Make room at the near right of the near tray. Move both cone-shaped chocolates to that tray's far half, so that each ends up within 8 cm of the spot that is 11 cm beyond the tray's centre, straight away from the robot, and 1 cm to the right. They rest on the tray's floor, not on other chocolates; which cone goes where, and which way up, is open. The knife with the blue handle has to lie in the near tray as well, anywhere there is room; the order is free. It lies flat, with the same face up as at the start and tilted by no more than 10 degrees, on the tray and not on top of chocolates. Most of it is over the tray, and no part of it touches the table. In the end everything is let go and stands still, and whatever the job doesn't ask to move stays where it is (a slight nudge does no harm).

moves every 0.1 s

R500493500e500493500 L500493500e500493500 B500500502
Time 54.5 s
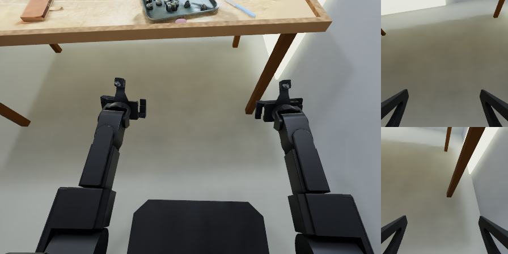C561 R573624347510554583599486497099e577600229 L439624350493554584599515499099e429600233

R497487499e499486499 L499484501e500486500
R497480499e499479499 L499476501e500479500
R498474499e500473500 L500471500e500473500
R498470499e500469500 L500467500e500469500
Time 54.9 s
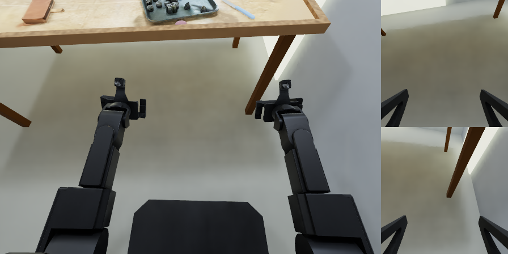C561 R574624347510554583599486497099e577601229 L439624350493554584599515499099e429600233

R498466500e500465500 L500463500e500465500
R498462500e499462500 L499461501e500461500
R497458501e498458499 L500457501e500457500
R497457501e498454499 L499457501e500453500
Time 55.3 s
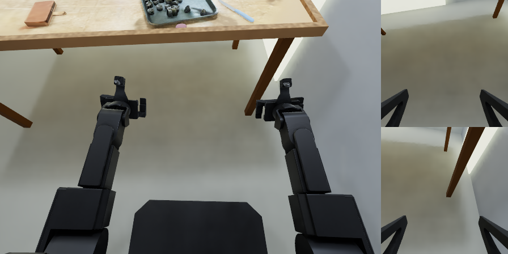C561 R573622347511556582599486497099e577601229 L439622350493556583599514499099e429600233

R498457500e498450499 L498457501e500450499
R499456501e498446499 L497457501e502446499
R500455501e498442498 L497457501e503442499
R500456501e497438498 L498456502e504439499
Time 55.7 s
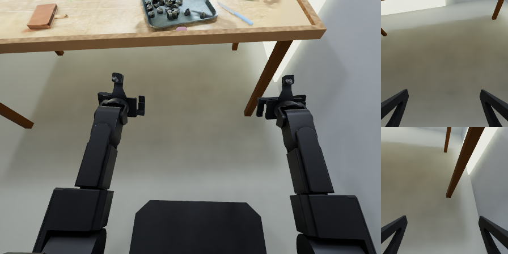C561 R573619346511556582599486497099e578600229 L439619349493556583599514498099e428600233

R499455502e496435498 L498455502e505435498
R499462502e494438498 L498461503e506438498
R499468503e493441498 L498467503e507442498
R500467502e492438498 L498466503e508438498
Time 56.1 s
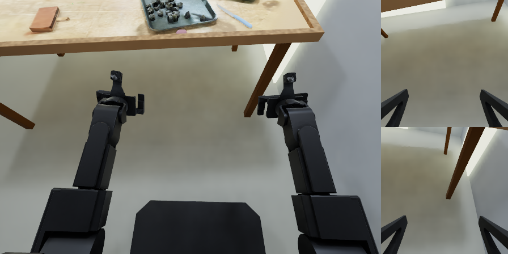C561 R573617346510555583599486497099e578600229 L439616349493555583599514498099e427599233

R500471502e492441498 L498469502e508441498
R500466502e492437498 L498465502e508437498
R500469502e492440498 L498468502e508440498
R500465502e492436498 L498464503e508436498
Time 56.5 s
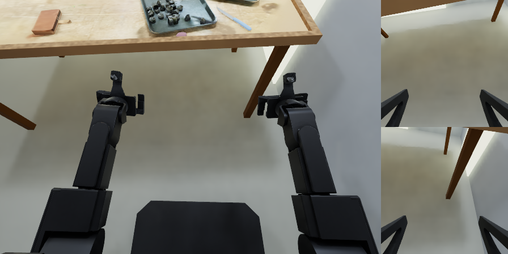C561 R573617346511556582599486497099e578600229 L439617349493556583599514498099e427599233

R500468502e492439498 L498468503e508439498
R500470503e492442498 L498470503e508442498
R500467502e492438498 L497466503e508438498
R500470502e492440498 L497468502e508441498
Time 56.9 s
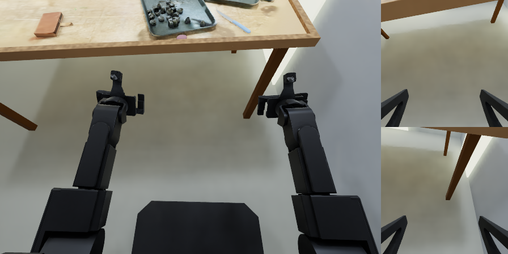C561 R573617346510555583599486497099e578600229 L439616349493555583599514498099e427599233

R500466502e492436498 L497464502e508437498
R500470502e492440498 L497468502e508440498
R500465502e492436498 L497465503e508436498
R500468502e492439498 L497468503e508439498
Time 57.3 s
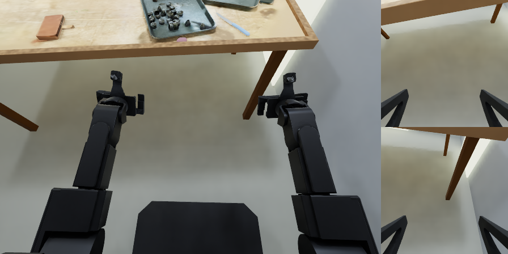C561 R573617346511556582599486497099e578600229 L439616349493556583599514498099e427599233

R500471503e492442498 L497471503e508442498
R500467502e492438498 L497466503e508438498
R500470502e492441498 L497468502e508441498
R500466502e492437498 L498464503e508437498
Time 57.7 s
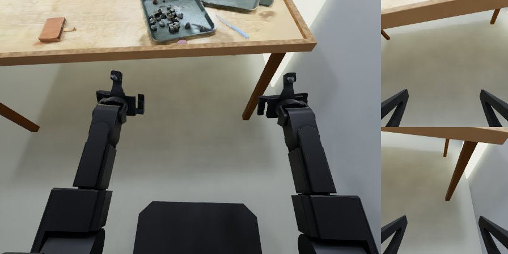C561 R573617346510555583599486497099e578600229 L439616349493555583599514498099e427599233

R500470502e492440498 L497468503e508440498
R499465502e492436498 L498464503e508436498
R500468502e492439498 L497467503e508439498
R500471503e492442498 L498471503e508442498
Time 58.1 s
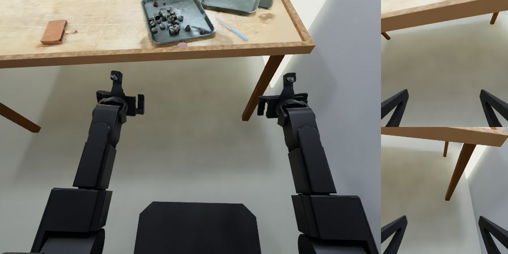C561 R573617346510555583599486497099e578600229 L439616349493555583599514498099e427599233

R500467503e492438498 L497466503e508438498
R500470502e492440498 L497469502e508441498
R500466502e492437498 L498464503e508437498
R500470502e492440498 L497468502e508440498
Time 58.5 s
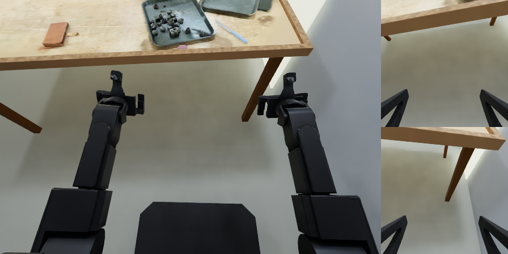C561 R573617346510555583599486497099e578600230 L439616349493555583599514498099e427599233

R500465502e492436498 L498464503e508436498
R500469502e492439498 L497468503e508439498
R500471503e492442498 L498470503e508442498
R500467502e492438498 L497466503e508438498
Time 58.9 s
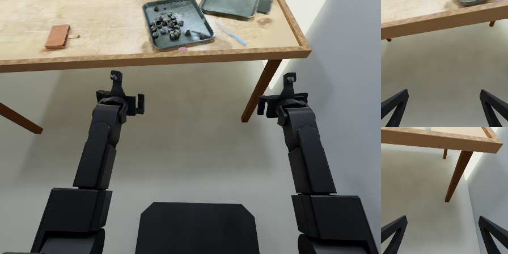C561 R573616346510555583599486497099e578600229 L439616349493555583599514498099e427599233

R500471502e492441498 L497468502e508441498
R500467502e492437498 L497464503e508437498
R500470502e492440498 L497468502e508440498
R499471502e492442498 L497470503e508442498
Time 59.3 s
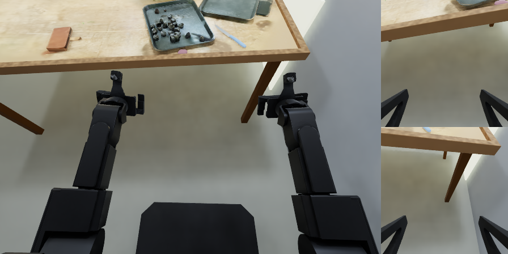C561 R573616346510555583599486497099e578600229 L439616349493555583599514498099e427599233

R500475502e492445498 L497474503e508445498
R500477502e492448498 L497476502e508448498
R500482501e492451498 L498478501e508451498
R499484500e493453498 L499480501e508454498
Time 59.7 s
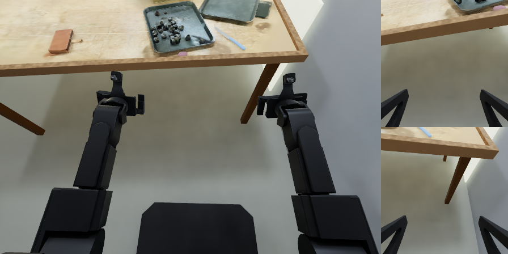C561 R573617347510554584599486497099e578600229 L439617350493554584599515498099e427599233

R500484500e494456498 L499480501e507457498
R500484499e494459498 L499481501e506459498
R499484500e494462498 L500482500e506462498
R499484500e494465498 L501482500e506465498
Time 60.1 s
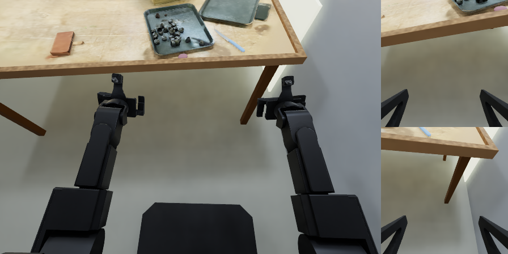C561 R574620347510555583599486497099e578600229 L438619350493554584599516499099e427600233

R498484499e494468498 L501483500e506468498
R498484499e495471498 L502484500e506471499
R498483500e496473499 L502484499e505474499
R499484500e498476500 L501484499e503476499
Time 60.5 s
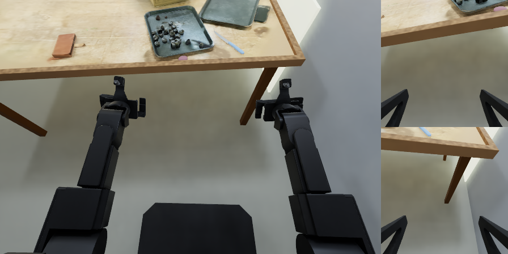C561 R573623347510555583599486497099e577601229 L439622350493554584599515499099e428600233

R499484499e498479499 L500483499e502479499
R500484500e499482499 L500484500e501482499
R500486500e499485500 L500486500e501484500
R500488500e499487500 L500490500e501488500
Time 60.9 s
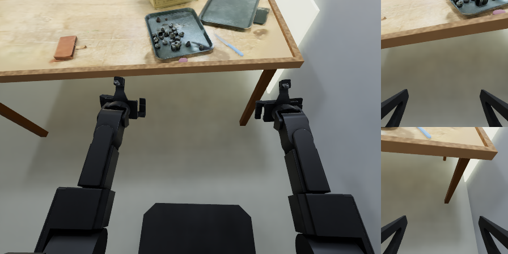C561 R573624347510555583599486497099e577601229 L439622350493554584599515499099e428600233

R499492500e499490500 L500493500e501491499
R499494501 L500496500
R499496501 L501498500
R499498501
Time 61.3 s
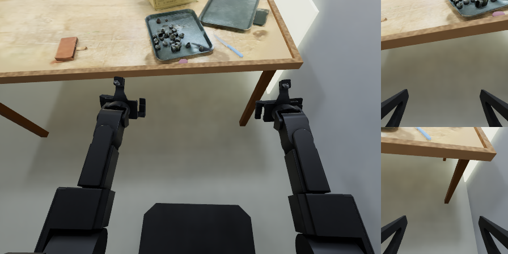C561 R573624347510555583599486497099e577601229 L439622350493554584599515499099e428600233

R499498500
R499498500
R499498501
R499498501
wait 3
B505501500
B510503500
B514504500
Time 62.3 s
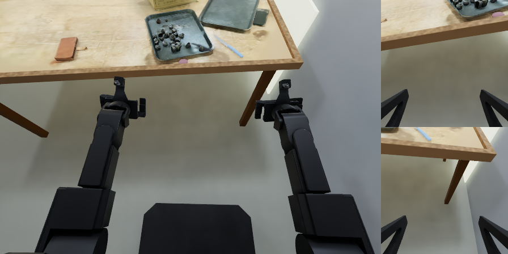C561 R573623347510555583599486497099e577601230 L439622350493554584599515499099e428600233

B518505500
B519506500
B520506500
B520506500
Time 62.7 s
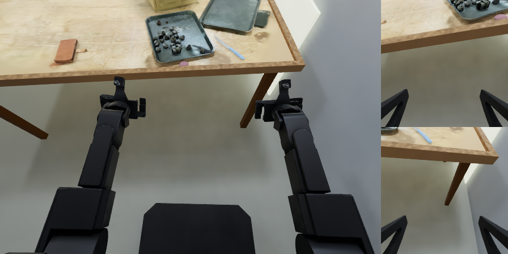C561 R573623347510555583599486497099e577601229 L439622350493554584599515499099e429600233

B520506500
B520506500
B520506500
B520507500
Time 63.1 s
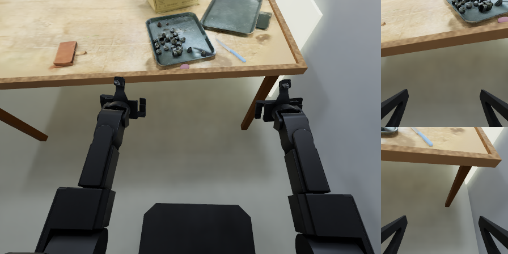C561 R573623347510555583599486497099e577601229 L439622350493554584599515499099e428600233

B519507500
B519507500
B519506500
B519506500
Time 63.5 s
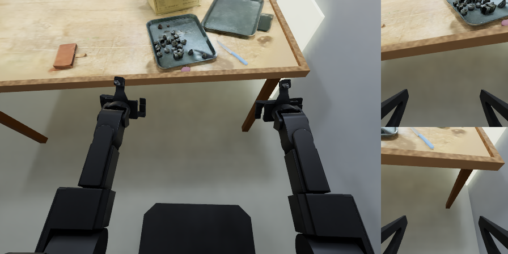C561 R573623347510555583599486497099e577601229 L439622350493554584599515499099e429600233

B520506500
B520506500
B520506500
B520506500
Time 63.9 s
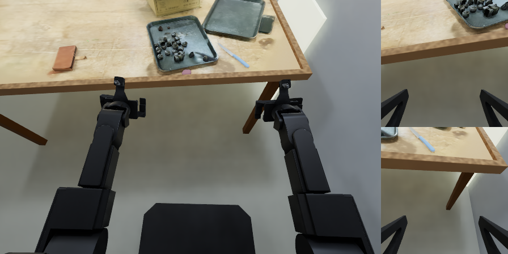C561 R573623347510555583599486497099e577601229 L439622350493554584599515499099e429600233

B520506501
B520506500
B519506500
B519507500
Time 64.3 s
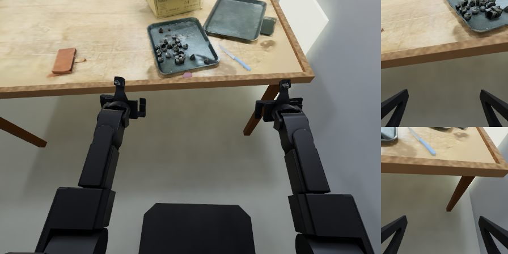C561 R573623347510555583599486497099e577601229 L439622350493554584599515499099e428600233

B519507500
B519507500
B520506500
B520506500
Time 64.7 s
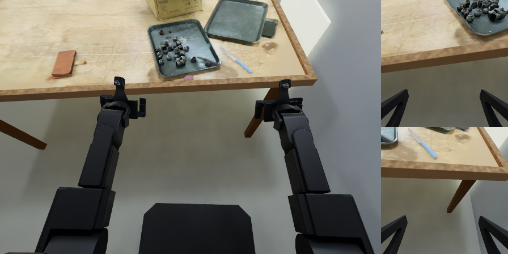C561 R573623347510555583599486497099e577601229 L439622350493554584599515499099e429600233

B520506500
B520506500
B520506500
B520506500
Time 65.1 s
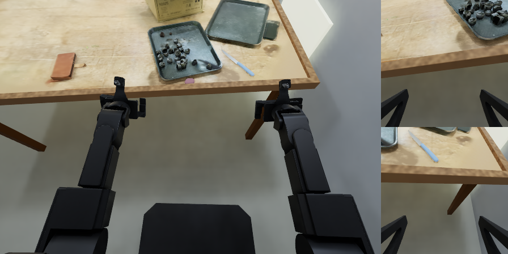C561 R573623347510555583599486497099e577601229 L439622350493554584599515499099e429600233

B519506500
B519506500
B519506500
B520506500
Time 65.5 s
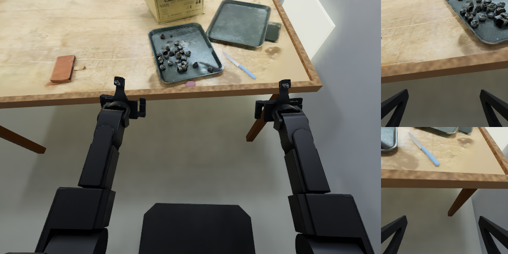C561 R573623347510555583599486497099e577601229 L439622350493554584599515499099e429600233

B520506500
B520507500
B520507500
B520507500
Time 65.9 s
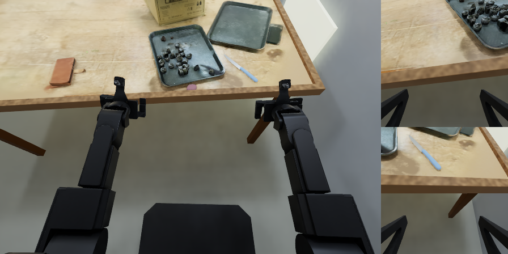C561 R573623347510555583599486497099e577601229 L439622350493554584599515499099e429600233

B520506500
B519506500
B519506500
B519506500
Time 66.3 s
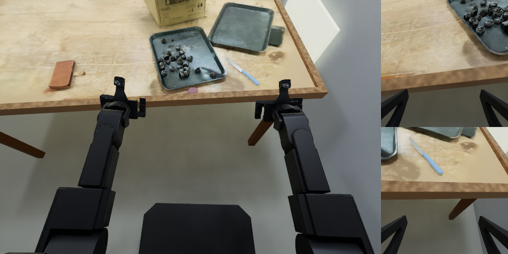C561 R573623347510555583599486497099e577601229 L439622350493554584599515499099e429600233

B519506500
B520506500
B520506500
B520506500
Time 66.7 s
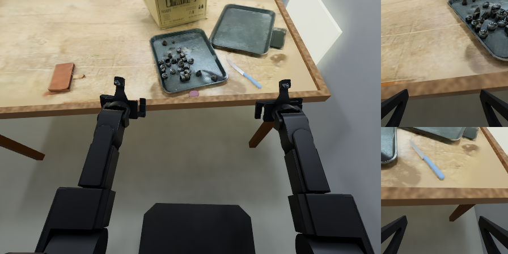C561 R573623347510555583599486497099e577601229 L439622350493554584599515499099e429600233

B520506500
B520507500
B519507500
B519507500
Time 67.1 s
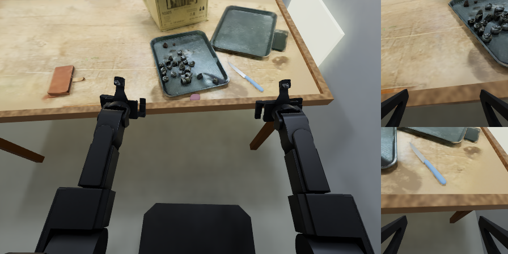C561 R573623347510555583599486497099e577601229 L439622350493554584599515499099e429600233

B519506500
B520506500
B520506500
B520506500
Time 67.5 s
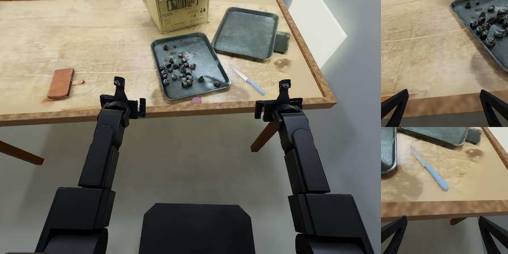C561 R573623347510555583599486497099e577601229 L439622350493554584599515499099e429600233

B520506500
B520506500
B520506500
B519506500
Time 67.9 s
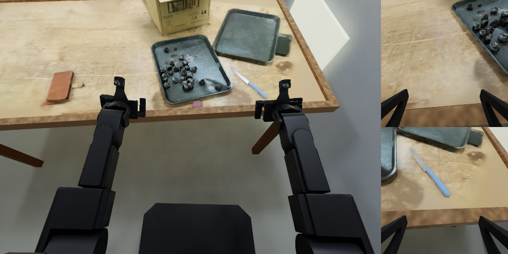C561 R573623347510555583599486497099e577601229 L439622350493554584599515499099e429600233

B519506500
B519507500
B519507500
B520507500
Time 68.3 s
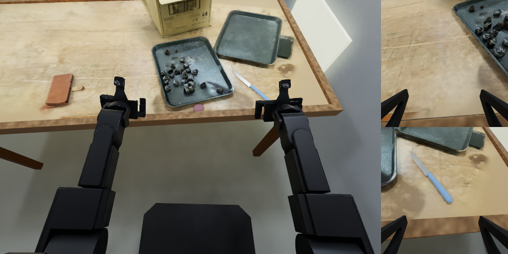C561 R573623347510555583599486497099e577601229 L439622350493554584599515499099e429600233

B520506500
B520506500
B520506500
B520506500
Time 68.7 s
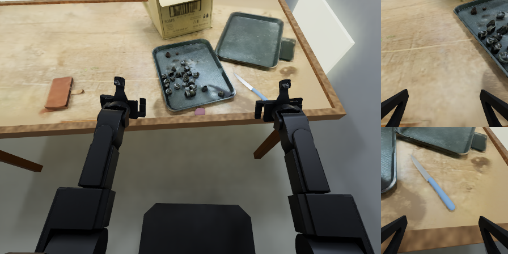C561 R573623347510555583599486497099e577601229 L439622350493554584599515499099e429600233

B520506500
B519506500
B519506500
B519506500
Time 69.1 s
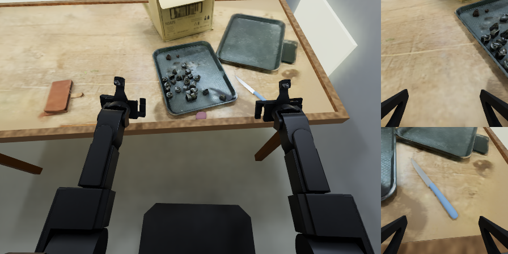C561 R573623347510555583599486497099e577601229 L439622350493554584599515499099e429600233

B519506500
B520506500
B520507500
B520507500
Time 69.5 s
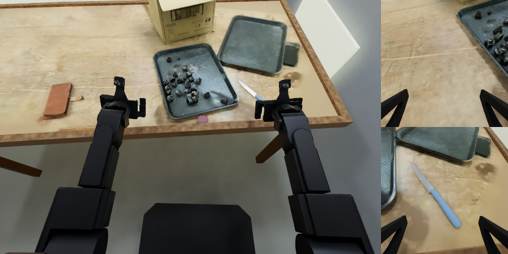C561 R573623347510555583599486497099e577601229 L439622350493554584599515499099e429600233

B520507500
B520506500
B520506500
B519506500
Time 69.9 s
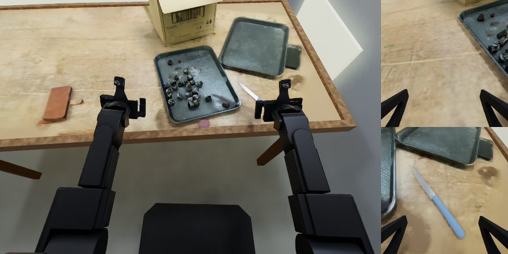C561 R573623347510555583599486497099e577601229 L439622350493554584599515499099e429600233

B519506500
B519506500
B519506500
B520506500
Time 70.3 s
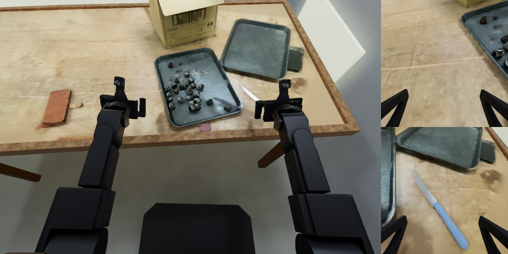C561 R573623347510555583599486497099e577601229 L439622350493554584599515499099e429600233

B520506500
B520506500
B520507500
B520507500
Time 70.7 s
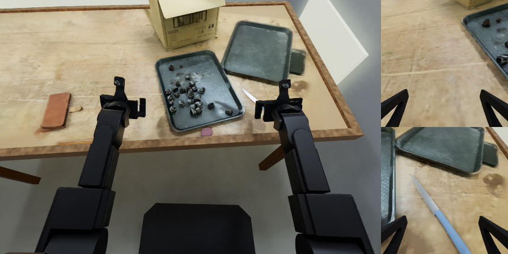C561 R573623347510555583599486497099e577601229 L439622350493554584599515499099e429600233

B520507500
B520506500
B519506500
B519506500
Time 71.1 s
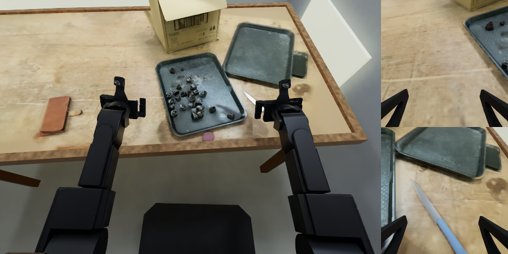C561 R573623347510555583599486497099e577601229 L439622350493554584599515499099e429600233

B519506500
B519506500
B520506500
B520506500
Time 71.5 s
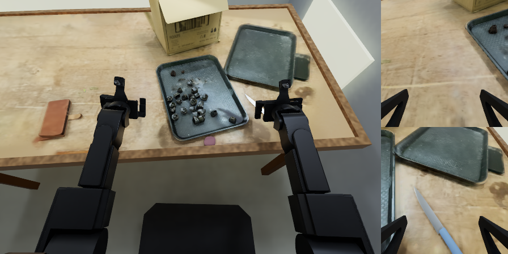C561 R573623347510555583599486497099e577601229 L439622350493554584599515499099e429600233

B520506500
B520506500
B520506500
B519507500
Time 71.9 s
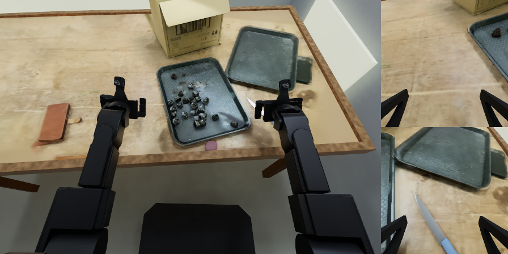C561 R573623347510555583599486497099e577601229 L439622350493554584599515499099e428600233

B519507500
B519507500
B520506500
B520506500
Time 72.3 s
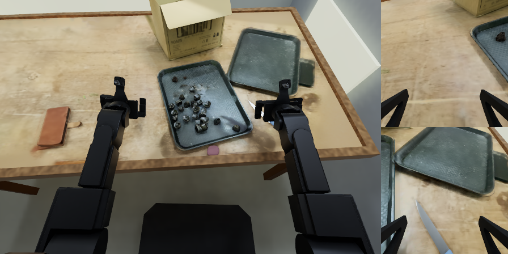C561 R573623347510555583599486497099e577601229 L439622350493554584599515499099e429600233

B520506500
B520506500
B520506500
B519506500
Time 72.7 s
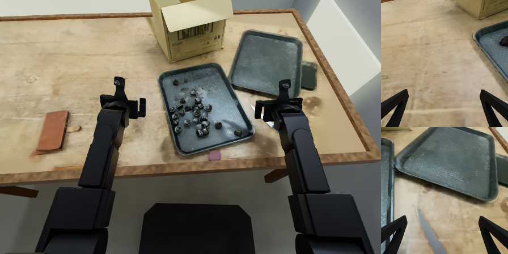C561 R573623347510555583599486497099e577601229 L439622350493554584599515499099e429600233

B519506500
B519506500
B519506500
B520506500
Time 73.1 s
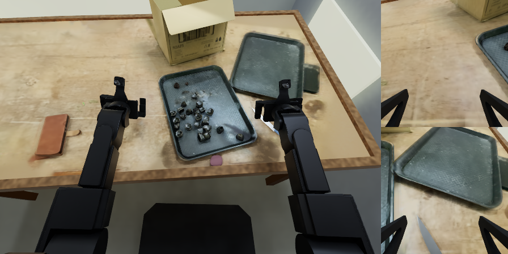C561 R573623347510555583599486497099e577601229 L439622350493554584599515499099e428600233

B520507500
B520507500
B520507500
B520506500
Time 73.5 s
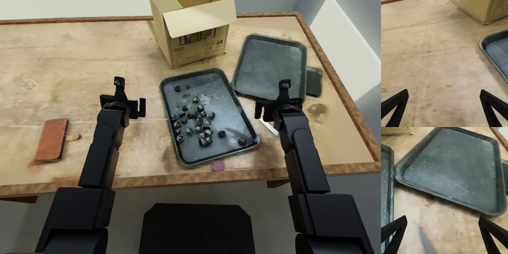C561 R573623347510555583599486497099e577601229 L439622350493554584599515499099e429600233

B520506500
B520506500
B519506500
B519506500
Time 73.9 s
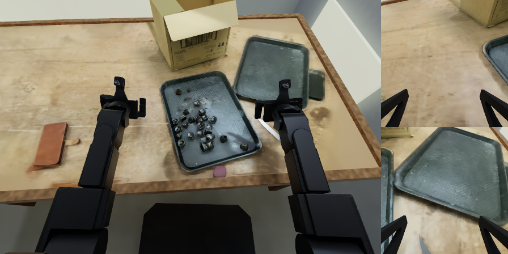C561 R573623347510555583599486497099e577601229 L439622350493554584599515499099e429600233

B519506500
B519506500
B520506500
B520506500
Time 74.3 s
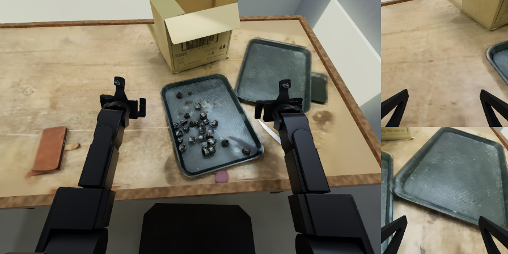C561 R573623347510555583599486497099e577601229 L439622350493554584599515499099e429600233

B520506500
B520507500
B520507500
B519507500
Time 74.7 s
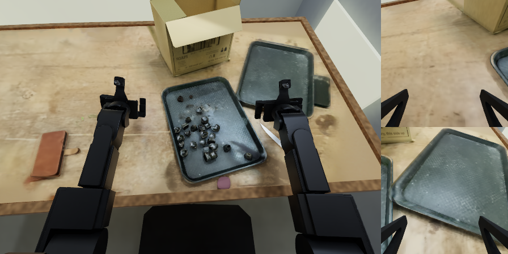C561 R573623347510555583599486497099e577601229 L439622350493554584599515499099e429600233

B519506500
B515505500
B510503500
B505502500
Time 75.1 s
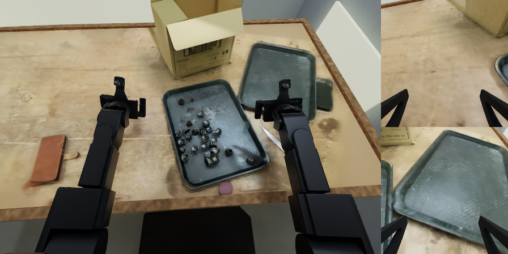C561 R573623347510555583599486497099e577601229 L439622350493554584599515499099e429600233

hold
hold
hold
R496498489496498500460
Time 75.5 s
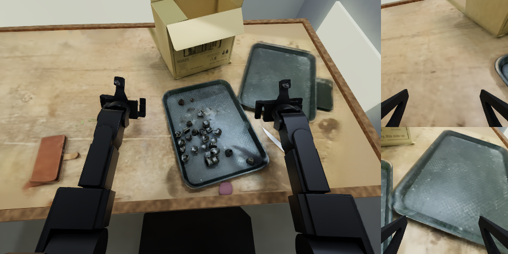C561 R573623347510555583599486497099e577601229 L439622350493554584599515499099e429600233

R491498479493497500460
R486492466491495500464
R482491457489493501485
R478488449488492502500
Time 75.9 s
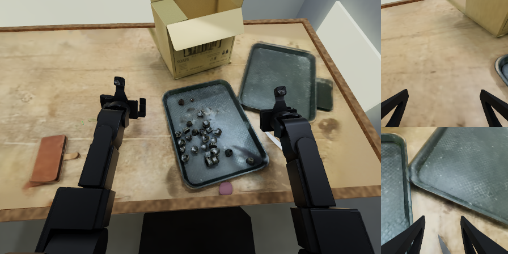C561 R566626333504570571599489506049e577601222 L439622350493554584599515499099e429600233

R478486445486491500500
R477485443485490500500
R478484444486491500500
R479485446486491500500
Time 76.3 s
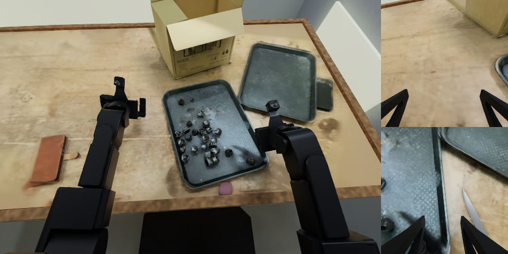C561 R558624313497585553598493517049e577600212 L439622350493554584599515499099e429600233

R477488445486491501500
R482497458489492501500
R484506466491493501500
R492513482493495500500
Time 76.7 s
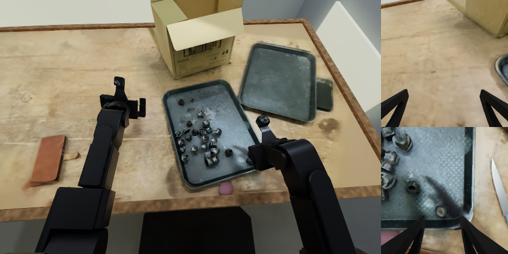C561 R549625297491593536596499528049e577600205 L439622350493554584599515499099e429600233

R496515492496497500500e511496499
R500511497e511496502
R504507497
R504501499
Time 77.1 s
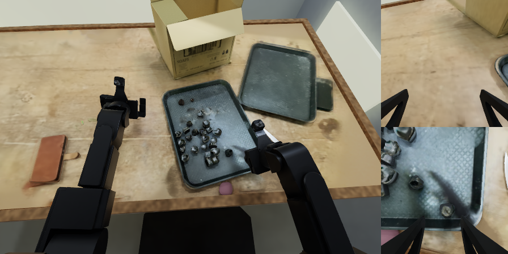C561 R548629295490594533595500530049e578599205 L439622350493554584599515499099e429600233

R503500499
R503500499
R503500499
R503500500
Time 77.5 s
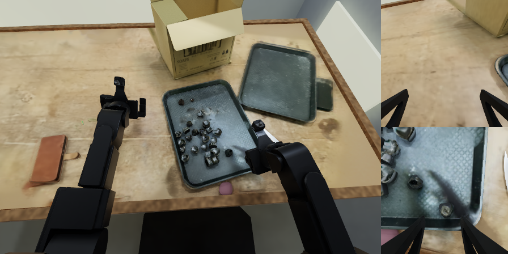C561 R548629294490594532595500531049e579599205 L439622350493554584599515499099e429600233

hold
hold
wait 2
R502508500
R504517499501499501500
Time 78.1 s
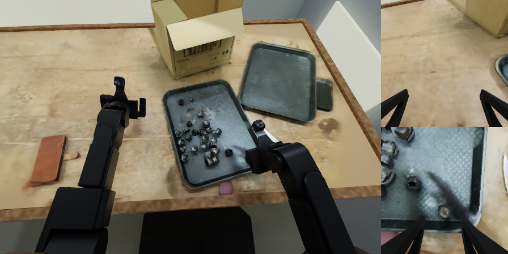C561 R548630296489593534595500531049e580599205 L439622350493554584599515499099e429600233

R505524498
R505526495
R502521496
R500516496
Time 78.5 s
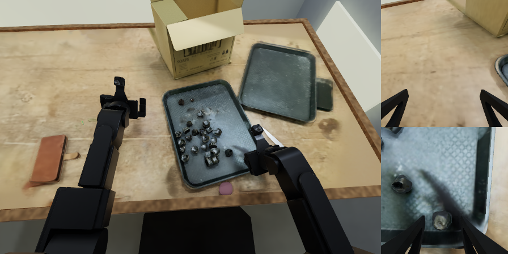C561 R549638296488593534595501531049e581598205 L439622350493554584599515499099e429600233

R499510496
R499506497e503498501
R499503497499500499495e503498501
R501501498499499499495
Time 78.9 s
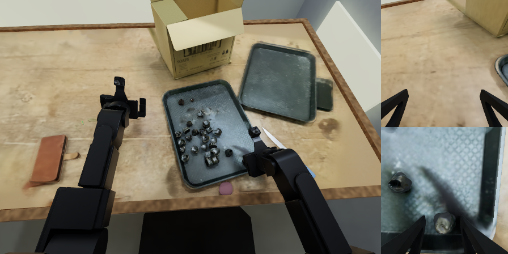C561 R549640295488594533595501532046e582598205 L439622350493554584599515499099e429600233

R502500499500500499490
R501499500500500499490
R500500499500500500490
R500499500500500500490
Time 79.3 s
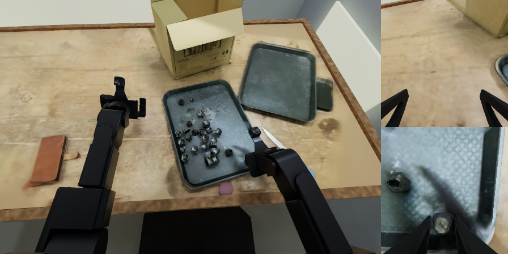C561 R549640295488594533595501532031e582598205 L439622350493554584599515499099e429600233

R500500499500500500490
R500499500500500500490
R500500499500500500495
R500499500500500500495
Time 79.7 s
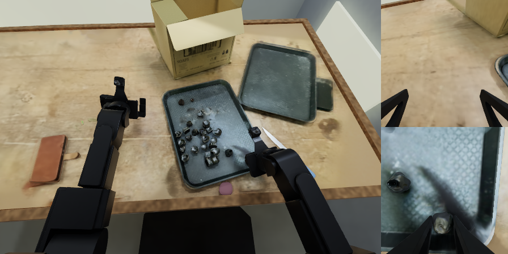C561 R549640295488594533595501532029e582598205 L439622350493554584599515499099e429600233

R500489499500500500495
R500478500500500500505
R500467501
R498460505504500501500
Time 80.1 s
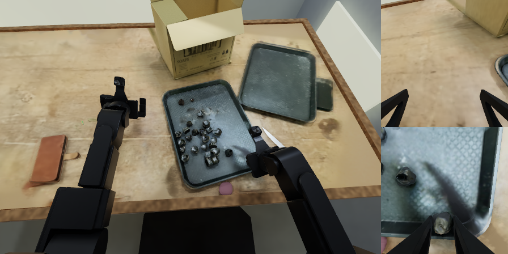C561 R549635293489595529595501532029e582598205 L439622350493554584599515499099e429600233

R499469507504500501500
R500482507504500501500
R501490506503500501500
R501490506
R501490506
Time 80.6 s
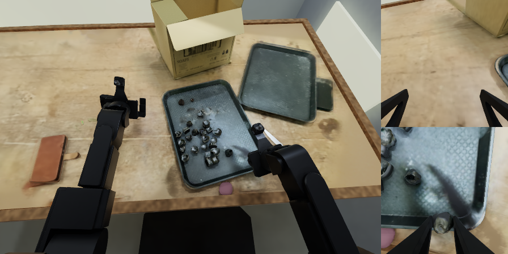C561 R549632293489595530595501532029e582598205 L439622350493554584599515499099e429600233

R501490506
R501491505
R500493504
R500496503
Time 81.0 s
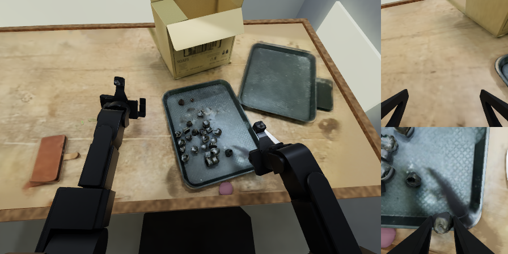C561 R549630294488594532595501532029e583598205 L439622350493554584599515499099e429600233

R499498502
hold
hold
hold
R494499510
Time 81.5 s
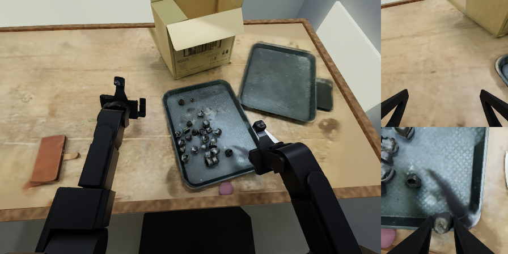C561 R549629295488594532595501532029e582598207 L439622350493554584599515499099e429600233

R488499520
R479499533
R471504537
R463506544
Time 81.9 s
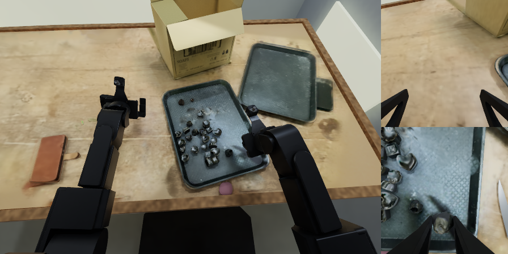C561 R543627309489593535595500532029e578600220 L439622350493554584599515499099e429600233

R462506550e474503558
R461505553e473498562
R461506552497499499500
R459507551497500499500
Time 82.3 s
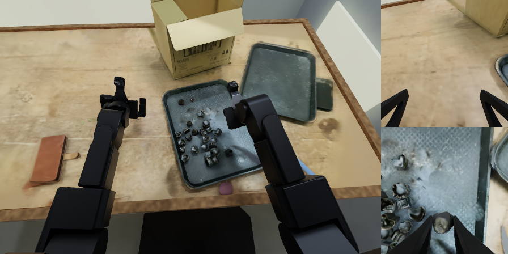C561 R532626331489593535595499531029e569600243 L439622350493554584599515499099e429600233

R457508551497499500500
R459508551496499500500
R461508551496499499500e474473560
R465517543496499498500e478472552
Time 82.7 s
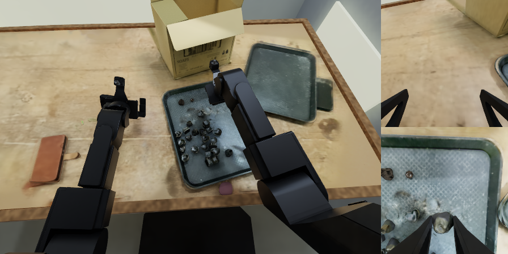C561 R519625354489593536595499531029e560593265 L439622350493554584599515499099e429600233

R468525534496498498500
R478539513494499499500
R486545498494499499500
R493539491494500499500
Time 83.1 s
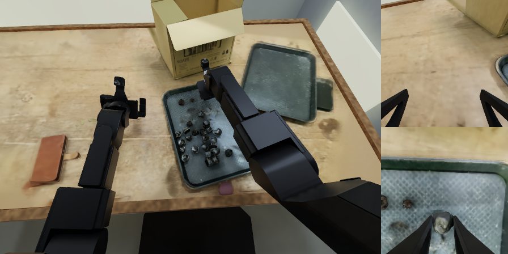C561 R514635363490593535595499531029e555586275 L439622350493554584599515499099e429600233

R494528491495499499500e499495505
R489513494498499500527e499495505
R495505497499498498527
R497504497498499499518
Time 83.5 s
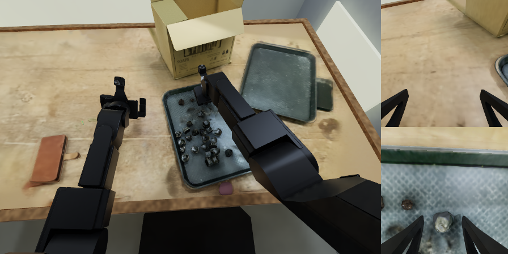C561 R512639362489594533595500531053e555585277 L439622350493554584599515499099e429600233

R499504497
R499505497
R498505496
R498504496
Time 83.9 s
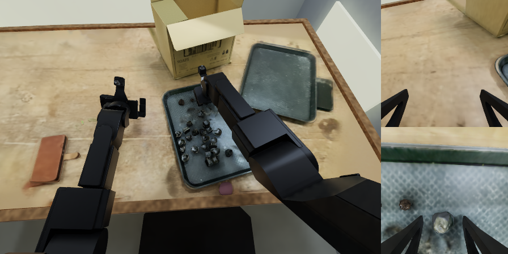C561 R512640361489594532595500532054e555585277 L439622350493554584599515499099e429600233

R498501498
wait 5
R500487499
R500475499
R501461491503495502500
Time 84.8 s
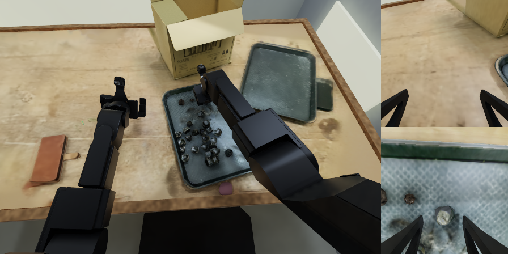C561 R511635360489595529594500533054e556586276 L439622350493554584599515499099e429600233

R507455481504490502500
R520469462504487501495e544517469
R526486445503486501495e551519458
R530494436503484499495
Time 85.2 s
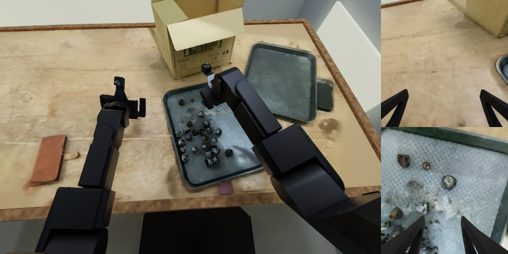C561 R516626348483594529588501547050e568590268 L439622350493554584599515499099e429600233

R526493435502484500500
R523488438503484501500
R523488438504484501500
R525491437503485500500e555491460
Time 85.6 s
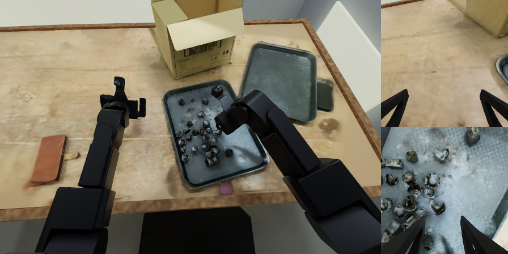C561 R526624321476594524574502567049e587593249 L439622350493554584599515499099e429600233

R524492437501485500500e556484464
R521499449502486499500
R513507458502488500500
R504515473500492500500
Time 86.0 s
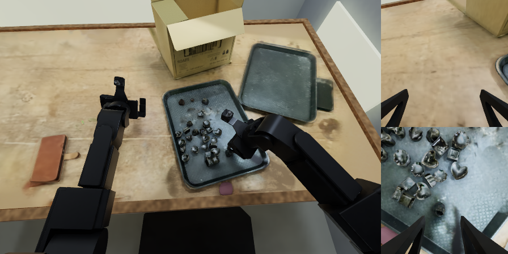C561 R532626304472594521562500579049e601589238 L439622350493554584599515499099e429600233

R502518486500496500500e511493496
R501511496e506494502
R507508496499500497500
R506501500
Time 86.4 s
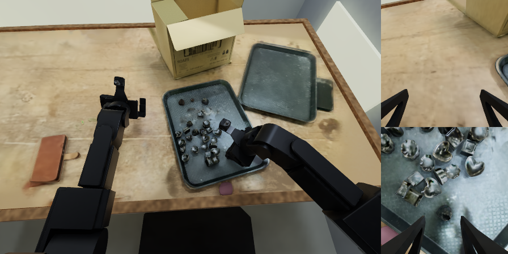C561 R530630301470593520559502581049e603588237 L439622350493554584599515499099e429600233

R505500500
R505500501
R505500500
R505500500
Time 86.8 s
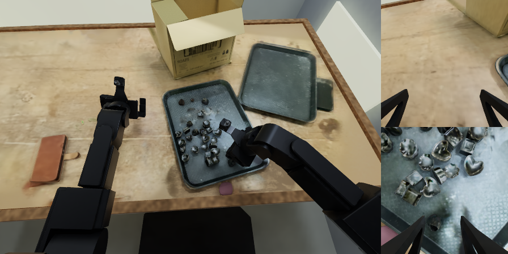C561 R531630301471593520559501581048e603588237 L439622350493554584599515499099e429600233

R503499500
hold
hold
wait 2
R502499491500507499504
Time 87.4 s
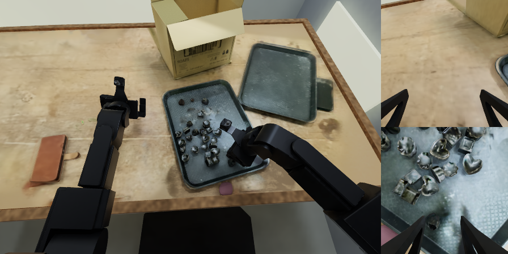C561 R533630301473594522561499579049e604588236 L439622350493554584599515499099e429600233

R505499482499515499500
R498504472498517502500
R494508474499517503500
R487512486500512504500
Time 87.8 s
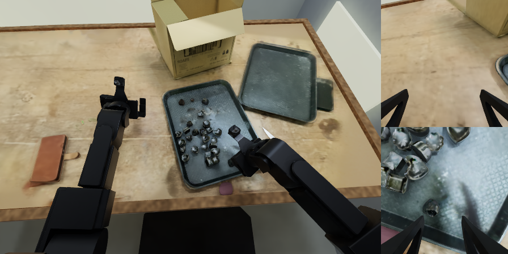C561 R537634294482595527578497562051e602590226 L439622350493554584599515499099e429600233

R485515494500507504500
R490514499499503503500e493503500
R493514496498501501500e497501502
R495510496
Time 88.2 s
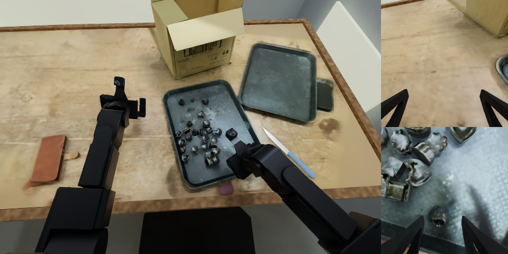C561 R534638294481594529581499558051e599592224 L439622350493554584599515499099e429600233

R495506497
R496505498
R495505499
R495504499498500501495
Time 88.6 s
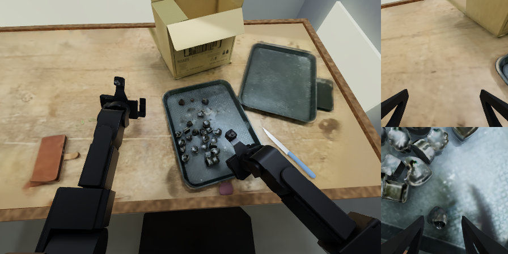C561 R534639294481594529581499558051e599592224 L439622350493554584599515499099e429600233

R496503498498500501495
R496501499499500501490
R496501499499500501490
R495501499499500502490
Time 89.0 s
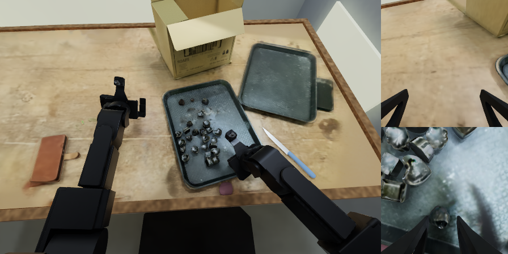C561 R535640294482594528581499558037e599592224 L439622350493554584599515499099e429600233

R497501499499500501490
R497500499499500501490
R497499499500500501490
R497499500500500501490
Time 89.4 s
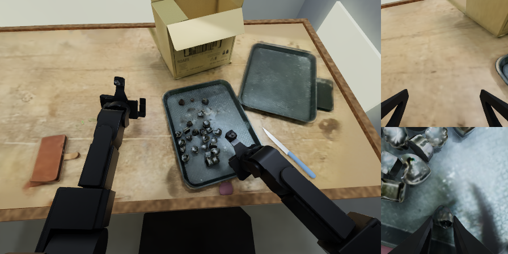C561 R535640294481594528581499558027e599592224 L439622350493554584599515499099e429600233

R497499499500500501495
R497499500500500501495
R498488499500500500495
R499478499500500500505
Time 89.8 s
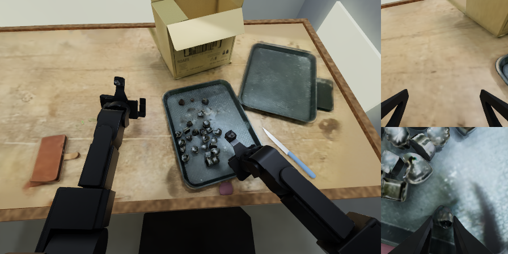C561 R535640293482595527582500558027e598592224 L439622350493554584599515499099e429600233

R498467502
R497460505503499502500
R499469507504500501500
R501480510505500501500e507494509
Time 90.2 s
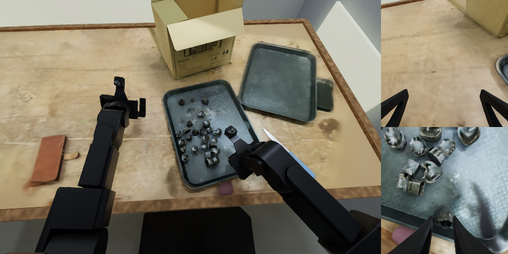C561 R533631292480595525581502558027e598592225 L439622350493554584599515499099e429600233

R503490506503500500500e507495507
R503491505
R505492505
R505492505
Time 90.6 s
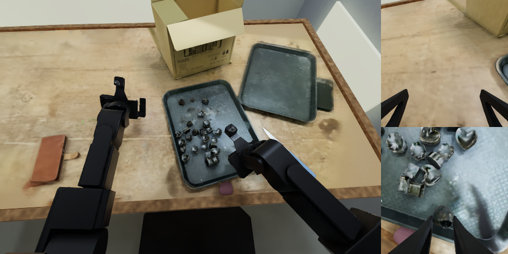C561 R532630293480594526582501558027e599592226 L439622350493554584599515499099e429600233

R504493504
R502496502
R501498501
R501498501
R501498501
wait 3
R498499510
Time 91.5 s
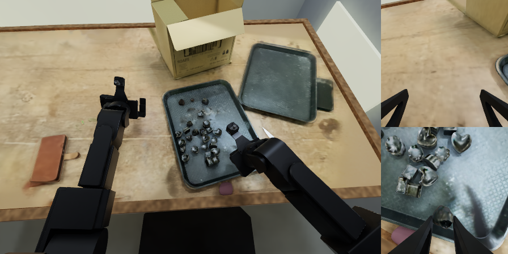C561 R533629294480594528581500558027e600591227 L439622350493554584599515499099e429600233

R495499521
R490499535
R487504540499502500500
R481504548
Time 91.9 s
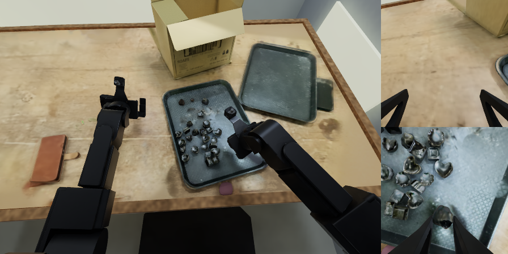C561 R532626308481593530582498557028e597591239 L439622350493554584599515499099e429600233

R479504553497501501500e477496552
R481504559497502500500e477491557
R483504562
R480507558497502501500
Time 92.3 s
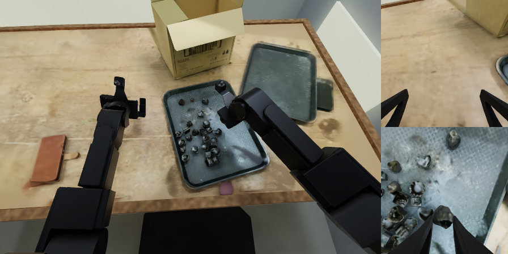C561 R527625332481593531583498556027e589588259 L439622350493554584599515499099e429600233

R479508556497502501500
R483517547497502500500
R486525539497502500500
R491537517495501499500
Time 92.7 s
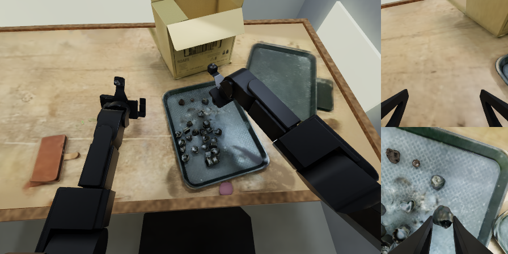C561 R522628352481593533584498555027e580583273 L439622350493554584599515499099e429600233

R494541503495501499500
R496534496496500499500
R495526494496500499500
R493515495497500500529
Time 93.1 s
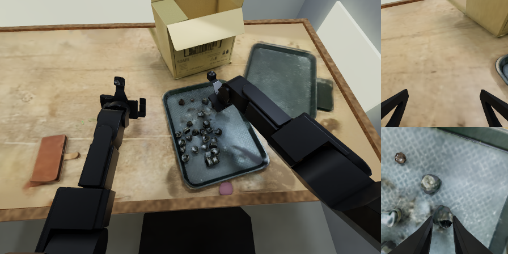C561 R523637353481593530584499554027e578583274 L439622350493554584599515499099e429600233

R492509495498499500529
R492506495498499500519
R493506495
R492506496
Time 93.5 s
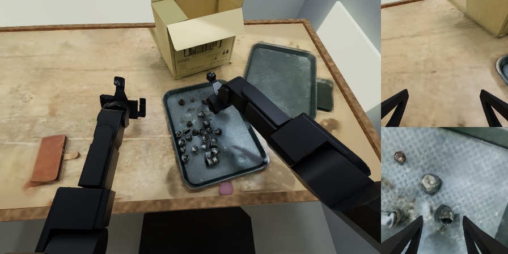C561 R522638352481594530584500554055e577583275 L439622350493554584599515499099e429600233

R492506496
R494504496
R498502498
R500502498
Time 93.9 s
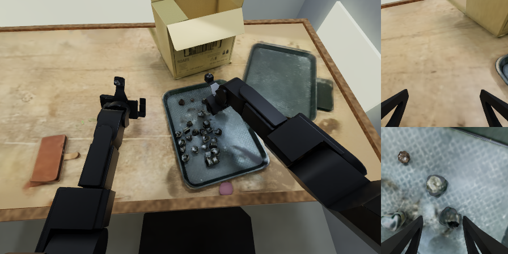C561 R520639352481594529584500555055e576583275 L439622350493554584599515499099e429600233

hold
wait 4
R501487500
R501475500
R509461494
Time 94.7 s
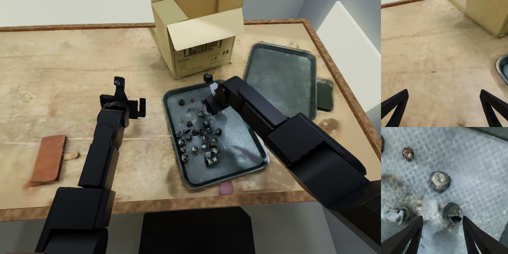C561 R520638350483595526583500555055e576583275 L439622350493554584599515499099e429600233

R519455488503499502500
R541467477503500502495
R555487464502500501495
R559497455500500501495
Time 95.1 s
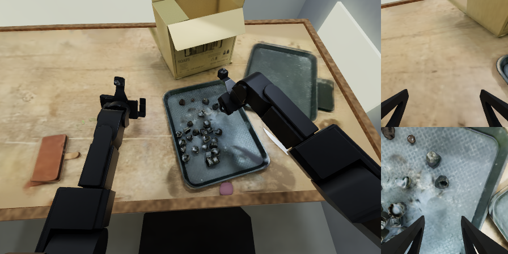C561 R533627341481594528583500556050e590584264 L439622350493554584599515499099e429600233

R558494456
R555488460
R554488460e556478458
R555491458e555471457
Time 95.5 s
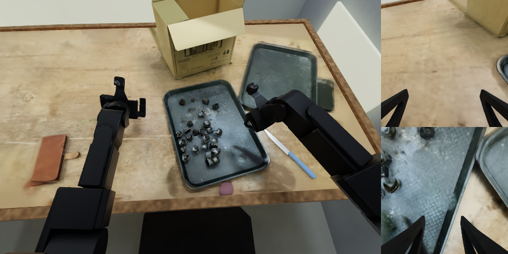C561 R554626325480594528583502555049e609580247 L439622350493554584599515499099e429600233

R558491457501498498500
R554491456
R553491456
R553490459
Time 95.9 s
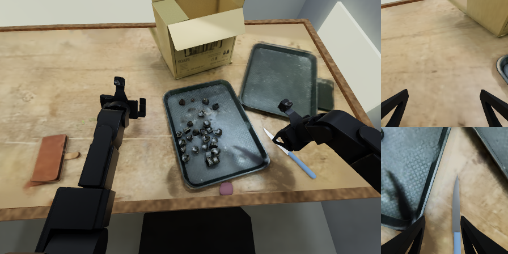C561 R571625311480594528583501556049e624569232 L439622350493554584599515499099e428600233

R552491459
R542499467
R534508473
R517513486
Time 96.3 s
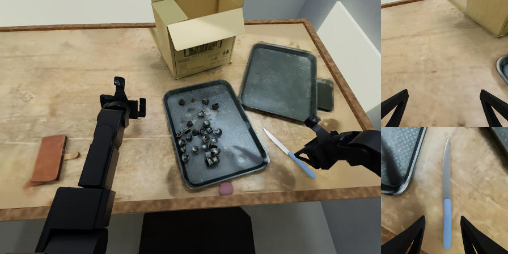C561 R587627297479593529582501557049e634556219 L439622350493554584599515499099e428600233

R512518493
R508510499
R504504499
hold
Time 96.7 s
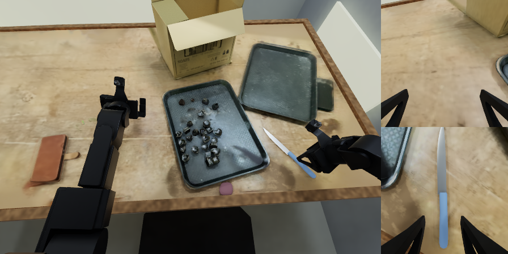C561 R590630297481594528583500556049e634556219 L439622350493554584599515499099e428600233

hold
R498508501500499500500
R498517502
R497523503
R499520507501500500500
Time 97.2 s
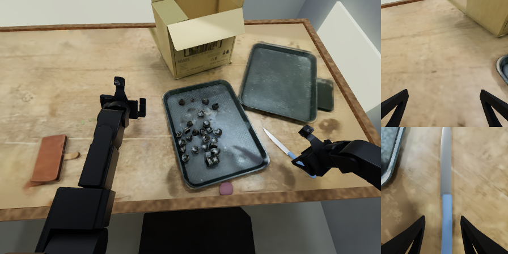C561 R589636296480594527582500557049e632559219 L439622350493554584599515499099e428600233

R500514507
R501509505
R501503505
R501501505
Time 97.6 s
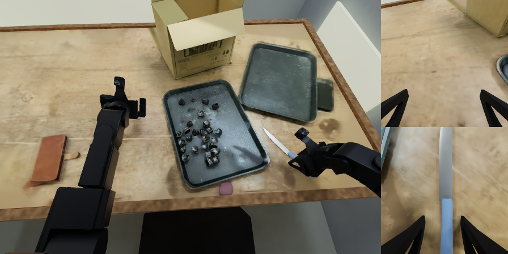C561 R588641296480594527582500558049e630562220 L439622350493554584599515499099e429600233

R501500505501500500494
R501500505500500500494
R501500504500501500488
R502499504500501500488
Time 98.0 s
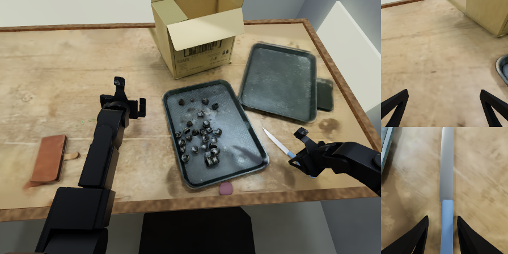C561 R588641297479594527581501559036e630562221 L439622350493554584599515499099e428600233

R502499503500501500488
R502499503500501500488
R502500502500501500488
R502500502500501500488
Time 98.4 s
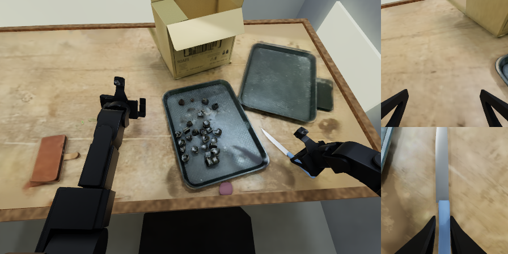C561 R588641297479594527581501559018e630562221 L439622350493554584599515499099e428600233

R502499502500501500489
R502499502500501500491
R502499502500501500491
R502499502500501500495
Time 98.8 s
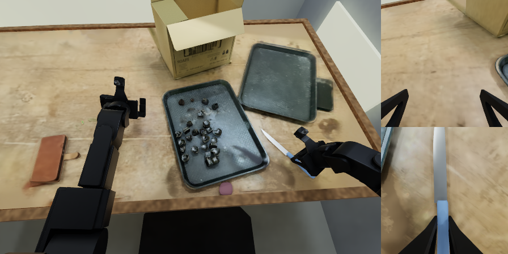C561 R588641297480594528581500559015e630562221 L439622350493554584599515499099e428600233

R501500501500501500495
R501492501500501499495
R501485501500501500504
R499474502
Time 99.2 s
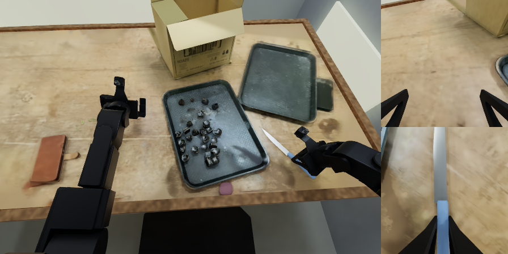C561 R588641297480594526582501557015e631562221 L439622350493554584599515499099e429600233

R497466501
R499462502503497500500
R500466500502497499500
R497479497
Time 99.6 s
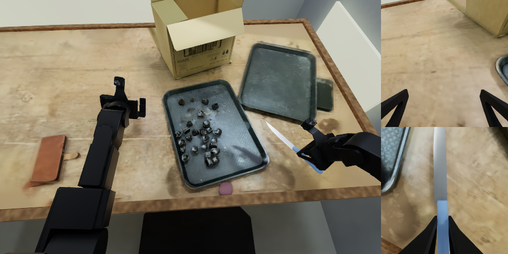C561 R589631299481594528582500557015e633558221 L439622350493554584599515499099e428600233

R497487496
R498492495
R499492495
R499492496
R499492496
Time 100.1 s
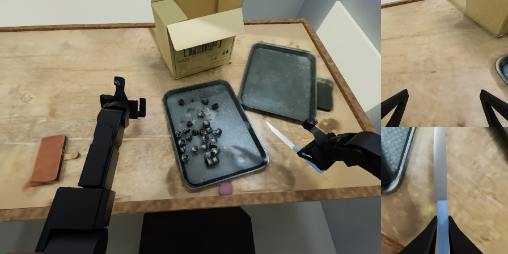C561 R588630298480594528582500558015e633557220 L439622350493554584599515499099e428600233

R499494498
R499497498
R500498499
hold
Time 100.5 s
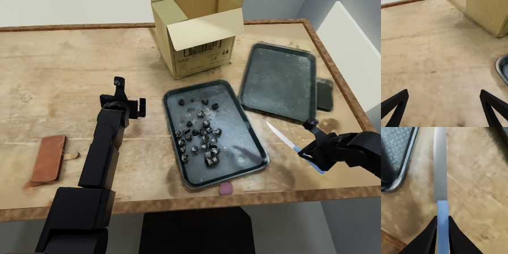C561 R588629298480594528581500558015e634557220 L439622350493554584599515499099e428600233

hold
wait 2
R490499503500502500500
R481499506500505500500
R466497512501506502500
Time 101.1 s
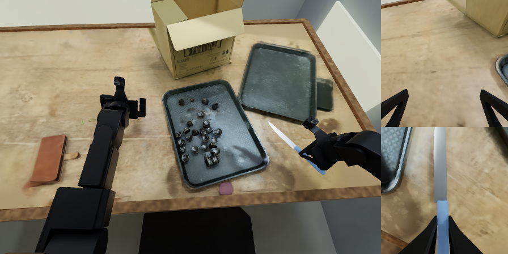C561 R587629298484595527585499553015e632559221 L439622350493554584599515499099e428600233

R453497517502506503500
R445494523504506503500
R441492525504508503500
R435492525503509503500
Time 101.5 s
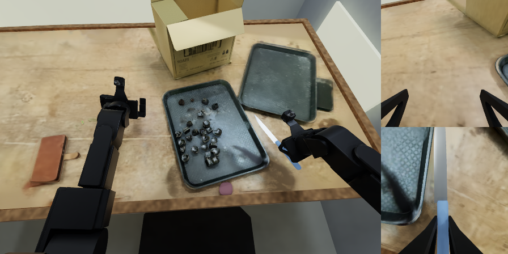C561 R571629304488595529591499541015e621574225 L439622350493554584599515499099e429600233

R431492527503509503500
R432492527503509504500
R436493525503509503500
R452507520502507502500
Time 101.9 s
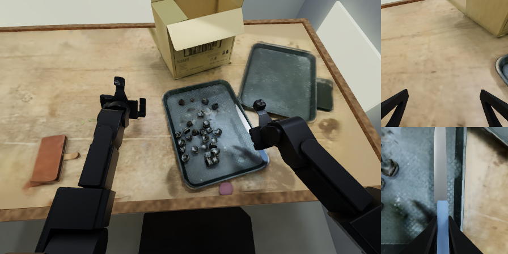C561 R549628312490594533596500528015e603588234 L439622350493554584599515499099e429600233

R463520516500506502500
R485529510499504499500e482507512
R492528507e491502509
R498520506
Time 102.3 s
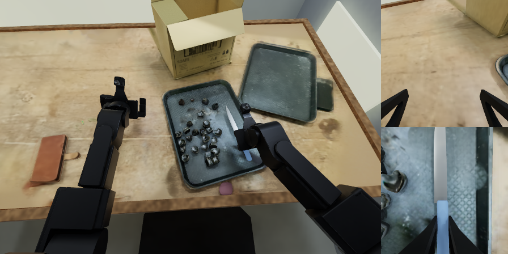C561 R543637314491594534597501524015e596592237 L439622350493554584599515499099e429600233

R499515506
R497509505499500499535
R496504503499500500535
R494501504500500500525
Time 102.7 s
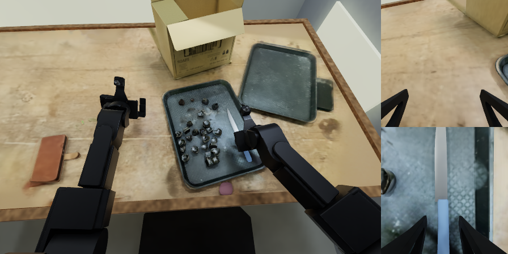C561 R544640314492594533597500523046e596592237 L439622350493554584599515499099e429600233

R494500504500500500506
R494500504
R494500504
R495500505
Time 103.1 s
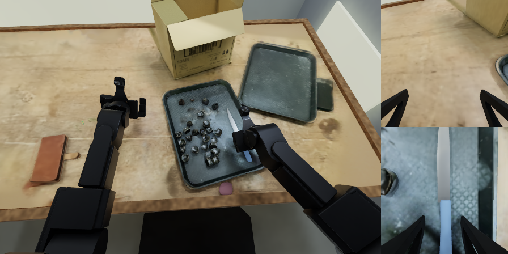C561 R543640314492594533597500523049e595592237 L439622350493554584599515499099e429600233

R497499504
R499499502
hold
hold
R499489501
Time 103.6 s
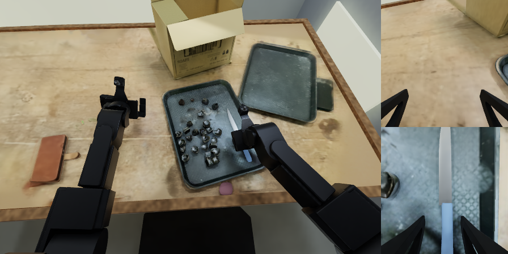C561 R543640315492594532597500523049e595592238 L439622350493554584599515499099e429600233

R500479501
R503463500
R507452498503499501500
R520451492504499501500
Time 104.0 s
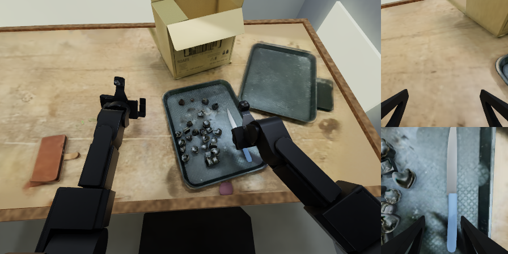C561 R542630312490595530597502524049e597591238 L439622350493554584599515499099e429600233

R535454487505500499500
R539464479503500499500e546471486
R534475472e545470482
R530484474
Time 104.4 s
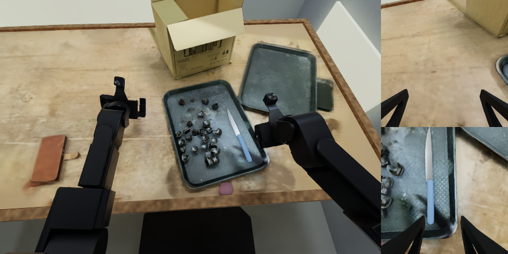C561 R554618309492594534597500523049e610583236 L439622350493554584599515499099e429600233

R521487477
R511491486
R507494492e512488497
R503497493e509491499
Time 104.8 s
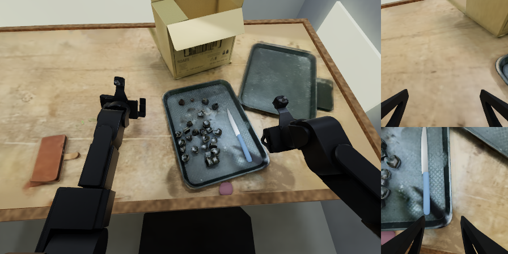C561 R558616304491594533597501523049e615579232 L439622350493554584599515499099e429600233

R504497494
R503495496
R502495496
R502496497
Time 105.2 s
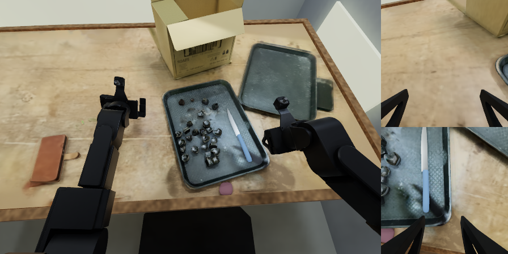C561 R559615303491594534597500524049e616578232 L439622350493554584599515499099e429600233

R501498498
R501499499
hold
hold
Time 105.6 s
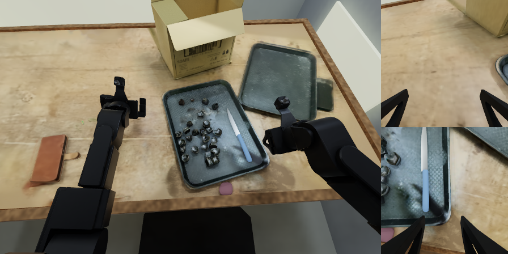C561 R559615303492594534597500524049e617578232 L439622350493554584599515499099e429600233

hold
hold
hold
hold
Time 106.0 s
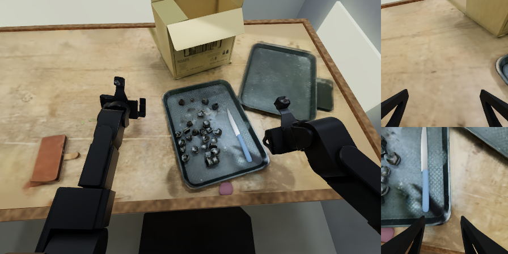C561 R559615303492594534597500524049e617578232 L439622350493554584599515499099e429600233

hold
hold
hold
hold
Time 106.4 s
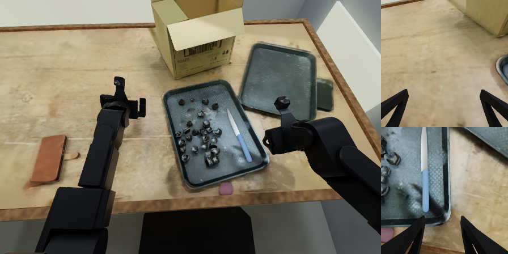C561 R559615303492594534597500524049e617578232 L439622350493554584599515499099e429600233

done
